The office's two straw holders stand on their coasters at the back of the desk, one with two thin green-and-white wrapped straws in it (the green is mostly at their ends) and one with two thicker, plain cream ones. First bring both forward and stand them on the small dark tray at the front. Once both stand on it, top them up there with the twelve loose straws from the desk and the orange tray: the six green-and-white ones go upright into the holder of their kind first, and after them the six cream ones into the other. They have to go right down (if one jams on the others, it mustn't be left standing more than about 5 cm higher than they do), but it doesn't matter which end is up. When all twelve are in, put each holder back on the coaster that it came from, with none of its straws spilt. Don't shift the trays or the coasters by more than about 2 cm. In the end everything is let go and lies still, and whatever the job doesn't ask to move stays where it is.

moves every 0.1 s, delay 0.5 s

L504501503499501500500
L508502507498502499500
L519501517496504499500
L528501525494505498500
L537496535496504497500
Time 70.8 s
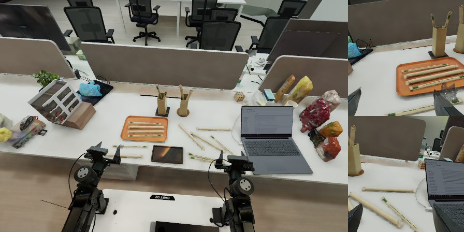C552 R576664327515505599598484486089 L420669335511507599598514488090

L541493543499502495500
L546494551502500494493
L549495555504498493493
L550497558506496493492
L548498559507495493495
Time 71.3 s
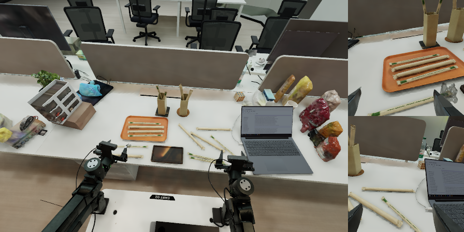C552 R576664327515505599598484486089 L432676343519524595597512477090

L546500560508494493500
L544502561508494493500
L537504561507495494500
L531504561507496495500
L517501546505497496500
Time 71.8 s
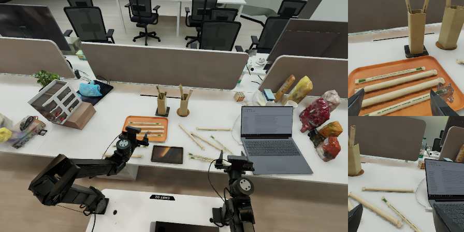C552 R576664327515505599598484486089 L458681368519524595597507478079

L506499531502499498500
L500496517
L500497506
L501498501
L501497501
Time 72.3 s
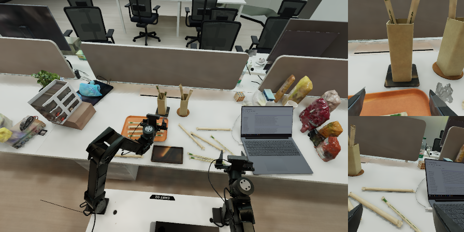C552 R576664327515505599598484486089 L477686396515514598599502485079

L501497501
L501497501
L501497501
L500497501
L500498501
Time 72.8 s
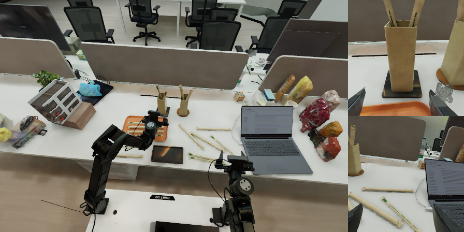C552 R576664327515505599598484486089 L476686400513514598599501486079

hold
R496501504499499501500 L501498509
R492502507498497501500 L502499517501499500500
R479503517496495502500 L503502530
R469504526494493503500 L504506540500499501500
R461503534495493505500 L504507541
R458501539497495506500 L504508538
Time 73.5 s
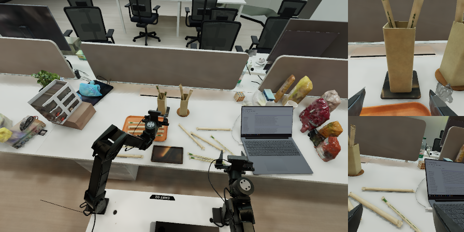C552 R575665327515506599598484486089 L477684401515513598599501485079

R454501544499497506494 L503507527
R453501547501499507494 L503506517
R453502548503501507493 L503504508500500501460
R453504549504502507500 L501503502500500501460
R455506550506503507495 L500502500500500501460
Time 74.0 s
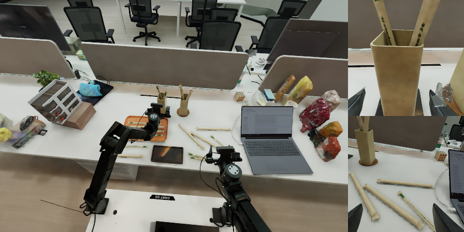C552 R560672340502522597599486501089 L479685419513511599599499487079

R457507550506503506500 L500501500500500501460
R459507552507503506500 L500501500500500501460
R461508554507503506500 L500501500500500501460
R469509553505503504500
R476508552504503503500
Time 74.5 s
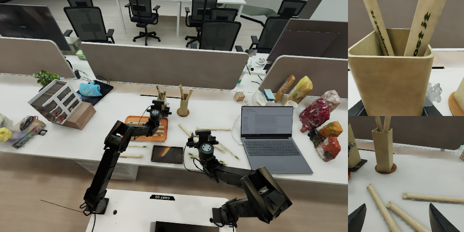C552 R537678365500523597600492501079 L480687424513512598599500487054

R489505539502502502500 L500493501
R498505525 L500486502
R502501512 L500472491
R499500504 L500459479
R497500500 L502456461502500498490
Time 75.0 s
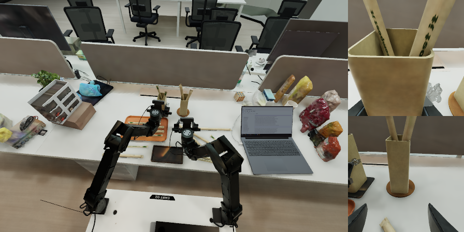C552 R520683392503514599600498497078 L480687424513512598599500487054

R497499500 L504464448503500498490
R497499500 L504477441502501498490
R497500500 L503481440503501497490
R498499500 L501482441504500497490
L501484441504500496490
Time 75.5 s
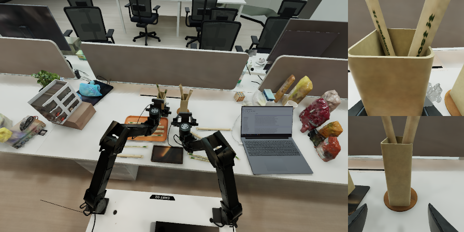C552 R521685399506514599600498494078 L480678416513515598599502486054

L501488440503501496490
L501491440503502496490
L501494441502502496490
L501496441502502496490
L501500441502502496490
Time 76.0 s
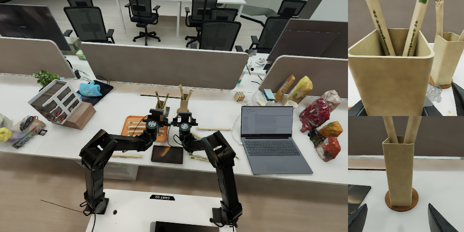C552 R520685399505514599600499495078 L481673386516516597598504483054

L501503442502503496490
L500507448502503496490
L500510454502503495490
L499511473501501495490
L498512491501499496490
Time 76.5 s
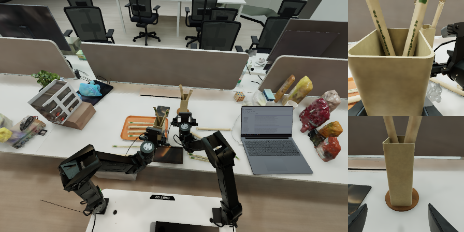C552 R520685399505514599600499495078 L481674355522515596597504477054

L498506499501498496490
L498499500501498496490
L499495500501499496490
L499496500
L499497500
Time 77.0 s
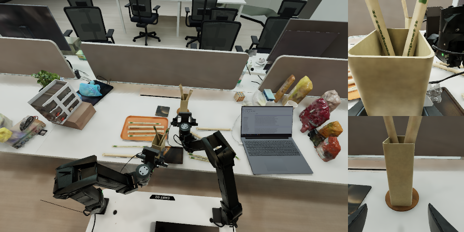C552 R520685399505514599600499495078 L481681337528514595596503471054

L499497500
L500497500
hold
hold
hold
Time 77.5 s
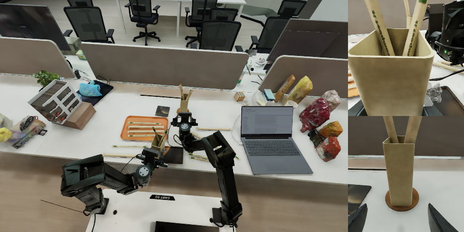C552 R520685399505514599600499495078 L481682337527514595596502472054

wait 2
R499500508501501500500 L501506501
R498501516501503501500 L502513502500499500490
R499505530501507501500 L502513501
R502508539500510500500 L501508501
R505509539499507500500 L500504500500500500523
R507510537499504499500 L500504500500500501523
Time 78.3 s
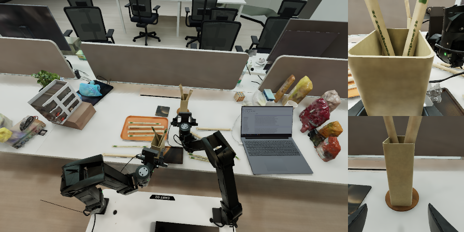C552 R520684400505513599600500495078 L481682337527513595596500473054

R507509527 L500504500500500501518
R504509517 L500505500
R501506508499500499460 L500504500
R499505503499500499460 L500505499499501503500
R501504501499500499460 L497503491
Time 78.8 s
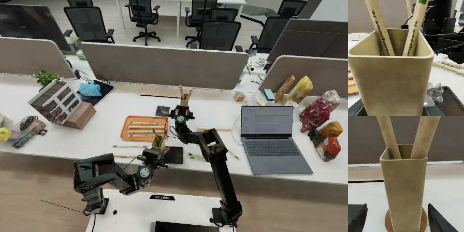C552 R519685417513510599599502487078 L481685338526512596597499474073

R501504500499500499460 L495500483
R501504500499500500460 L490494465
R501504500499500500460 L485491450499499500500
R501504500 L473494460494495493500
R501504500 L463500477489492486500
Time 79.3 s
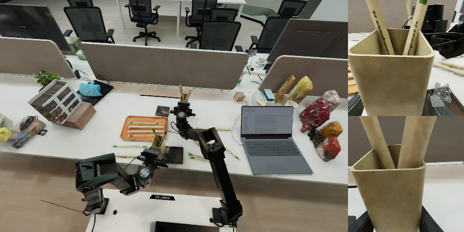C552 R520686421514511598599501486054 L481685337527512596596500473075

R501496501 L456509496484489482492
R500487502 L455515509481487480492
R501473489 L451520520475482477484
R503460477500499500490 L449522525470478475488
R503457459503497501490 L450522524467476476484
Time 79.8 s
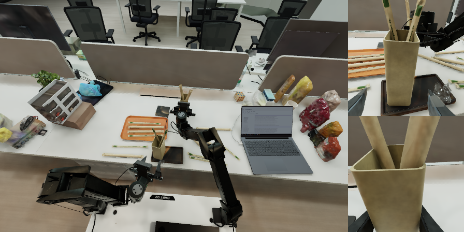C552 R520686421514511598599501486054 L472680320526515596596488476075

R503461447504496502490 L452522522465475477489
R502472441504496502490 L455520519464475477485
R501477440504496502490 L457518517464475477489
R501481439505496503490 L460516515463476477486
R501483439505496503490 L462514514463477476490
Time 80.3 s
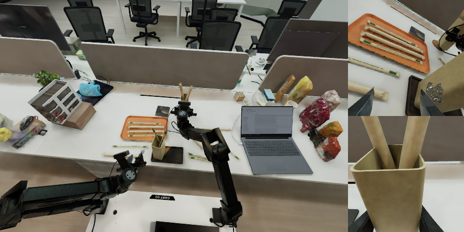C552 R522679413512516598599499488054 L449685330505546589585451520052

R499485440505496503490 L463511513463478475495
R497488440505496503490 L464510512463478474500
R494491440504496503490 L470507509467480475500
R491494441504496503490 L476504505470483476500
R487497442503496503490 L486501500478489483500
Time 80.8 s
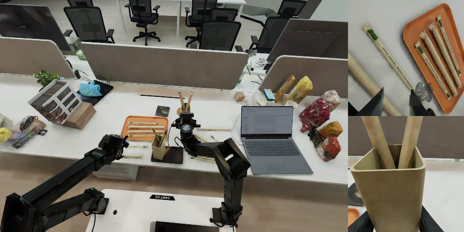C552 R521674382502517599600498498054 L427691343498588548544457579029

R484500443503496503490 L494501496486493489500
R481503451503495503490 L501499494492497494500
R479506458503494504490 L502499495496499497500
R487509476502497504490 L502499495497500498500
R496510491502500504490 L502499495
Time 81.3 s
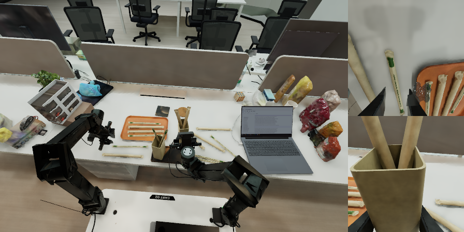C552 R516675352492516598600497509054 L412693352521598505505494600028

R502503500502503504490 L502499495
R503496501502503504490 L502499496
R502493501502502504490 L501500497
R501494501501501503490
R501495501501501503490
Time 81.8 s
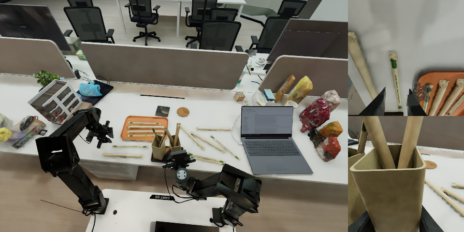C552 R507682335482515597598496519054 L412693351525597500503499600028

R501495501
R501495500
R501497500
R501498500
hold
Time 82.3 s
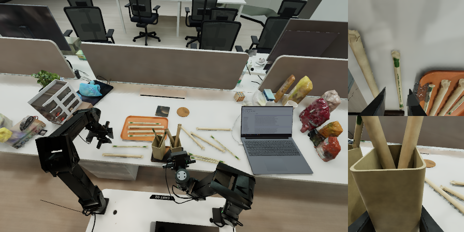C552 R507682335483514597598498518054 L412693350526597499503500600028

hold
hold
hold
R501506500501501501490 L499507499500499500500
R502511501 L497515499
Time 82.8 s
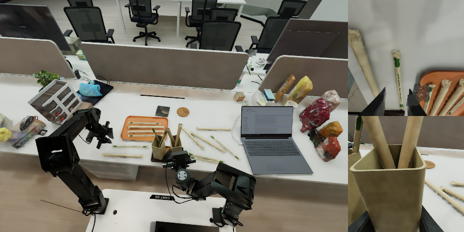C552 R507681335483513598599499517054 L412693350526597499503501600028

R501511501 L496526500500498500500
R500507501 L495534501501497501500
R500505500500500500522 L497529502502498501500
R500505500500500499522 L497520504
R500505500499500498518 L498513505
R500505500 L499511503
R500505500 L499506502501499500472
R500504500 L498505503501499501472
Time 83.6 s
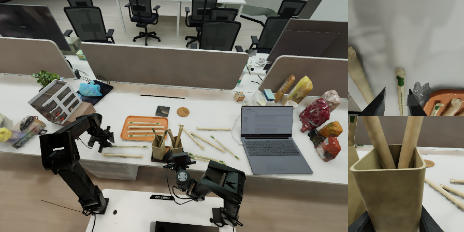C552 R508684336485511598599502515057 L411705348526596497501503600028

R502502492 L497505502500500502486
R503499483 L498506499499500502495
R508493464 L498506499
R512490449500500501500 L498506499
R530492457496505512500 L498497499
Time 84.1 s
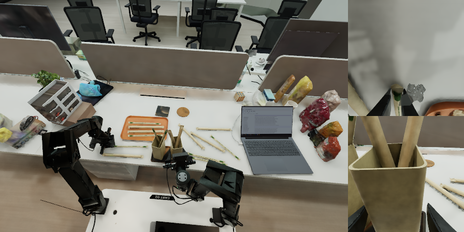C552 R508685336485511598599501515075 L411708350528596501500500600006

R547496471491509522500 L497489499
R558503494488516530494 L499466499501501503496
R561511511486520533494 L501445500504504503496
R562516520484524535486 L504432501510511505496
R560519522482526535489 L507431499514517508496
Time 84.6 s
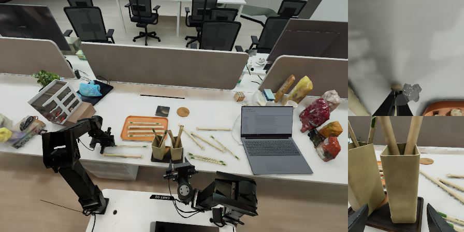C552 R512680318483512598598507517075 L411708350528596500500500600005

R557521520480527534485 L512430500520523510496
R554520518479527534490 L515430502525527512496
R551519514477527533486 L518430504528531514496
R548518512477527533491 L520431505530533515496
R545517508477527533487 L523432505531534516496
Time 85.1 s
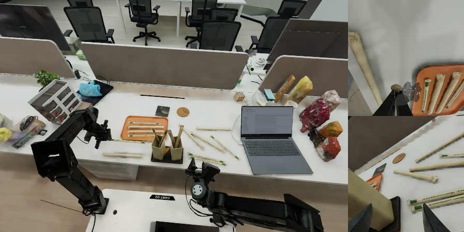C552 R541682322507527596577560477060 L412683351523597509511488599005

R542516506477526533491 L525431505532534517496
R539514505477525534490 L528431505534534517496
R538512504478526535494 L530431505535534518496
R536510503478525537500 L534431504535534518496
R534509502479525537500 L537431503535534518496
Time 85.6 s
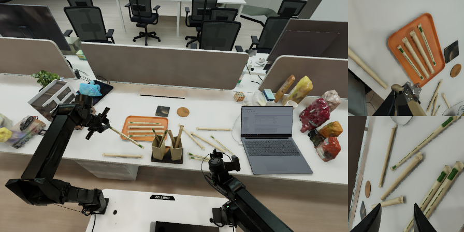C552 R568688330525564572513572432038 L421650351519589542559455567005

R529507502481522535500 L542434500535533518496
R524505501483520533500 L546435498535532518496
R513502499489513524500 L551440496534530516496
R504501497493508515500 L556446495532528514496
R497500497496503508500 L562459495526523510496
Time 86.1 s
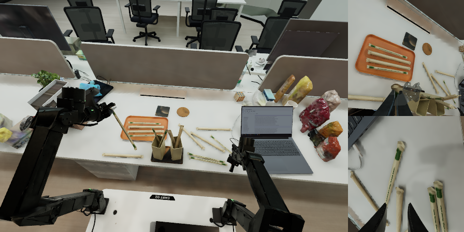C552 R590692334504592538446534423028 L436620352532564570590456499005

R496500497498501504500 L565468495521518507496
R497500497498500503500 L561481498514510503496
R497500498 L556489500509504500496
R497500497 L536492501505500498496
R497500497 L520491502504498497496
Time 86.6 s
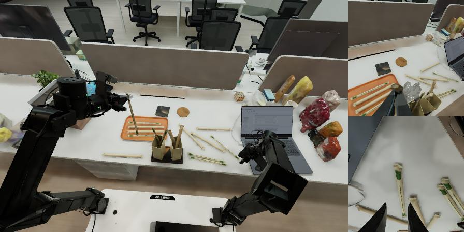C552 R598693335480595526425502434028 L463596348558539571580490441005

R498500498 L506488502504497497496
L503489502503498497496
L501490502502499497496
L501491501502499497496
L500492501502499497496
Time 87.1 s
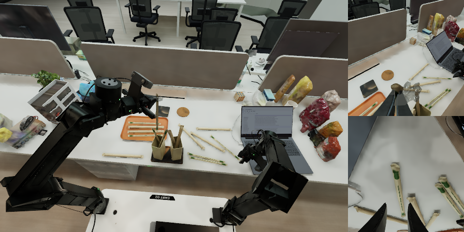C552 R598693335479595525425500434028 L486595346564536568573501431005

L500493501502499497496
L500493501502500498496
L500495500
L500497500
hold
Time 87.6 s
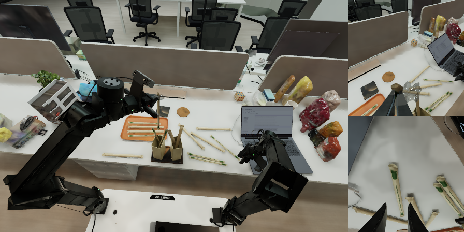C552 R597693334478595524425499434028 L486594346564535569573501432005

hold
hold
hold
R502507502 L500507498
R504514504500498500500 L501515496
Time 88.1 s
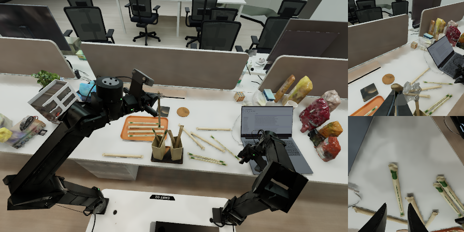C552 R597693334478594524425499434028 L487592346564532570573500432005

R506526506501497499500 L501524497
R506534507501496499500 L500529498
R504529505 L499539499
R503521504 L499546499
R502514502 L499550500
R501512501 L499549500
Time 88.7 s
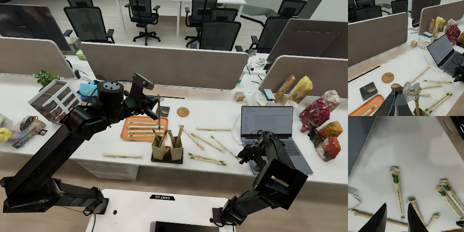C552 R598698335477595523426499433028 L486598345564533569573500432005

R500507501501500500471 L499548499
R501506500500500499471 L498548499
R504506500500500497485 L499542500
R505504499499500496494 L500535500
R505503499499500496495 L500523500
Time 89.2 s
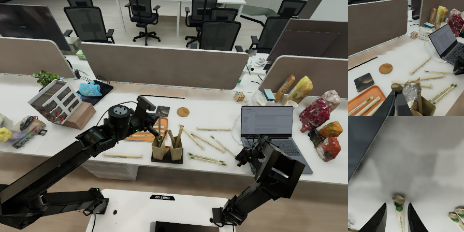C552 R600707336476594524427499432028 L486624344564534569573501432005

R505504499499500496495 L500515500
R505496499499500496496 L500505501501500499516
R505487499499500496496 L501501501501500499516
R502464500500498495496 L501500500501500500511
R497445501503497494496
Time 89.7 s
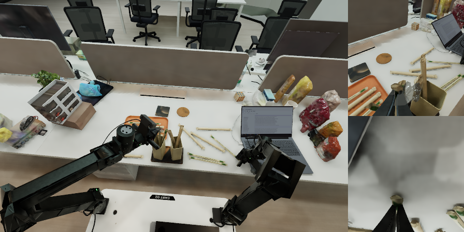C552 R599707337474593525427498432005 L485645343564534569573500432005

R491434504507492489496 L497493498
R486433505509489484496 L495484495
R482433509513486480496 L482472494492493496500
R481434511515485477496 L470466495484487493500
R479435514517484475496 L461488505473477488500
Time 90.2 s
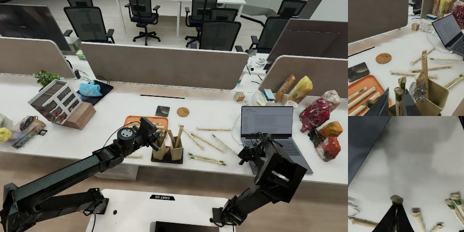C552 R600695338479594527428504430005 L485646343564532570573500432019

R478435515518483474496 L457515513465471485500
R476434516519482474496 L457537519461467483500
R476434517520482474496 L459541520462465482500
R473434516521482474496 L462545520463465483500
R471433516521483473496 L464547518464465483500
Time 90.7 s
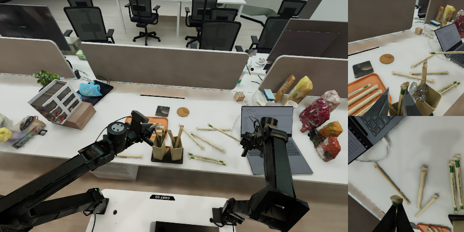C552 R590662343501589545454540421005 L475632342558536573581483444019

R468433515520482473496 L466550517464464483505
R466434513520482474496 L466551516464464484505
R462436510519480474496 L468553515464464484505
R459437508518479473496 L469553514464464485500
R454441504516476472496 L471552513464463485500
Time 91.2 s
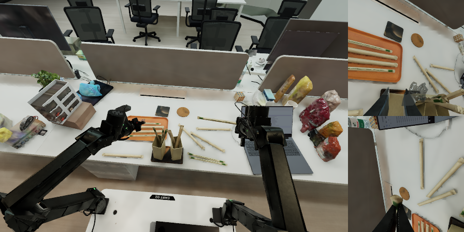C552 R575632350514568572502572431005 L456651353530569566585449516019

R451444500514474471496 L473552511465463485500
R446451493511471470496 L477547508467466486500
R443458488509469468496 L480542506469468487500
R438468484509466467496 L488528502478478491500
R434475483509463467496 L493517497485486494500
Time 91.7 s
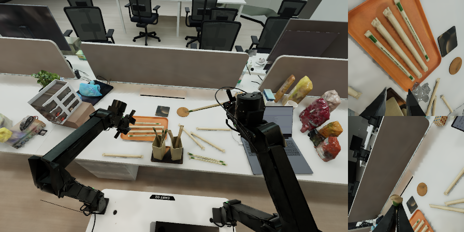C552 R555603355505541591555575463005 L442675364518593532542463583026

R431484483510463469496 L499505495492494497500
R429491483511464471496 L501502493495497499500
R429503485510470477496 L501501493496499500500
R429513487509475481496 L500501493496499500500
R439517493506485489496 L500500493496499500500
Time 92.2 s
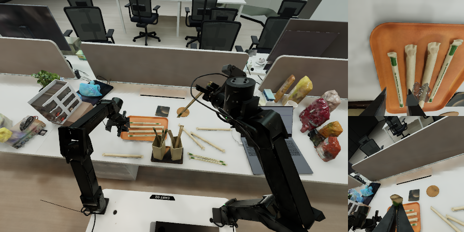C552 R526583351472533590591540514005 L433692370525597504499496600026

R448519498504493496496 L500501493497500500500
R468509502503499501496 L500501495
R482500504503501503496 L500501497
R494494503503502504496
R497494502502502503496
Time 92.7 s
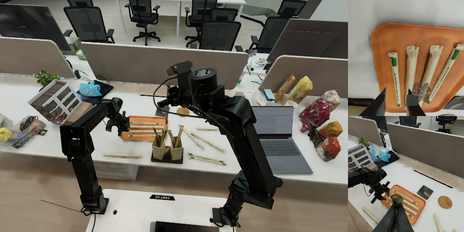C552 R491587345445540573581504558005 L433692370526597502496498600026

R500492501502502503496
R501492500502501503496
R500494500
R500492500502501503496
R501493500501501503496
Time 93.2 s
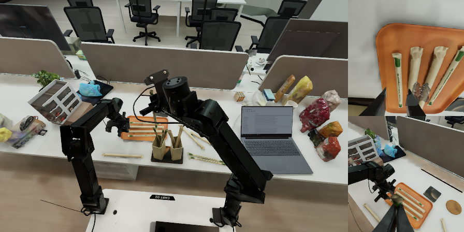C552 R482592346444540573580502560005 L433692369526597501496500600026

R501496500
hold
hold
hold
hold
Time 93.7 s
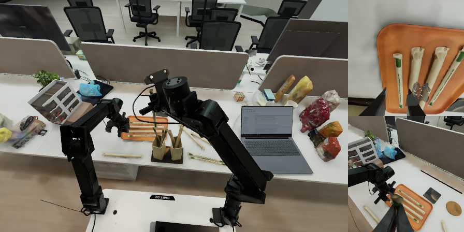C552 R482591346444538574580502559005 L433693369526597501496500600026

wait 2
R501504501501500499496 L500507500
R502509503 L501515500499499500500
R503512504 L501526501
R503512504502500499496 L501536502
R501516502 L501532502
R499521500 L501522504
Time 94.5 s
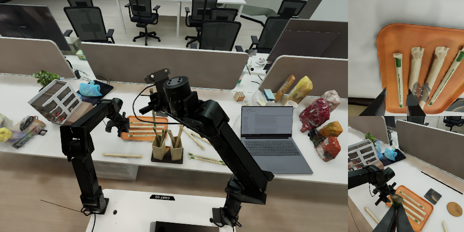C552 R482591346444538574580503559005 L433693368526597500496501600026

R498531499 L501515504
R498538499 L501514502
R497546498 L501510502500499500473
R497550498 L501505502500499500473
R497552497 L500505501500500500487
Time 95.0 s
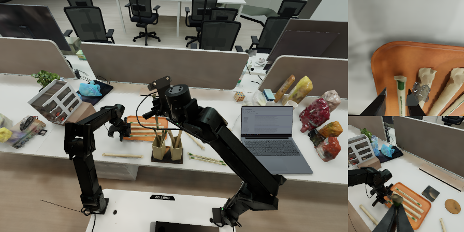C552 R484601347446539574581501558005 L433705367526597500496501600026

R496551497502499502496 L500505499499500500495
R496544498502499502496 L500505499499500500495
R497539498502499502496 L500505499499500500496
R497526499502500502496 L500496499
R497517499 L500487499
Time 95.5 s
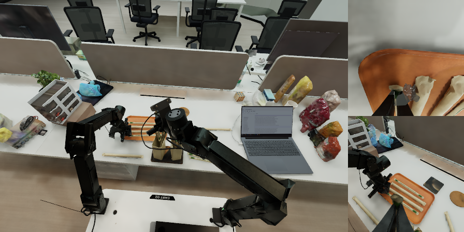C552 R484627345446540574581501559005 L434707368526596501495500600005

R497506500502500502516 L500462500502502502496
R498503500501499500516 L500440502506504503496
R498501500500499500511 L501425504516511507496
R499502500 L500423503522516511496
R501493498 L502422505528521516496
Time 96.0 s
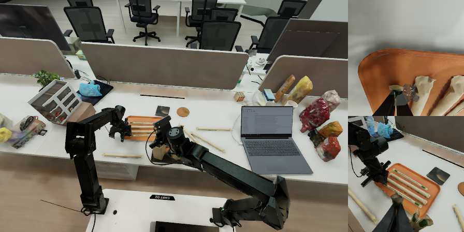C552 R484645344445538574581501559005 L434707368526596500495501600005

R502485495 L502422507533524519496
R515468489497503502500 L504422509537525521496
R528456485494506504500 L506420511540526522496
R549465488485516511500 L509420511541524523496
R564483492477523516500 L511419511542523523496
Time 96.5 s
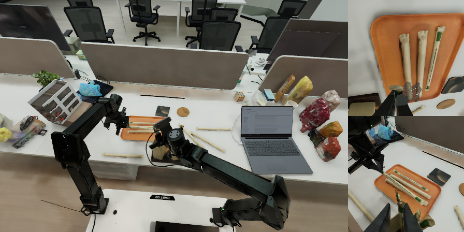C552 R484646344445538574581501559019 L435675370518596522514476596005

R573506497472528518500 L514417509543521523496
R573517498470530520500 L516415506544519522496
R568531497468531520500 L520415499542519522496
R563541495467531520500 L523416493541519522496
R558550493467530519500 L528422480536523523496
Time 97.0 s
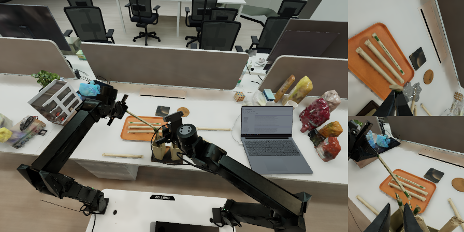C552 R500629338452541577588521544019 L439640372511571569560440552005

R555553491467530518500 L533427470532527524496
R551555489467530517500 L540441457525531527496
R548556487467530517500 L544454448520532530496
R545559485467530517500 L547477443513529530496
R544559484466530517500 L549494442508526529496
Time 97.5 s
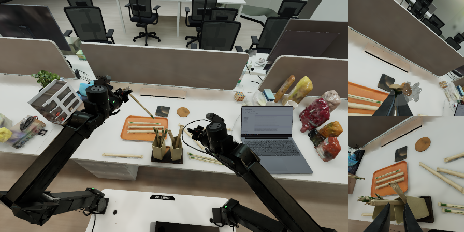C552 R534641337475564573580556478019 L450607370525525594586450490005

R542558483466530518500 L547503451504516521496
R541558482466530518500 L543505461503508512496
R536553482469528518500 L527502478502501505496
R532549483471527517500 L513495489502498500496
R520533486479519513500 L502491496502497498496
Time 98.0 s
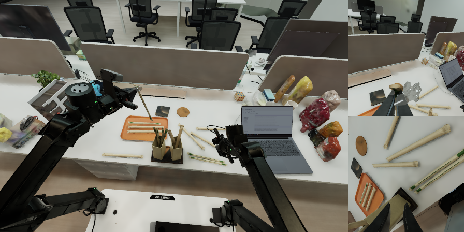C552 R559667332485589543536546419019 L472590346562520576578496437005

R510520489486512509500 L499491499502498497496
R501507493493505506500 L498491501502498497496
R498502495496502504500 L498491500502499497496
R497499496497500502500 L498491500502499497496
R497500496497500502500 L498491500502499497496
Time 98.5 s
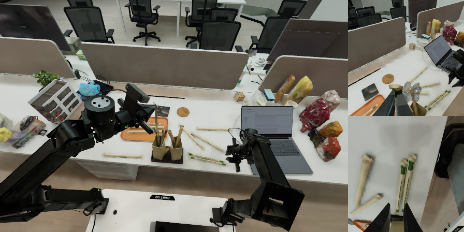C552 R578691326473596510485506401019 L485594334565528571572507431005

R497500495497500502500 L499492500502499498496
R497500495497500502500 L499494500
R497500496 L499496500
R498500498
hold
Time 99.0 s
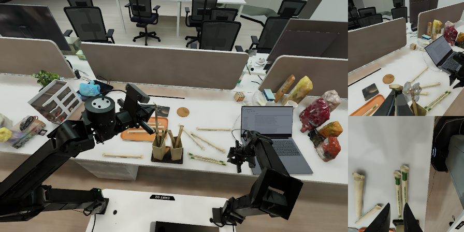C552 R578692326470595508481503402019 L485593334564527572573506432005

hold
hold
hold
hold
R500508499 L500508502
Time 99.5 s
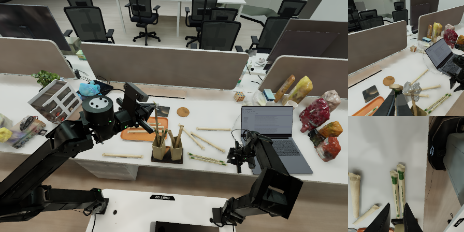C552 R578692325468595506481500402019 L485591334564525572573506432005

R501515498500501500500 L499516502
R501528497 L499527502
R501535498501502500500 L500532502
R501530500 L501541502
R502521503 L501548502
R502514503 L501551503501502498496
R501512502 L501550503502502497496
R500507501501500499480 L501550503502502498496
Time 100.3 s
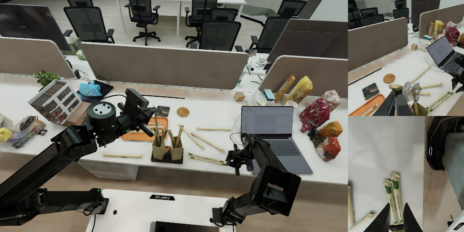C552 R577702323467594505480498402019 L484601335564526573574506433005

R501506500500500498480 L501550503502501498496
R502506502501499498492 L501543502
R503506503502499498495 L501537502
R503506503502499498500 L501524501502501498496
R503506503502499497500 L501517501
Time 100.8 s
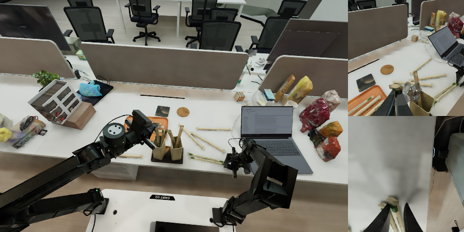C552 R577707323466594506478498402008 L483629336564526572574505433005

R503497503502499497496 L502507500501502499516
R503489503 L502503499500502500516
R502465505503500496496 L502501499500501500511
R499445505504500495496
R494434508509501490496 L499493497
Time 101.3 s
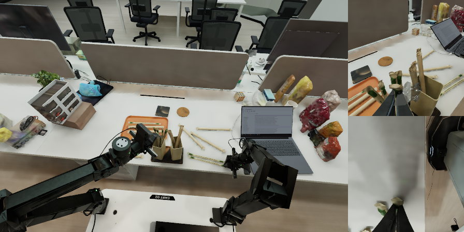C552 R577707322466594506478498402005 L483646337564524573574505433005

R492433510513502486496 L496485494501501501500
R490432517519503482496 L483471496493495497500
R490433521522504480496 L471464500485489494500
R488433523525503479496 L460486515473480490500
R488433524527503478496 L457514528463473487500
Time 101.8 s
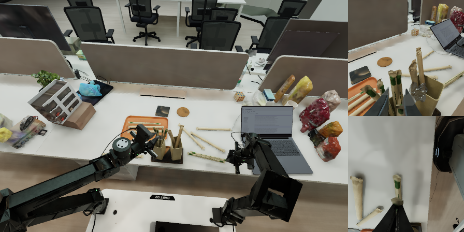C552 R577688327474595514479509403004 L483646337565524572574505433019

R486432525528502478496 L458537535459470485500
R485430525529501478496 L460541536460469483500
R482428522529499478496 L462545536462468483500
R479427519528497478496 L463547536462467483500
R474428514525494477496 L464550535463467483500
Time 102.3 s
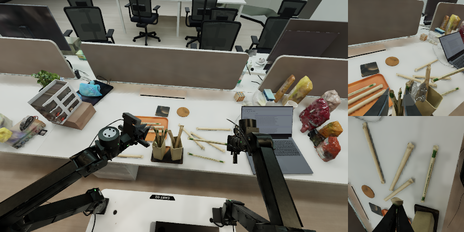C552 R569656336503588548489548413005 L469634343550536578586480454019

R470430509522490475496 L465551534463466483500
R465432501517485472496 L466551533464466483505
R461435496513482470496 L467552532464465483505
R456441491509477466496 L468553531465465483500
R452446487507474463496 L469553530465464483500
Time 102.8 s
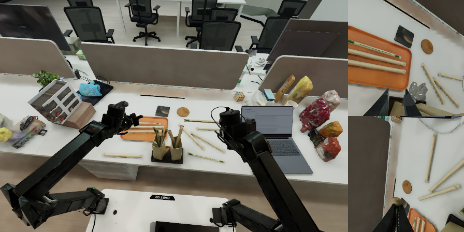C552 R556624345522555580519578441004 L451654363523573564584452526019

R447454483506471461496 L472549526468465483500
R444462481505470459496 L476545523471466484500
R438473480505470459496 L486531512479475488500
R434482480506470460496 L493520502485484492500
R431497483506473466496 L500505496492493495500
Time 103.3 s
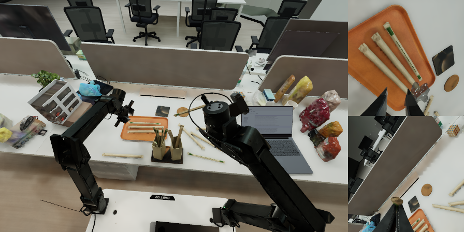C552 R534594343509531595571565472004 L435679384517595527539468586024

R430508487506477472496 L502501493495497497500
R438516494504487484496 L502500493496499499500
R447520499503494493496 L502500493496499499500
R467511502 L501501493497499499500
R483503502502502503496 L501501493497500499500
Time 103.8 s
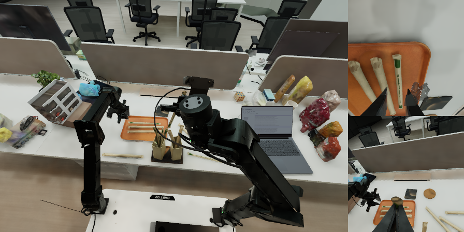C552 R503583335478529593597512519004 L428692394525596509502490600024

R496496502502503503496 L501500495
R500494501502502503496 L501498498
R501493501502502503496 L501498498
R501493501502501503496 L500498499
R502493501502501503496
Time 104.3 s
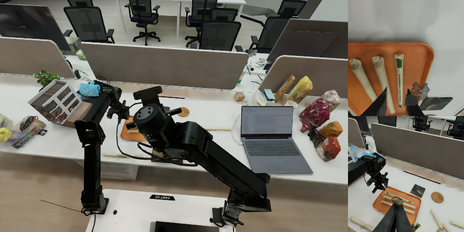C552 R481592334470533590594494533004 L428693393526596506501493600024

R502494501501501503496
R502494500
R502496500
hold
hold
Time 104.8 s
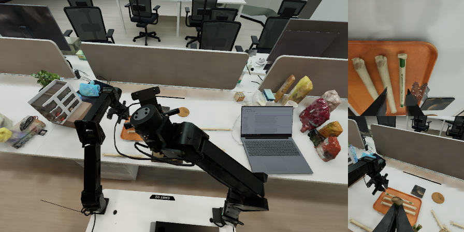C552 R480593335470532590594495533004 L428693392526596506501494600024

hold
R499508501 L501507502
R499516501 L501515504
R499523502 L501527507
R499526502 L502537509500501500500
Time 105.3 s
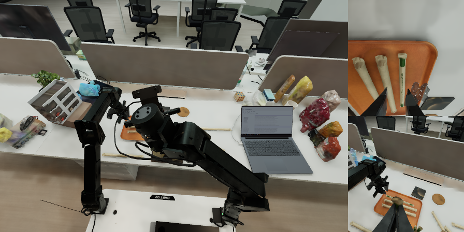C552 R480591335471530591595497532004 L428692392526596506501494600024

R499536503501500502496 L501534508
R498545503 L501525506
R498549504 L501517505
R498548504502499502496 L501516504
R498547503502499502496 L501512502500501500476
R498546503502499502496 L501508501500501500476
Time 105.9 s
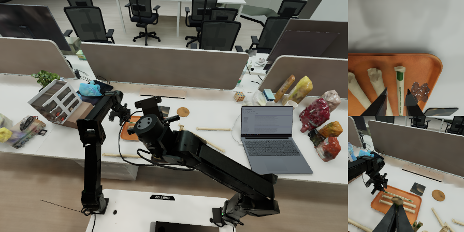C552 R481606335472532591595495531004 L428703394526596505501495600024

R497540503 L501506501500501500490
R497534503501499503496 L501506501500500500495
R497523503 L501506501500500501496
R497517502 L500506501
R497507501501499501516 L500497500
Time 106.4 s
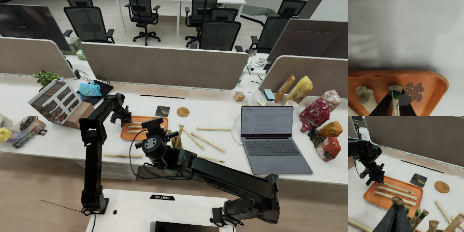C552 R481634336473532591595493531004 L428707395526596506501494600006

R497502501501499500516 L500489499
R498500501500499500511 L501465495501502502495
L500444491503504502495
R499493497 L502427488509511505495
R500485494 L504423487515517508495
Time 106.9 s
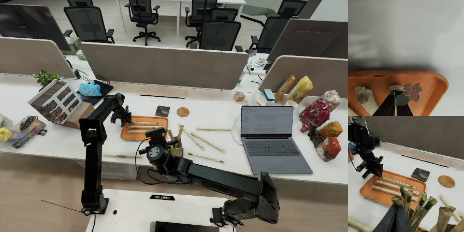C552 R481645337472530591595495531008 L428707395527596506501493600005

R513467488498502503500 L508425487520523512495
R527453484496506507500 L509426487523527514495
R550462491490514515500 L511427488527531516496
R566481498484519520500 L513427489530533517496
R574503504480523522500 L516428488532534518496
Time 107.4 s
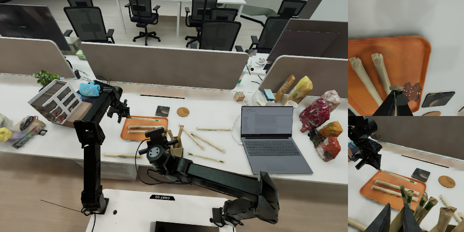C552 R481643336471530591595494532019 L430683392523596514514483597005

R574514506479524525500 L518428488533534519496
R570527506477524525500 L521428486533535519496
R566535505475525525500 L524429484534535519496
R561545502473526525505 L528432480534534519496
R557550499473526525505 L531433478534534519496
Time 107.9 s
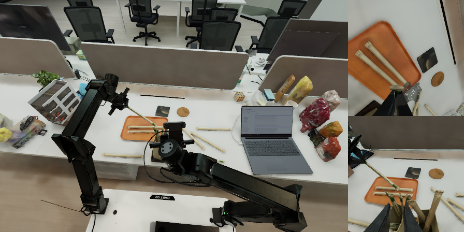C552 R505628332483538591597522509019 L436649385517588545562455564005

R552555496472526524500 L534436474534533518496
R548556495471526524500 L537438470534532518496
R544558493470527524500 L542444465532530516496
R542559492469527524500 L545450462531528514496
R539561491469526525500 L548462457525523509496
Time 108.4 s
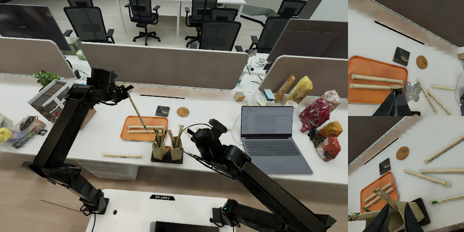C552 R538644334499566575572552455023 L448618376531562572592461494005

R538560490469527526500 L550471455519519505496
R534555490471525526500 L546484458511511502496
R530551490473524525500 L540492463506504500496
R519535492481516519500 L525496477503499499496
R509520494488510513500 L512495488502497498496
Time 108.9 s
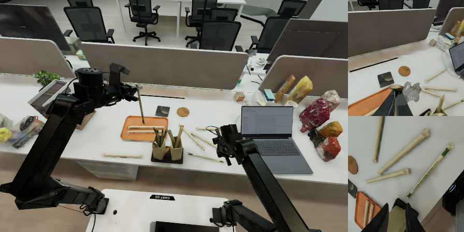C552 R562671332494593537519538409023 L468595357557535574580495440005

R501506497495504507500 L503493497502497498496
R498501497497501504500 L500492499502499497496
R497499498 L498492501502499497496
R497499497 L499493501502499497496
R497500497 L499493501
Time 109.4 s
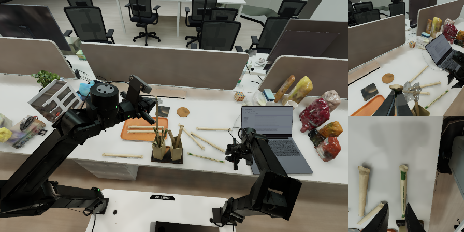C552 R576692329471595509478502403023 L486593341564531570572504431005

R497499497 L499493501
R498499498 L499495500
R499500498 L499496500
R499500499 L499497500
hold
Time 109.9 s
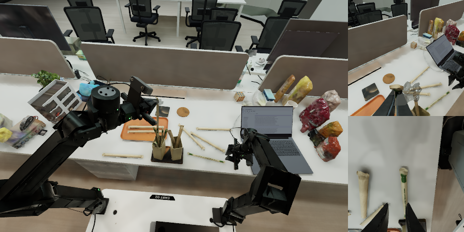C552 R576693329469595508477501403023 L486593340564530571573504432005

hold
R500508500 L500507502
R500515501 L500514503500500498496
R500527501500501499500 L500522502
R500534503 L501524501
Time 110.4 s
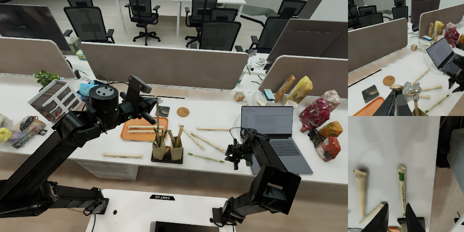C552 R576692329468594507477500403023 L486592340564528571573504432005

R501529503 L501533500
R502520504 L500541500
R502514503 L500549500
R501512501 L500552501
R501507501501501499476 L500554501
R501506501501501499476 L500554501
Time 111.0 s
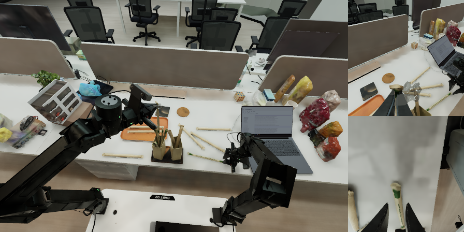C552 R575704328468594506477498403023 L485604341564528571574503433005

R503506504502501498489 L501548500502501498496
R504506506502501498495 L501542500502501498496
R504505506503500498495 L501529500502501498496
R504506506502500497495 L501519500
R504497506502500497495 L501507500502502499516
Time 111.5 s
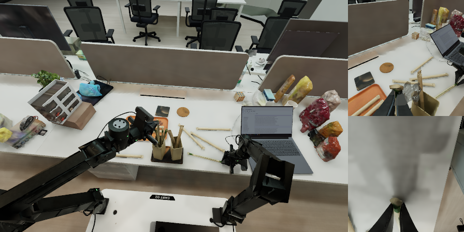C552 R575707327466594505476497403006 L484633341564529571574502433005

R504488505502500497495 L501502500501501500516
R502464506504500496496 L502500500500501500511
R499444505505500495496
R496433509511500491496 L499493497
R494432512515501488496 L497484494501501501500
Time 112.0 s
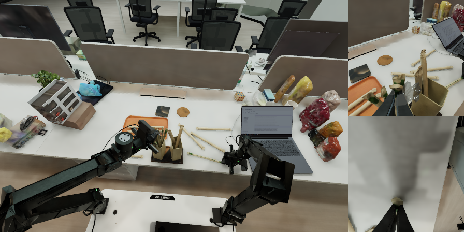C552 R575707328467594506476498403005 L483647341564527571574502433009

R492432518521500485496 L481471489494497498500
R492432522524500482496 L467464486487492495500
R490432524527500481496 L450487490474482490500
R489430526529500481496 L440516496463475487500
R488429527530498481496 L438541499458470486500
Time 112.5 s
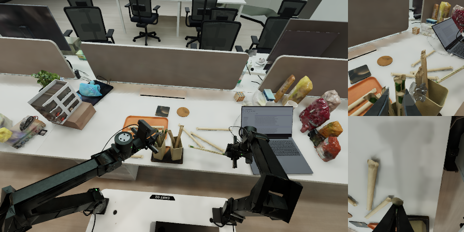C552 R574681333477595521478516404005 L483643341565526572574502433019

R487428526531497481496 L441546499459469484500
R482427523530494480496 L444551498461467484506
R479425520529492479496 L446552497462467484506
R475426514526487477496 L447553495463466485506
R471426509524484475496 L449554493463466486500
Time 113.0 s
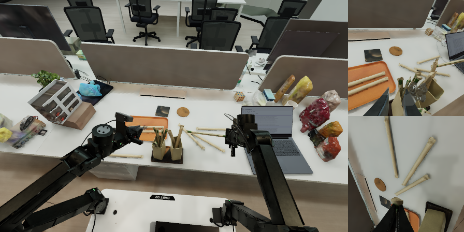C552 R567649344501581559495559419004 L460638339547545576588468464019

R464430503521478472496 L450553492464466486505
R459435498518474470496 L451553490464466486500
R453441492515470467496 L454551489464466485500
R450447488514468465496 L456550488464466485500
R446458484513466463496 L460546487467468486500
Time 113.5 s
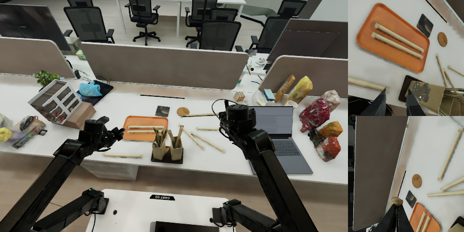C552 R554617351507549587534581452004 L432661340521579557576450541027

R444465481513465463496 L464542487469470487500
R438474480514464465496 L477528489477478490500
R435482480515464466496 L488517490484486493500
R430496483514469471496 L498506492491494496500
R429507486512474477496 L502502492495497497500
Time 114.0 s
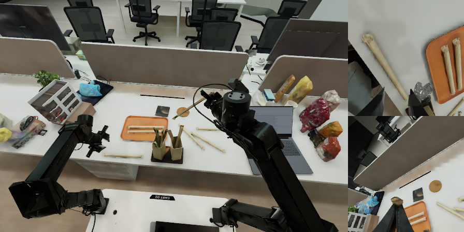C552 R530590348480531593583555500004 L408685338517597516528480594031

R438515494508485487496 L504500493497499498500
R447517500505493494496 L504500493497499498500
R467508504504499500496 L504500493497500498500
R482502504503501503496 L504500493497500498500
R495494503503502504496 L503500494
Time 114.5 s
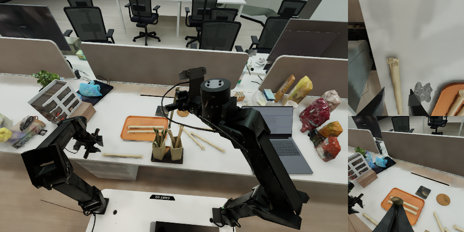C552 R498585341448535578584506554004 L400693337522597500506499600031

R499490501503502504496 L502500496
R501490501502502503496 L501500498
R500491501502501503496
R500492501502501503496
R500494501501501503496
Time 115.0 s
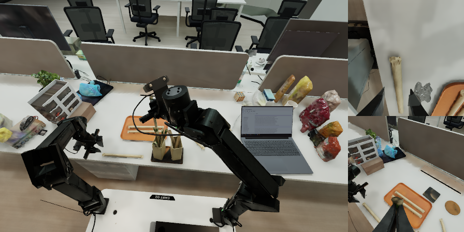C552 R482594341444537574580498561004 L401693336523597498506500600031

R501494501
R501495500
R501496500
R501497500
hold
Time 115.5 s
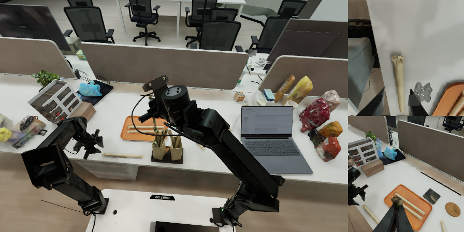C552 R482592342444536575580499560004 L401693335524597498506501600031

hold
hold
hold
R500507501501500499496 L501507500
R500515502502500498496 L502515500
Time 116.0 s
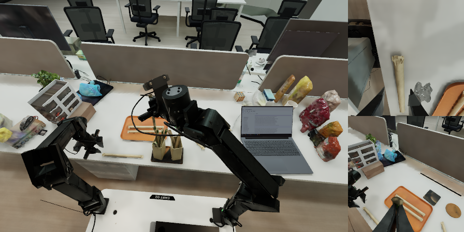C552 R482591342444535575580500559004 L401693335524597497506501600031

R500522502 L503526501501499500500
R499525502 L503535503
R499532502 L501530504
R499539502 L499521505
R499548501 L499514504
R498553501 L499513503
R498554502 L500508503500499500469
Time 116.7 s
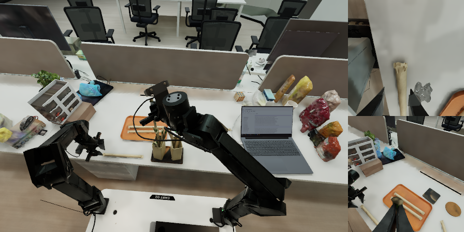C552 R482600342445535576580498559004 L403702334525597497505502600031

R498553502 L500505502500499500469
R498547501 L499505501500500501483
R498542501 L499505499499500501491
R498529501 L499505499499500501491
R498520501 L499505499499500501492
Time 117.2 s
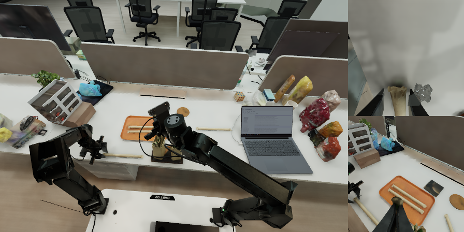C552 R483626342446536576581497559004 L403708335525597498504501600017

R498510501501499501516 L499497499
R498505500501499499516 L499488499
R498502500500499499511 L501463499501502502492
R499503500 L504442501504504502492
R501495497 L511431501510509503492
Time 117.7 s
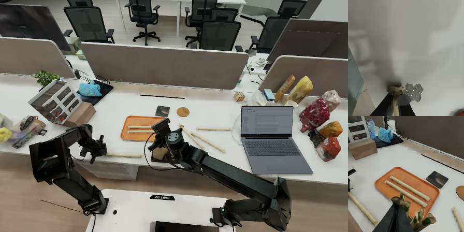C552 R483644342446534577581498558004 L403708335525597499504500600009

R503486494 L517430499513514504492
R518468490497504503500 L524429500519519506492
R532455488493509506500 L528430501522521507492
R553467497485522514500 L531431502525524507492
R568488506477531520500 L532432503526525508492
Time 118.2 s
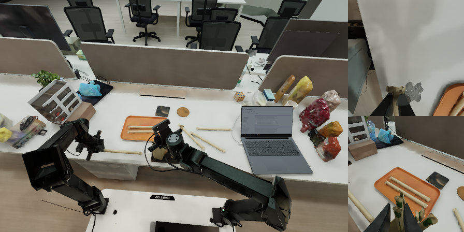C552 R483644342446534577581498559019 L404689336522597504509493599009

R574513513472536523500 L535433503528526508492
R573523514472537525500 L537434503529526508492
R568536513472538526505 L538434503529526509492
R564544511472537526505 L538434504530526510492
R560552509471537526505 L539434503531526510492
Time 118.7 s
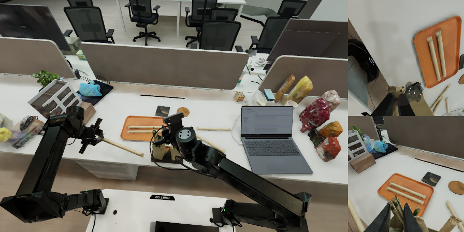C552 R500628339457536583590520538019 L417656337519592534543461582009

R557554506471536526500 L541433503532526509492
R553558504470536525500 L543434502532526510492
R550559503470536525500 L545435501533526510492
R547560501470537525505 L548437500534525511492
R545560499471537525505 L551438500535524512492
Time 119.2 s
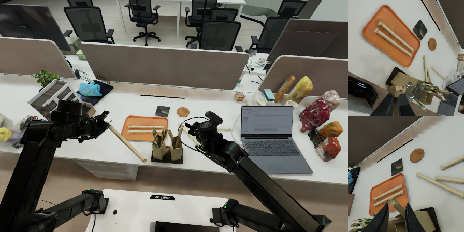C552 R534642345489560580573559466024 L436626336531572562575441531009

R543559498471537525500 L555443501536522514492
R541557497471537526500 L559447501537520515492
R536551497474534525500 L564457501535516516492
R531546497476532523500 L567465501533512515492
R519531497482523517500 L563478502523506510492
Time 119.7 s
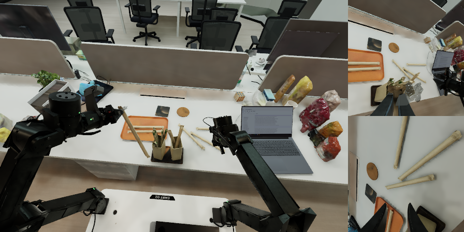C552 R559668348499587549509549413030 L459598334554544572582454467008

R510519495488515511500 L558486502515502505492
R502508495494507506500 L538489501508500500492
R499504494496502503500 L521490500504499498492
R497502494497500502500 L506488500503499496492
R497502494497500502500 L501489500502499496492
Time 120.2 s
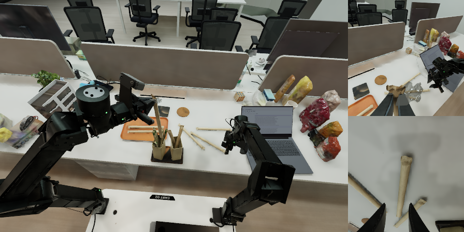C552 R578691349483597518449507414030 L492584333566525571573498432008

R498502495497500502500 L499491501502499497492
R498502494497500501500 L499491500502499497492
R498502496 L500491500502500497492
R499501497 L500491500502500497492
R500501498 L499493500
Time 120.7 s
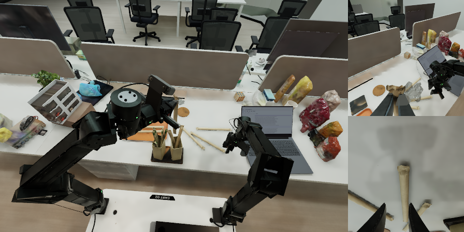C552 R578692349480596517444503417030 L503584333566523572573503432008

L499495500
L499497500
L499498500
hold
hold
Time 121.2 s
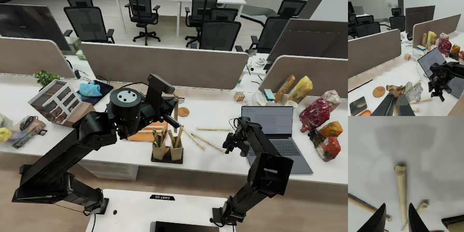C552 R578692348479597515444500417030 L503583333566521572573503432008

hold
hold
R500508500 L501509500
R500515501 L501517500
R501526503 L502528501
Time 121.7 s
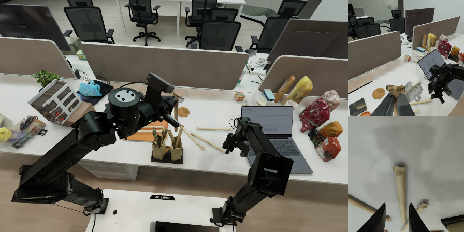C552 R578692348479597515444500417030 L503582333566520572573502432008

R501533505 L502534502
R501528504 L503544503
R501519505 L503551503
R502512505 L503554504
R501511503 L503552504
R501506502501500500469 L503551504
R501504503501500500469 L503552504
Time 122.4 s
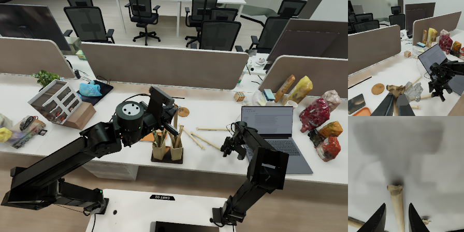C552 R578705347478597513444498417030 L503598333566521572573503432008

R503505504501500498483 L502547503
R504505505501500497491 L502541503
R504505504501500497491 L502527503
R504505504502500497492 L503519502
R505496504501500497492 L502508501500500498516
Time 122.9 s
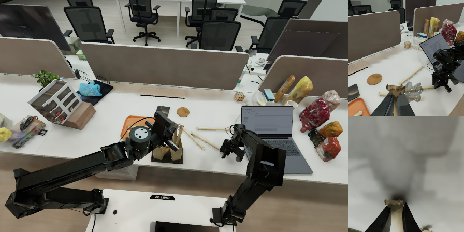C552 R577707347476596513444497417009 L504628335566522572573503432008

R505487504 L501503501500500499516
R503462504503498497492 L501501500499500499512
R499441503506497497492 L501502500
R495428505512493493492 L499495498
R492427505516490491492 L497488495500501501500
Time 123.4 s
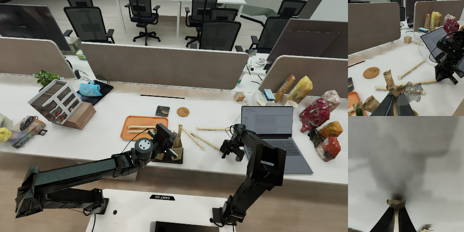C552 R577707347476596514444498417009 L504642336566520572573502432011

R490426507521487488492 L484471495495497498500
R490425509524485486492 L473459495490493495500
R487425511526483485492 L457476510478483490500
R486425511527482484492 L446502525468475487500
R483425511529481482492 L443528535463470486500
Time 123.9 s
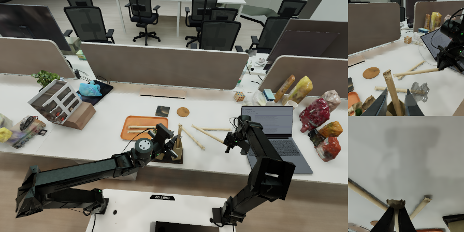C552 R576681350483595526450514415008 L503639335566519572573502432023

R482423511530479481492 L445535535463469484500
R479422509530476478492 L449542534464470484500
R476422506530474476492 L451545533464470484500
R472424502529471472492 L454548531465470485505
R469425499529469470492 L456550529466470485505
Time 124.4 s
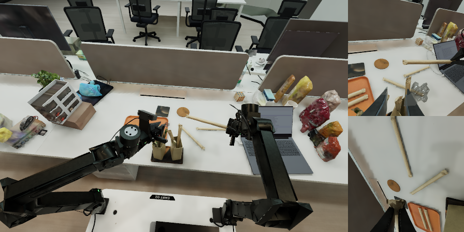C552 R569646354493580559481557420008 L484629343549535580587470460023

R466430496528468467492 L457551526466470486500
R463434493528467466492 L458552525466470486500
R459441491527467465492 L460553523466469486500
R457447489527467465492 L461553522466469486500
R452456487526467464492 L462554521466469486500
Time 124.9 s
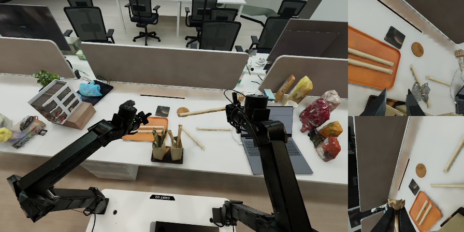C552 R557612356486552584537581455008 L461649361522570568579447530028

R449463485526467463492 L462554520466469486500
R440478484524469463492 L467550517468470486500
R434490483522472464492 L470545514471471486500
R436499488515482474492 L481531506479479490500
R442503493510491484492 L490519499485487493500
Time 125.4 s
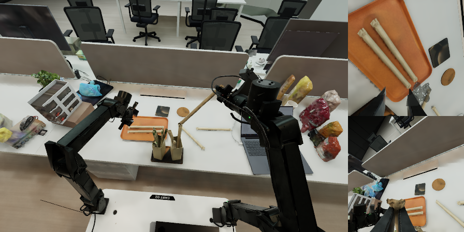C552 R538586352462531587584552518008 L442673377513594532539466585028

R462501497506497493492 L498506495492494497500
R479497499504500499492 L501502493495497498500
R493492500503501502492 L500501493496499499500
R497491501503501502492 L501501493497499500500
R499492501502501502492 L501501493497500500500
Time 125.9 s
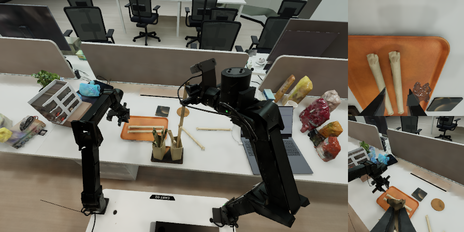C552 R507582347444534575581502559008 L429692387523597503499497600028

R499493500 L500501493497500500500
R499494500 L500499495
R499494500 L500499497
R499495500
R499496500
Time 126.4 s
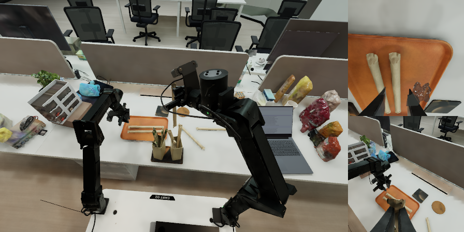C552 R502583347445535576581499559008 L429693387524597501497499600028

R500498500
hold
hold
hold
R501507499 L500507500
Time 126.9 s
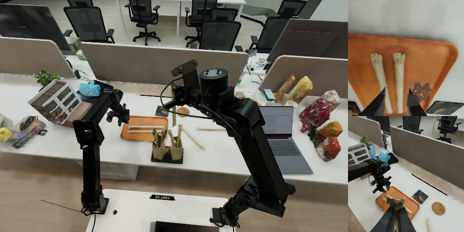C552 R501582347445533576581499559008 L429693386524597500497501600028

R501515499499500499492 L500515500
R501519500 L500527502500502500500
R501522500 L500534503
R501527500 L500530503
R501531499 L500524503
R501539499 L500517503
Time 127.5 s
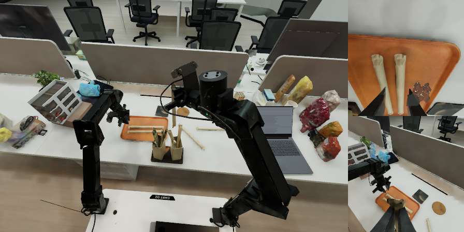C552 R502585346445535576581499559008 L429695385524597499497502600028

R501545499 L500515501
R500547499 L500511500500501500472
R500547499502499502492 L500507500500501500472
R500547499502499502492 L500505500500501500486
R500547499502499502492 L500505499500501500491
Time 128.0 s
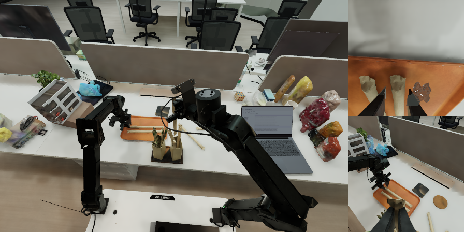C552 R503603345446536576581499558008 L429706386524597499498501600028

R500540500 L500505499499500500492
R500534500 L500505499499500500492
R499522500 L500496499
R499515500 L500486499
R499505500502499501516 L501461499502503502492
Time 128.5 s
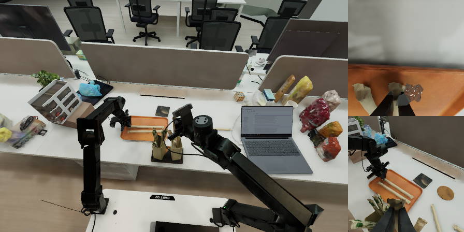C552 R504630344446536576581499559008 L429707386525597500499500600008

R499500500501499501516 L502439499506506504492
R499498500501499500512 L508424497513514508492
L512420495519520512492
R502491497 L517422494524526516492
R503483494 L518422496528529518492
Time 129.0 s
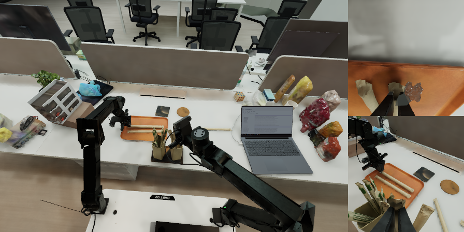C552 R504642344446535576581499558011 L429703386524597499500501600008

R517469496498499494500 L521424498532530519493
R531463500496499486500 L522425499534529520492
R546488517491496473500 L525424501536527520492
R552518532486493462500 L527422501537525520492
R547549536481488458500 L529423500538523519492
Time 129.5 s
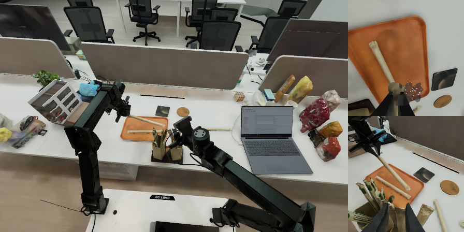C552 R505639343445534576581499559023 L436667384511596525535473590008

R540557533480485461500 L531422498538521518493
R532561531481483465500 L532422495537520517493
R528562530481482467500 L534422491537519517493
R525565528481481468500 L536424484534519516493
R524566526481482468500 L537425478532519515493
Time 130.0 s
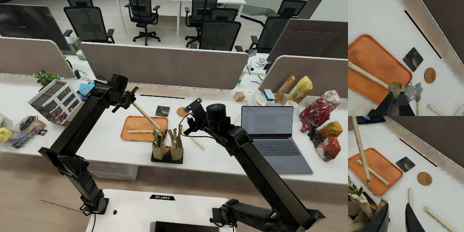C552 R525633356462563567574476564023 L449633381508572569577452541008

R522567524482481469500 L539434467525521512493
R522566524482481469500 L541440459521524511493
R521560521484482471500 L546454451515527514493
R519554517486484474500 L551467447511528518493
R512535509490488482500 L556481448509525519493
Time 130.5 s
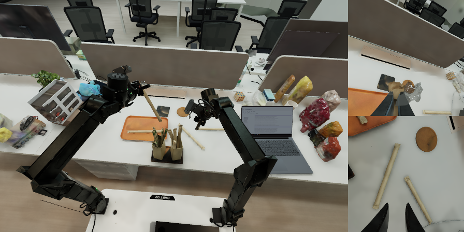C552 R538663373490593535539471587023 L466602375524532592593465487008

R508520502493492488500 L559490451508523518493
R505505498495496494500 L555497457505515513493
R504501496497498497500 L549501462503508507493
R503501493497499498500 L532501476502501503493
R503500494497499498500 L518497488
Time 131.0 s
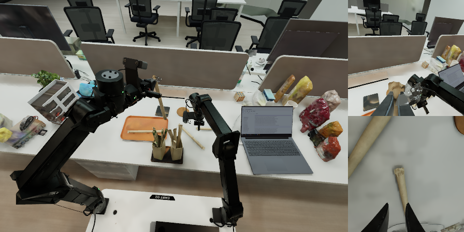C552 R546691385523596515506483598023 L489582351557520580582493444008

R502498496 L504494497501498498493
R502498495 L500493499501499497493
R502501495 L499494499501499497493
R501501497 L499493499501499497493
L499491499501500496493
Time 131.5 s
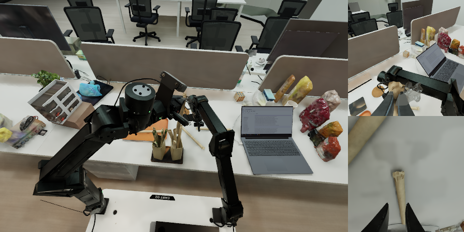C552 R546693386526596514502485599023 L510584335565526571572507431008

L498490500501500496493
L499493500501500497493
L499496500
L500498500
hold
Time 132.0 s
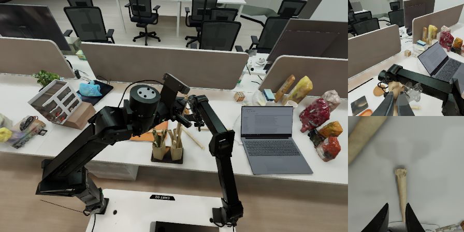C552 R547692385527596512501487599023 L510584335565526572573508432008

hold
hold
R501508501 L503506501501500499493
R502515501 L506511502501500498493
R503526504 L504517503
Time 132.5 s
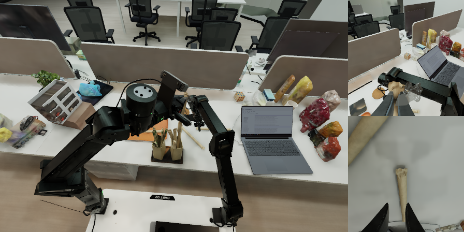C552 R547692385527596512501487599023 L510582334565524572573506432008

R504531507 L501520502
R503525509 L499526501
R502519508 L499531501
R501513505 L500540502
R501511504 L500547503
R500508502501500501476 L500549503
R501506501501500501476 L500548503
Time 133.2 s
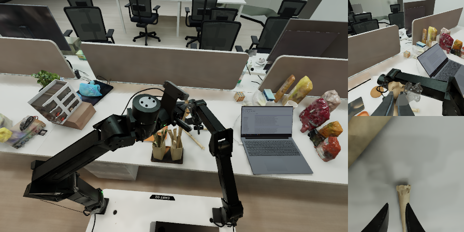C552 R547704386527596511501488599023 L511593335565524572573506432008

R500506503501501501489 L499547502502500498493
R499505503501501501491 L499547502502500498493
R499505503500501501491 L500541503502501498493
R500506502500501501491 L500534503502501498493
R501497499 L500523501
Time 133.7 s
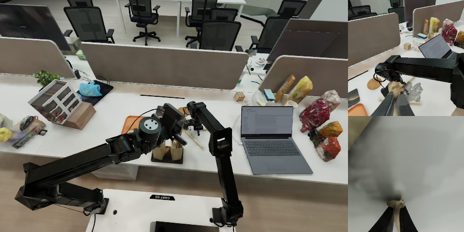C552 R548707386528595512500487599009 L510619336565524572573506432008

R500488497 L501517501
R497463490501501504492 L501508501501500499517
R496439485502502506492 L501503501501500500517
R494421486507505511492 L501500500501500500512
R491420486509507515492
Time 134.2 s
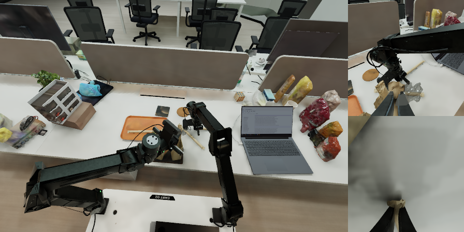C552 R548707387528595513500487599009 L509640337565523572573505432008

R489421486510510520492 L498493497
R488421487512511523492 L496484494
R487421489513512526492 L478468495494495497500
R487420490514513528492 L462457497487489493500
R486421490515513530492 L445478512476478487500
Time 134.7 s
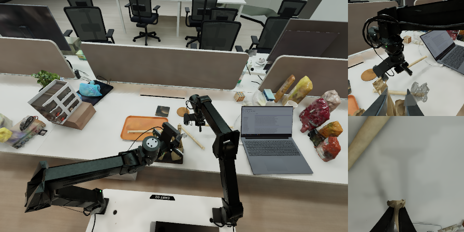C552 R546683383517597519507480598009 L509641337566521572573504432023

R486420489515513531492 L435507525467471483500
R485418491515513532492 L433534532462467482500
R484418490514512533492 L436539531462466481500
R483419487513511534492 L441545529463466480500
R483418485512511534492 L445551528464466481500
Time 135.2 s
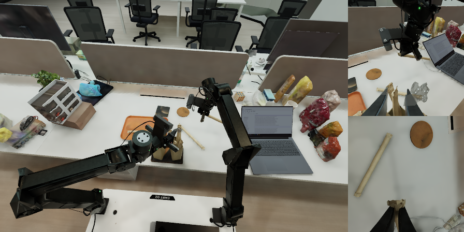C552 R541646379485590541537467587008 L497625337559524577581487443023

R479419479511510534492 L449556525464466482506
R476422474509508534492 L451558523464466482506
R468432464506506532492 L453560520463467482505
R463443457504505529492 L454561518463466482500
R461463454502504520492 L457561516463466482500
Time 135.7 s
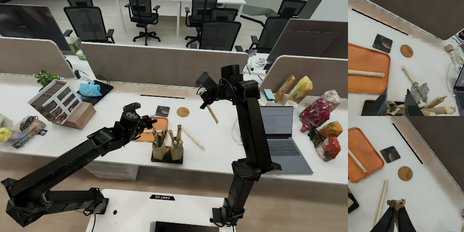C552 R534610374457562566568475569008 L467643355524560576585448513023

R464478456501504512492 L459561515462466481500
R477491470501503506492 L463558513464467481500
R489495483501503503492 L466554511466468482500
R498493494502503502492 L478537505475478487500
R500492497502501502492 L488522499483486491500
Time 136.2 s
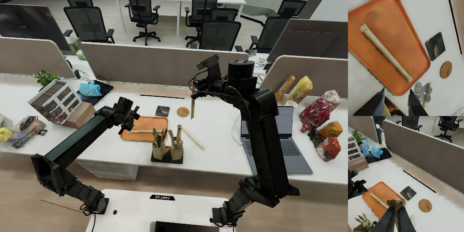C552 R517584356442533575579501561008 L444670369511591540543460581030

R502492499502501502492 L498507495491494496500
R502492498502501502492 L501502493495497498500
R502492498502501502492 L502500493496499499500
R502492498502501502492 L502500494497500499500
R501493499 L501501494497500500500
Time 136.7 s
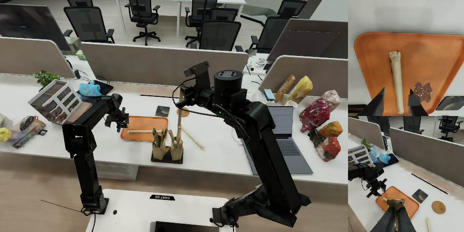C552 R509584348443532575580504559008 L430692377523597504497496600030

R501496499 L501501493497500500500
L501501494
L501501496
hold
hold
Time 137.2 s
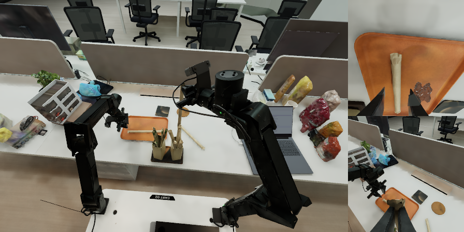C552 R510582348443531576581504559008 L430692377524597503494498600030

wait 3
R494501499500500499492 L500507501
R489502497500499498492 L500515501500501500500
R485504497500500496492 L500527503500502500500
R484506497499500495492 L501535504501503500500
R490516498499500496492 L501530504
R498525499 L500520504
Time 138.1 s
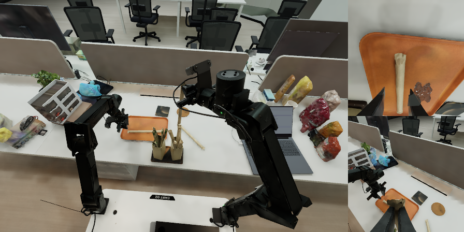C552 R509582347443530577581504559008 L430693375524597500494501600030

R501531500 L500513504
R501533499 L500511503
R501541500 L500507503501501500469
R500547500 L500504503501501500469
R500550500 L499505500500501500484
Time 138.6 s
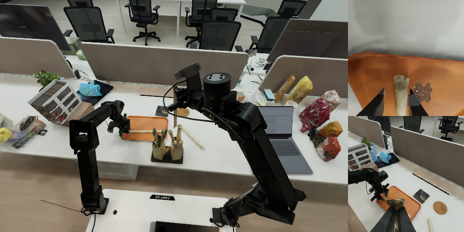C552 R503588346444535575581501559008 L430706375524597499496502600030

R500549501503500502492 L499505499499501500491
R501548501503500502492 L499505499499501500492
R501548500 L500505499499501500492
R500543500 L499496499
R500537501 L499487499
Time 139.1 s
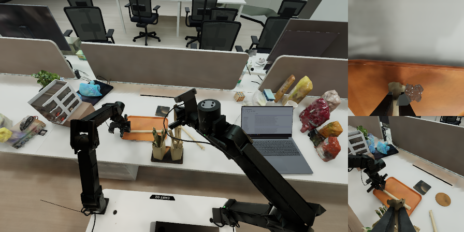C552 R504613345445535575581501559008 L430707376524597501496500600009

R500524501 L499463500502502502492
R500515500 L500441502506504504492
R499505501502499501516 L501424503514510510492
R499500501501499500516 L501422502518515515492
R499498501501499500512 L502422502523519520492
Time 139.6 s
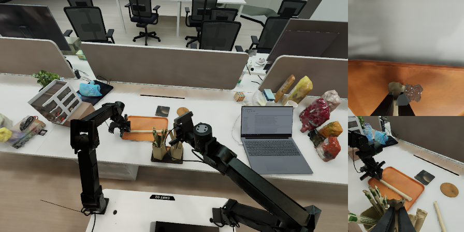C552 R504638344444534576581501559008 L430707375525597499497502600008

L502422503527522522492
R501491498 L504421504529525524492
R503484495 L506420506530527526492
R514470491495506504500 L510421504530528526492
R524462489489512509500 L513420502530529526492
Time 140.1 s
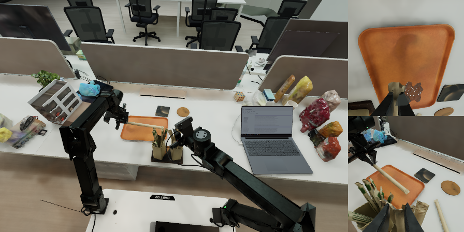C552 R505642344444533576581501559023 L432676377511598517516481597008

R534478496481523517500 L518420498529530525492
R537500503475530523500 L522421495528531525492
R537520509471534525500 L528423490527532524492
R536524510473535527500 L531424487526532523492
R535530511474536528500 L536427483525533521492
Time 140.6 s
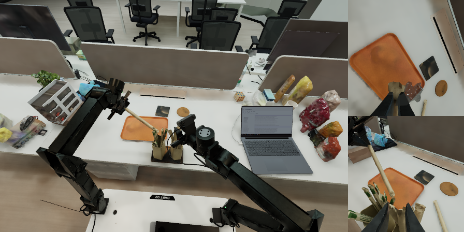C552 R509630341447532578584508554023 L437641377495581559566458563008

R533534510474536527500 L539430480525533520492
R531539509475536527505 L546436475524533517493
R529542508475537526505 L550441472524532514493
R527545507475537526500 L555451468520531508493
R526547505475537526500 L558457465517529504493
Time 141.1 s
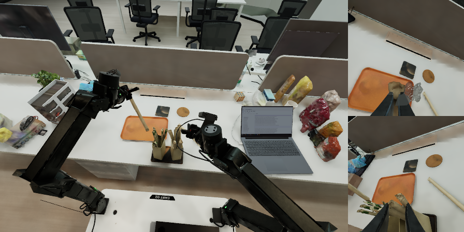C552 R525636343473547584584554496023 L450609371512552585596473503008

R523547504476537526500 L562469464512525500493
R520548503475538525500 L564478465508521497493
R518549502475538525500 L559486469505513496493
R516548501475538525500 L553489473504507496493
R514547500475538524500 L534490483503501496493
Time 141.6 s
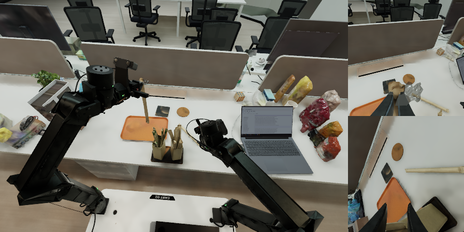C552 R538656347494571570535567434027 L475586357549531581586498449008

R512546499476538524500 L517490491503499496493
R510541498478534521500 L504488497503498496493
R508535498480531519500 L499487500502498496493
R504523498486521513500 L498489501502499496493
R502513497490513508500 L498491500501499496493
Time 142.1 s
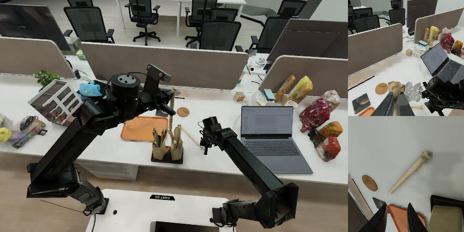C552 R546678350495591541463536414027 L504585341567528569571501430008

R500505497495506504500 L498491500502499496493
R501502495497502501500 L497489500502499496493
R501502495 L498490499502500497493
R501502495 L499494499
R501502495 L499497500
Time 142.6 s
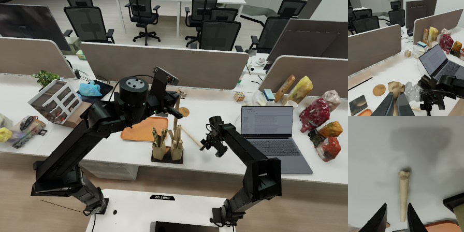C552 R550692351483596523425503433027 L505585341566527570573502432008

R502502495
R501501495
R500501497
hold
hold
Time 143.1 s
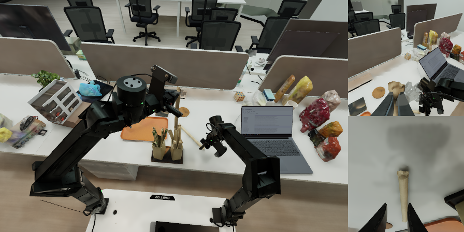C552 R550692351483596522424501435027 L504582341566524571573500432008

hold
R498507502 L502507496
R495514505 L503513493501500499493
R493526509 L502518495
R492534511 L501519499502499498493
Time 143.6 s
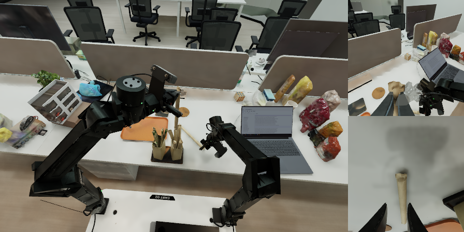C552 R550693350483596520424500435027 L504582341566523571573500432008

R495529509 L500526502
R497520506 L501532502
R499513504 L501540502
R499512503 L501546503
R500507502500500500472 L501548503
R500505502500500500472 L502548502
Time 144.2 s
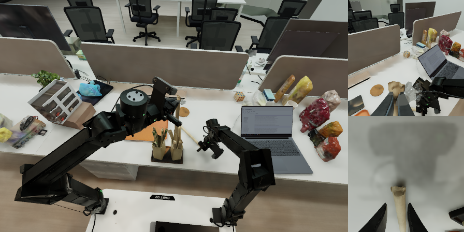C552 R548705352483597519424499435027 L505594339567523571573501431008

R502505501500501498486 L502547502
R503506501500501497491 L502547503
R504506502500501497491 L502541502
R504506502500500497491 L502534502
R504497501 L502522502
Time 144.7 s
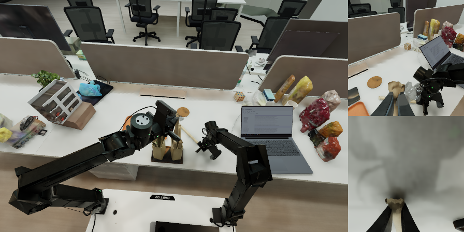C552 R546707353480596520424497435010 L505619339566524571573501432008

R504488500 L502517502
R504465500502498497491 L501507502501500499517
R502443501504496497492 L501502501500500500517
R501429504511489494492 L501500501500500500512
R502428503514483490492
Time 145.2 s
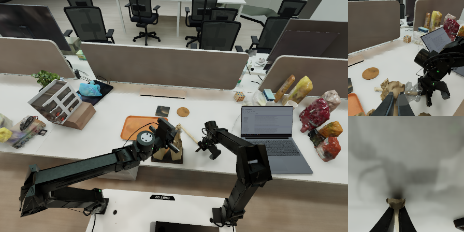C552 R546707354480596520424498435009 L505640339567523571573500432008

R503427504518478486492 L499492498
R503426506522475484492 L497483496
R502426507524473482492 L480472486500500500512
R502425508526471481492 L465467477499500501512
R501424507528470479492 L449487473499501501530
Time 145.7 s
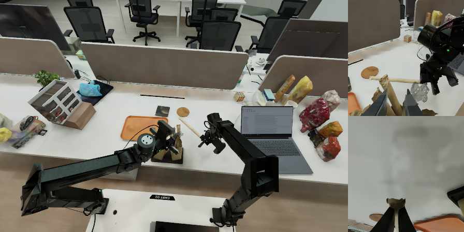C552 R548682355486595529432513428008 L505642340567522571573500432023

R499423506529469477492 L439512473498501502524
R496422506530467474492 L438534478497499503531
R495422504530466473492 L441540482498498502521
R492425500530466471492 L444547488498495503511
R489427497530466471492 L446549491499493502500
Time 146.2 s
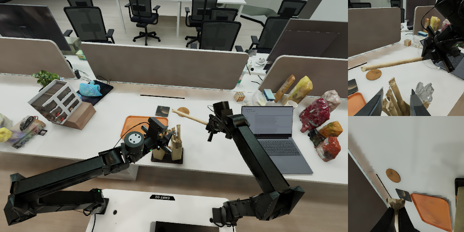C552 R549648358493580559474556421008 L493629332568519571572498431046

R487430495530466470492 L448553498499489503500
R485433492530467469492 L450555502499487503500
R482439488531468468492 L455551505499486503500
R479443486531468467492 L460546506499487503500
R473451483531469466492 L475531504499491502500
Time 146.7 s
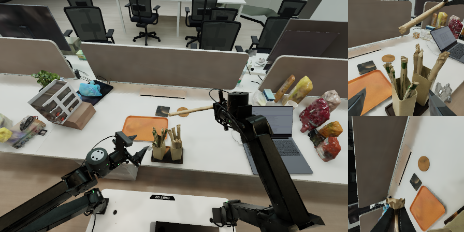C552 R547614359483553583539581456008 L462647326562520576578498437077

R469459480530470466492 L487519501499496501500
R457475474527472465492 L495508500
R447486469526473465492 L499505500
R446495471518482475492 L501504499
R450500476511492486492 L501504500
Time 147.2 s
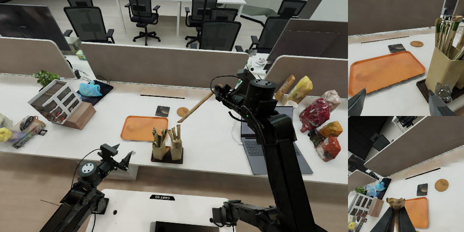C552 R540587355460529587582554520008 L440669328542522588590500457077

R467499484505498494492 L501504500
R483496492503501499492 L500503500
R494494497503501501492
R497493498503500502492
R499492499502500502492
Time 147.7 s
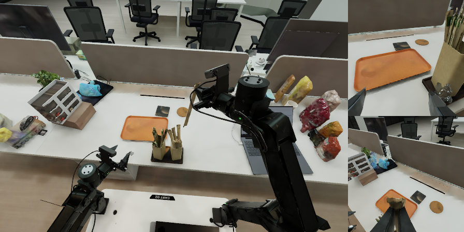C552 R516583343442527577580505559008 L439670329541521589591500458077

R500491498502499503492
R500492498502499502492
R499493498502499502492
R500493498
R500495499
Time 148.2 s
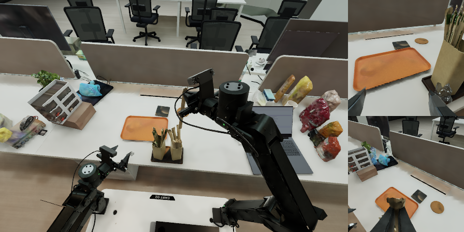C552 R511584342444528578581502558008 L439671328541522588591500458077

R499497499
hold
hold
hold
hold
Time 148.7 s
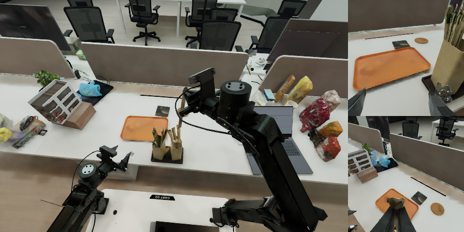C552 R511582342443526578581502559008 L439671328541522588591500458077

R497508500
R494516501
R495528502
R497535502
R499545502
R499551502501501500492
R499554502
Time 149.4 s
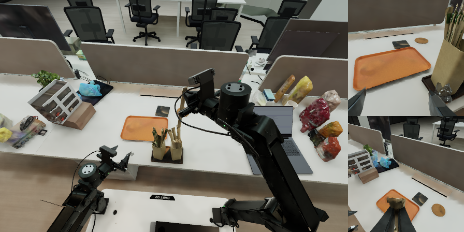C552 R510585341442526577580502560008 L439671328541522588591500458077

R500553502
R500553502
R500553502503501500492
R500547503
R500541503
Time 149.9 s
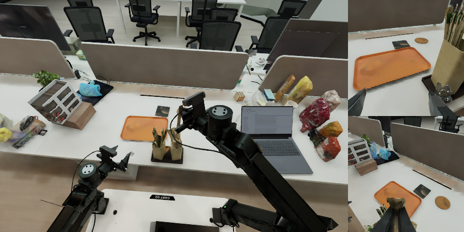C552 R509610341442528577580502560008 L439671328541522588591500458077

R501528503
R501519502
R501507502502501500516
R502502502501501500516
R502500502501501499512
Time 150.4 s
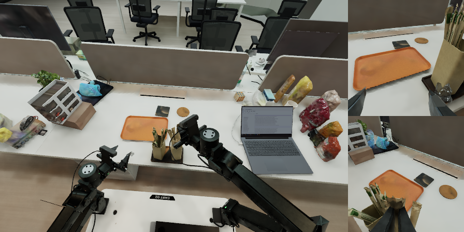C552 R508638341442528577580501560008 L439671328541522588591500458077

R502501502
R502502502
R502502501
R501502501
hold
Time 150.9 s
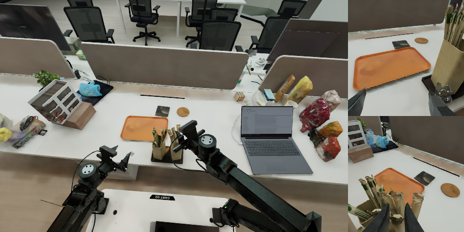C552 R508642341442526577580501560023 L439671328541522588591500458077

hold
R502493498
R504485496
R512473483502504501506
R520467470503508501506
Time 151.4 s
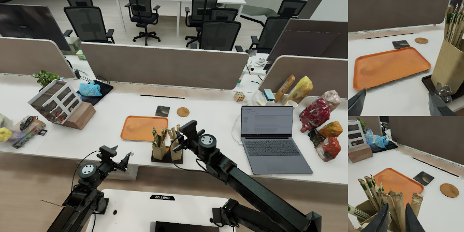C552 R508642341443527578580500559023 L439671328541522588591500458077

R524488460506514502523
R525514456508519503521
R520541461506520503528
R516547467506520505519
R508553475504517506521
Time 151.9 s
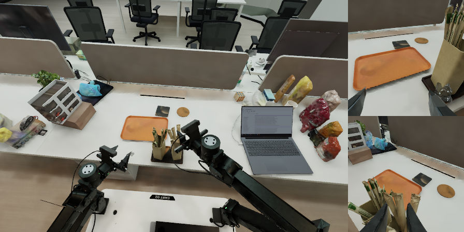C552 R512633335446524581583499556028 L439671328541522588591500458077

R502556480503515506512
R495558487501511506506
R493557492500508506500
R490547505499505506500
R487538517498503507500
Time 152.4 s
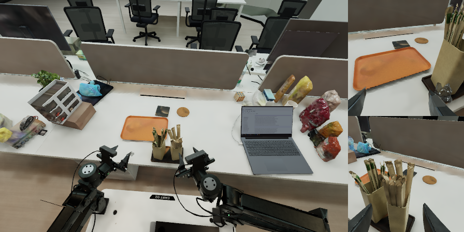C552 R518652315468513594594495533071 L439671328541522588591500458077

R489519520499501507500
R491504518500499506500
R494497510500499503500
R497499503
hold
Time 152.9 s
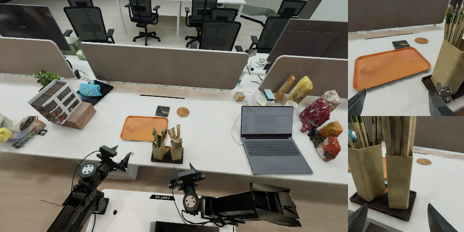C552 R514681314480514597598494521077 L439671328541522588591500458077

hold
R499502499
R499502499
hold
R497502505
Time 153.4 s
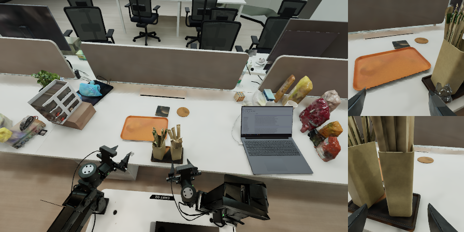C552 R512681320480513597598499521077 L439671328541522588591500458077

R494503511500501500500
R491504523501502501500
R489504531501503501500
R490503531
R492503528
R494502520
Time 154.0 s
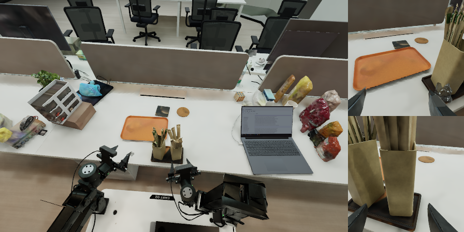C552 R511683321480514597598498521077 L439671328541522588591500458077

R495501513
R498500506501499501460
R499499502501500501460
R500498501501500501460
R500499501500500501460
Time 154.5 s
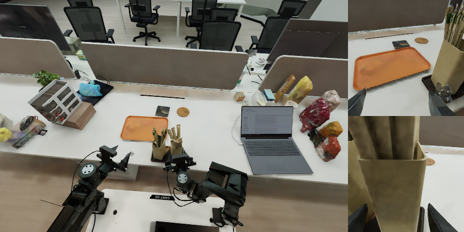C552 R508685335483513598598498517077 L439671328541522588591500458077

R500499500500500501460
R500499500500500501460
L503501499
L507502499
L516505497499499500500
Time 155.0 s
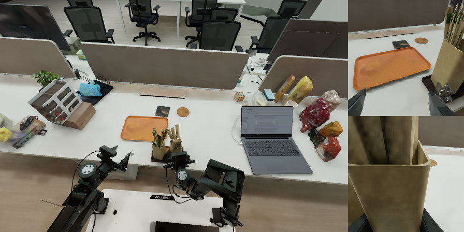C552 R507685337482513598598499518054 L439671328541522588591500458077

L523507496
L531509492499496499500
L536509489500494498500
R499491500 L536507485503491497500
R498484500 L535505484505489496500
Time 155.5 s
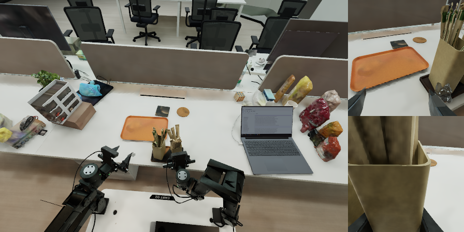C552 R507685337482513598598499518054 L443672327543523587589501455077

R507473509501502500490 L532503486507487494500
R516467518501505500490 L530500489508486492500
R523471536500507499490 L527499499508487490500
R524480548499507498490 L524502507507488491500
R520490556499505498490 L514500514504493493500
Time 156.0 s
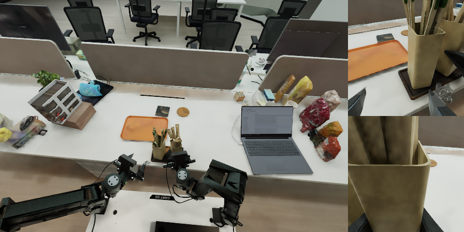C552 R507682337482513597598499518054 L463680318540526588590507457077

R515492559500503499490 L505497518502497495500
R508496561501502499490 L500498512
R504497561501503499490 L500499503
R500499561501503499490
R499500562501503500490 L498500500
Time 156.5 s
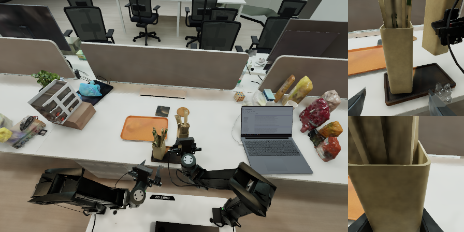C552 R518671355493513599600501507054 L477683318528515595596504471077

R498502562 L498500500
R497503562501502499490 L498500500
R495505562501503499490 L498500500
R493508561
R493513555500502499490
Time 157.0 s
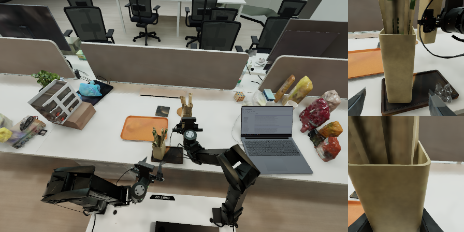C552 R522671385499513599600500501054 L477682321528514595596502472077

R494515549
R496516529
R499514512501501500490
R499504504
R499493502504501501490
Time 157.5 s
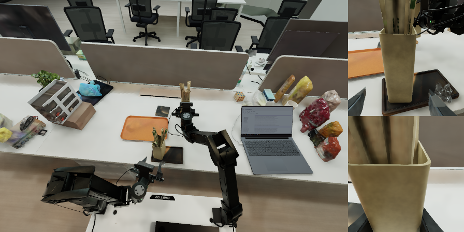C552 R521677415503514599600500497054 L477683321527514595596502472077

R499488502504500501490
R499489502504500501490
R499490502503501501490
R499490502503501501490
R499493501
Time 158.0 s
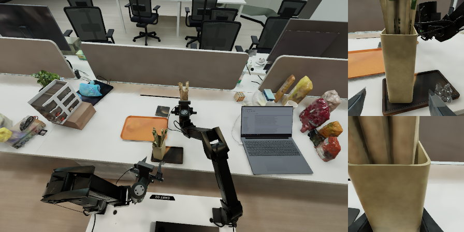C552 R520686422504516599600499496054 L477682321527514595596502472077

R500497500
R500498500
hold
hold
hold
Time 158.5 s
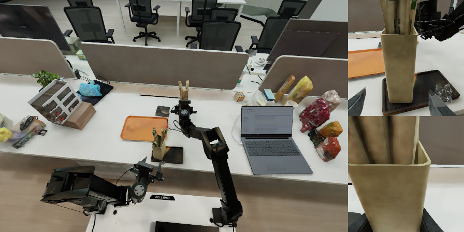C552 R520683423504514599600500496054 L477682321527514595596502472077

R499506500500499499490 L502501506
R499513500 L504502512500499500500
R500515500 L509504523501499499500
R500514499 L512505531501499498500
R500507499500499500523 L511504531
R500505499500499499523 L510503527
R500505500499499499518 L508503519
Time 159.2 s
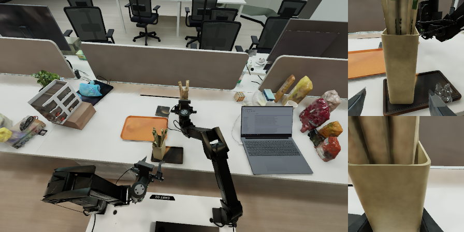C552 R520684423504513599600500496054 L477683323525514596597502474077

R500509499 L507502512
R500510499497499499500 L505501506500502500460
R500510499497499499500 L503500502500501500460
R501509499 L502500500500501500460
R501507499 L502500500500501500460
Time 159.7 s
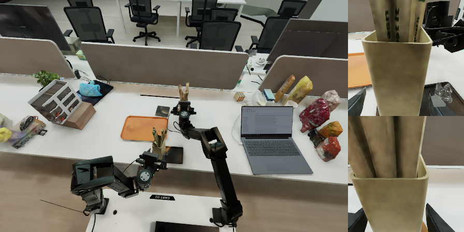C552 R520685423504511599600500496075 L480686336523513596597501477077

R501505500 L501500501500500500460
R500503500 L501500500500500500460
R500500491
R500496482
R500485461 L501500501
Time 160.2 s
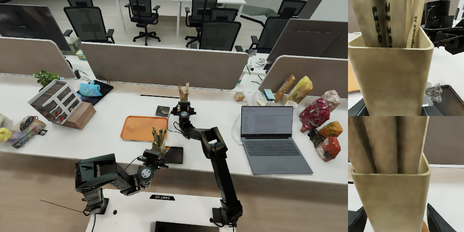C552 R520687422503512599600499497075 L481686337524513596597501476054

R500475445504500502500
R509472438503499502500
R519474436501498502500
R532476440500497502500 L500493499
R538478443500496502500 L500485499
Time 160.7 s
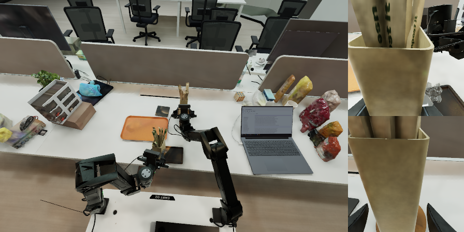C552 R520690414502517599600497498075 L482686338524513596597501476054

R543481447500495502500 L499472510
R545483449500494501500 L499464520500499499490
R547484451500494501500 L498469538500497500490
R548486452500495500500 L498479551500496501490
R546490456501496500500 L498487558500497501490
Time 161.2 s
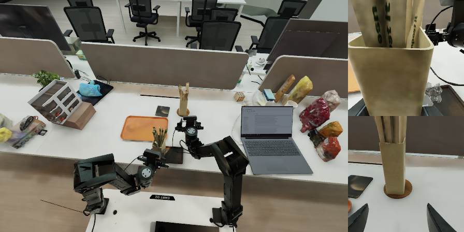C552 R530680382498518598600497503075 L481684338524513596597502476054

R543493459501497500500 L499491559500498501490
R528496471 L500494559500499500490
R515498482501497499500 L500496559500499500490
R505502492 L500498560501499500490
R501501497 L499499560
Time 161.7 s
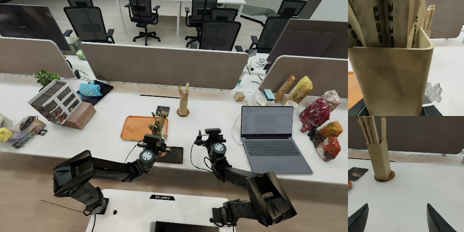C552 R555672357492517598600500508075 L481671357518513598598501482054

L499500560502500499490
L499501559
L500503559
L500505559
L500509553
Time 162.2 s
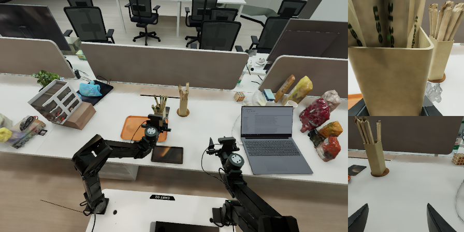C552 R563671349489516598599500511075 L480672387514515598599502486054

L500512547
L500512527
L502510510
L504499502503501499490
L504489502505501498490
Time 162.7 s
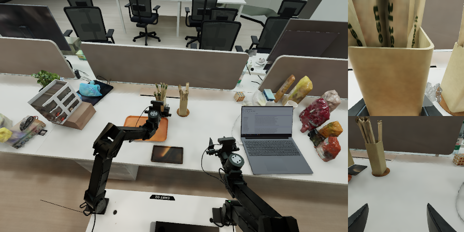C552 R563670349489516598599500511075 L480678417513515598599501487054

L503485502505500498490
L503487501504500498490
L503488501503500498490
L502488501503500498490
L501490501503500498490
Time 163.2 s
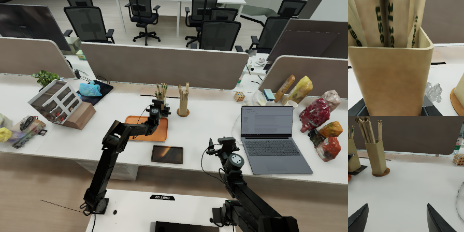C552 R563671349489516598599499511075 L479687423513517598599502486054

L500492501
L500494500
L500496500
L500497500
L500497500
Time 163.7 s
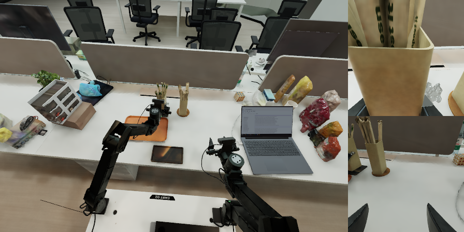C552 R563671349489516598599499511075 L480685423514515598599501486054

L500498500
hold
hold
hold
L500506500
L500511501
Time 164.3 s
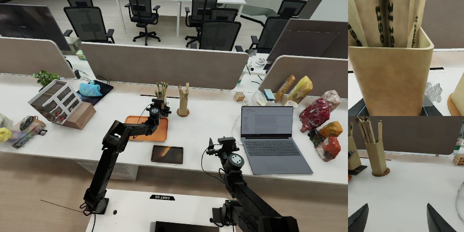C552 R563671349489516598599499511075 L480684423514513598599501486054

L500514501
L500517500
L500513500499500501523
L500509500499500501523
L500509500498500501518
L499513499497500501500
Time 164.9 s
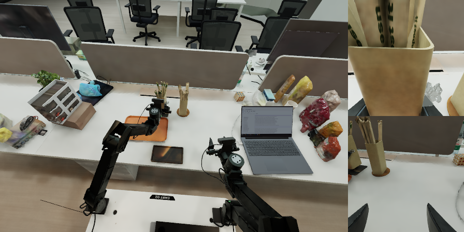C552 R563670349489516598599499511075 L480684424514512598599500486054

L499514499497500502500
L499514499497500502500
L499513499497500501500
L499510499497500501500
L499507499
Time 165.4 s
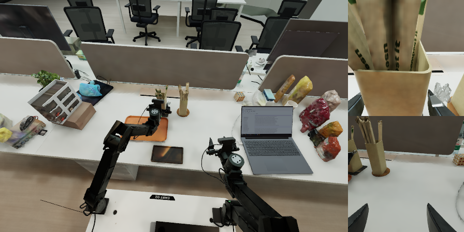C552 R563670349489516598599499511075 L480684424514510599599499486075

L500504500
L500502500
L499499492
L498496483
L496487464
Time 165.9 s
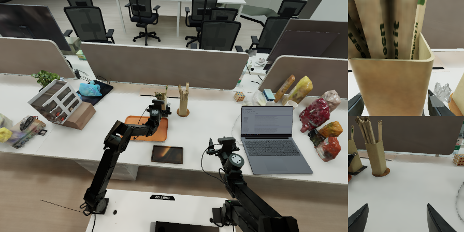C552 R563670349489515598599499511075 L480687424514512598599500486075

L496476449503500498500
L486474442503505498500
L475477441502509499500
L464481451501514499500
L461484459501518500500
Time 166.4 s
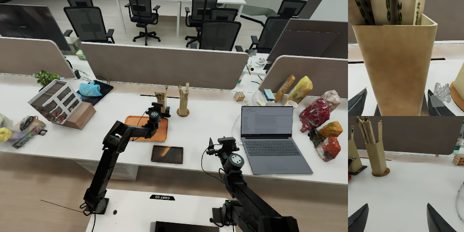C552 R563670349489515598599499511075 L478690416513517598599502486075

L471488472501516500500
L484491482501512500500
L497494491501507500500
L501496496501504500500
L502498499
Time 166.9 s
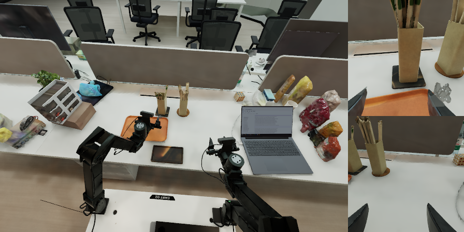C552 R563670349489515598599499511075 L463682390528518594596500471075

L502497499
L501497499
L501497499
L501497500
hold
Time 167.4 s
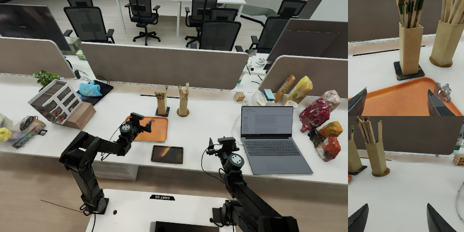C552 R563670349489515598599499511075 L459680386538518591592500462075

hold
hold
hold
hold
hold
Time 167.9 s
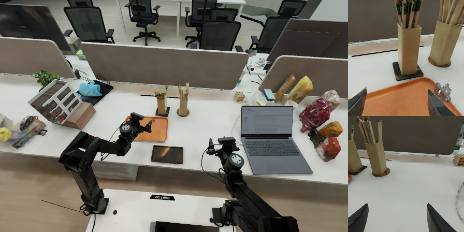C552 R563670349489515598599499511075 L459680386539517591592500461075

hold
hold
hold
hold
hold
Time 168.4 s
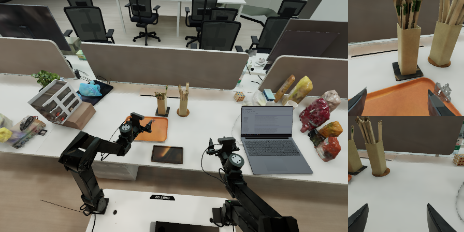C552 R563670349489515598599499511075 L459680386539517591592500461075

hold
hold
hold
hold
hold
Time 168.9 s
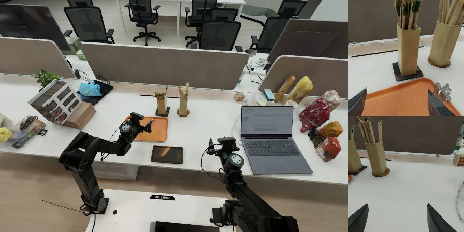C552 R563670349489515598599499511075 L459679386539517591592500461075

done
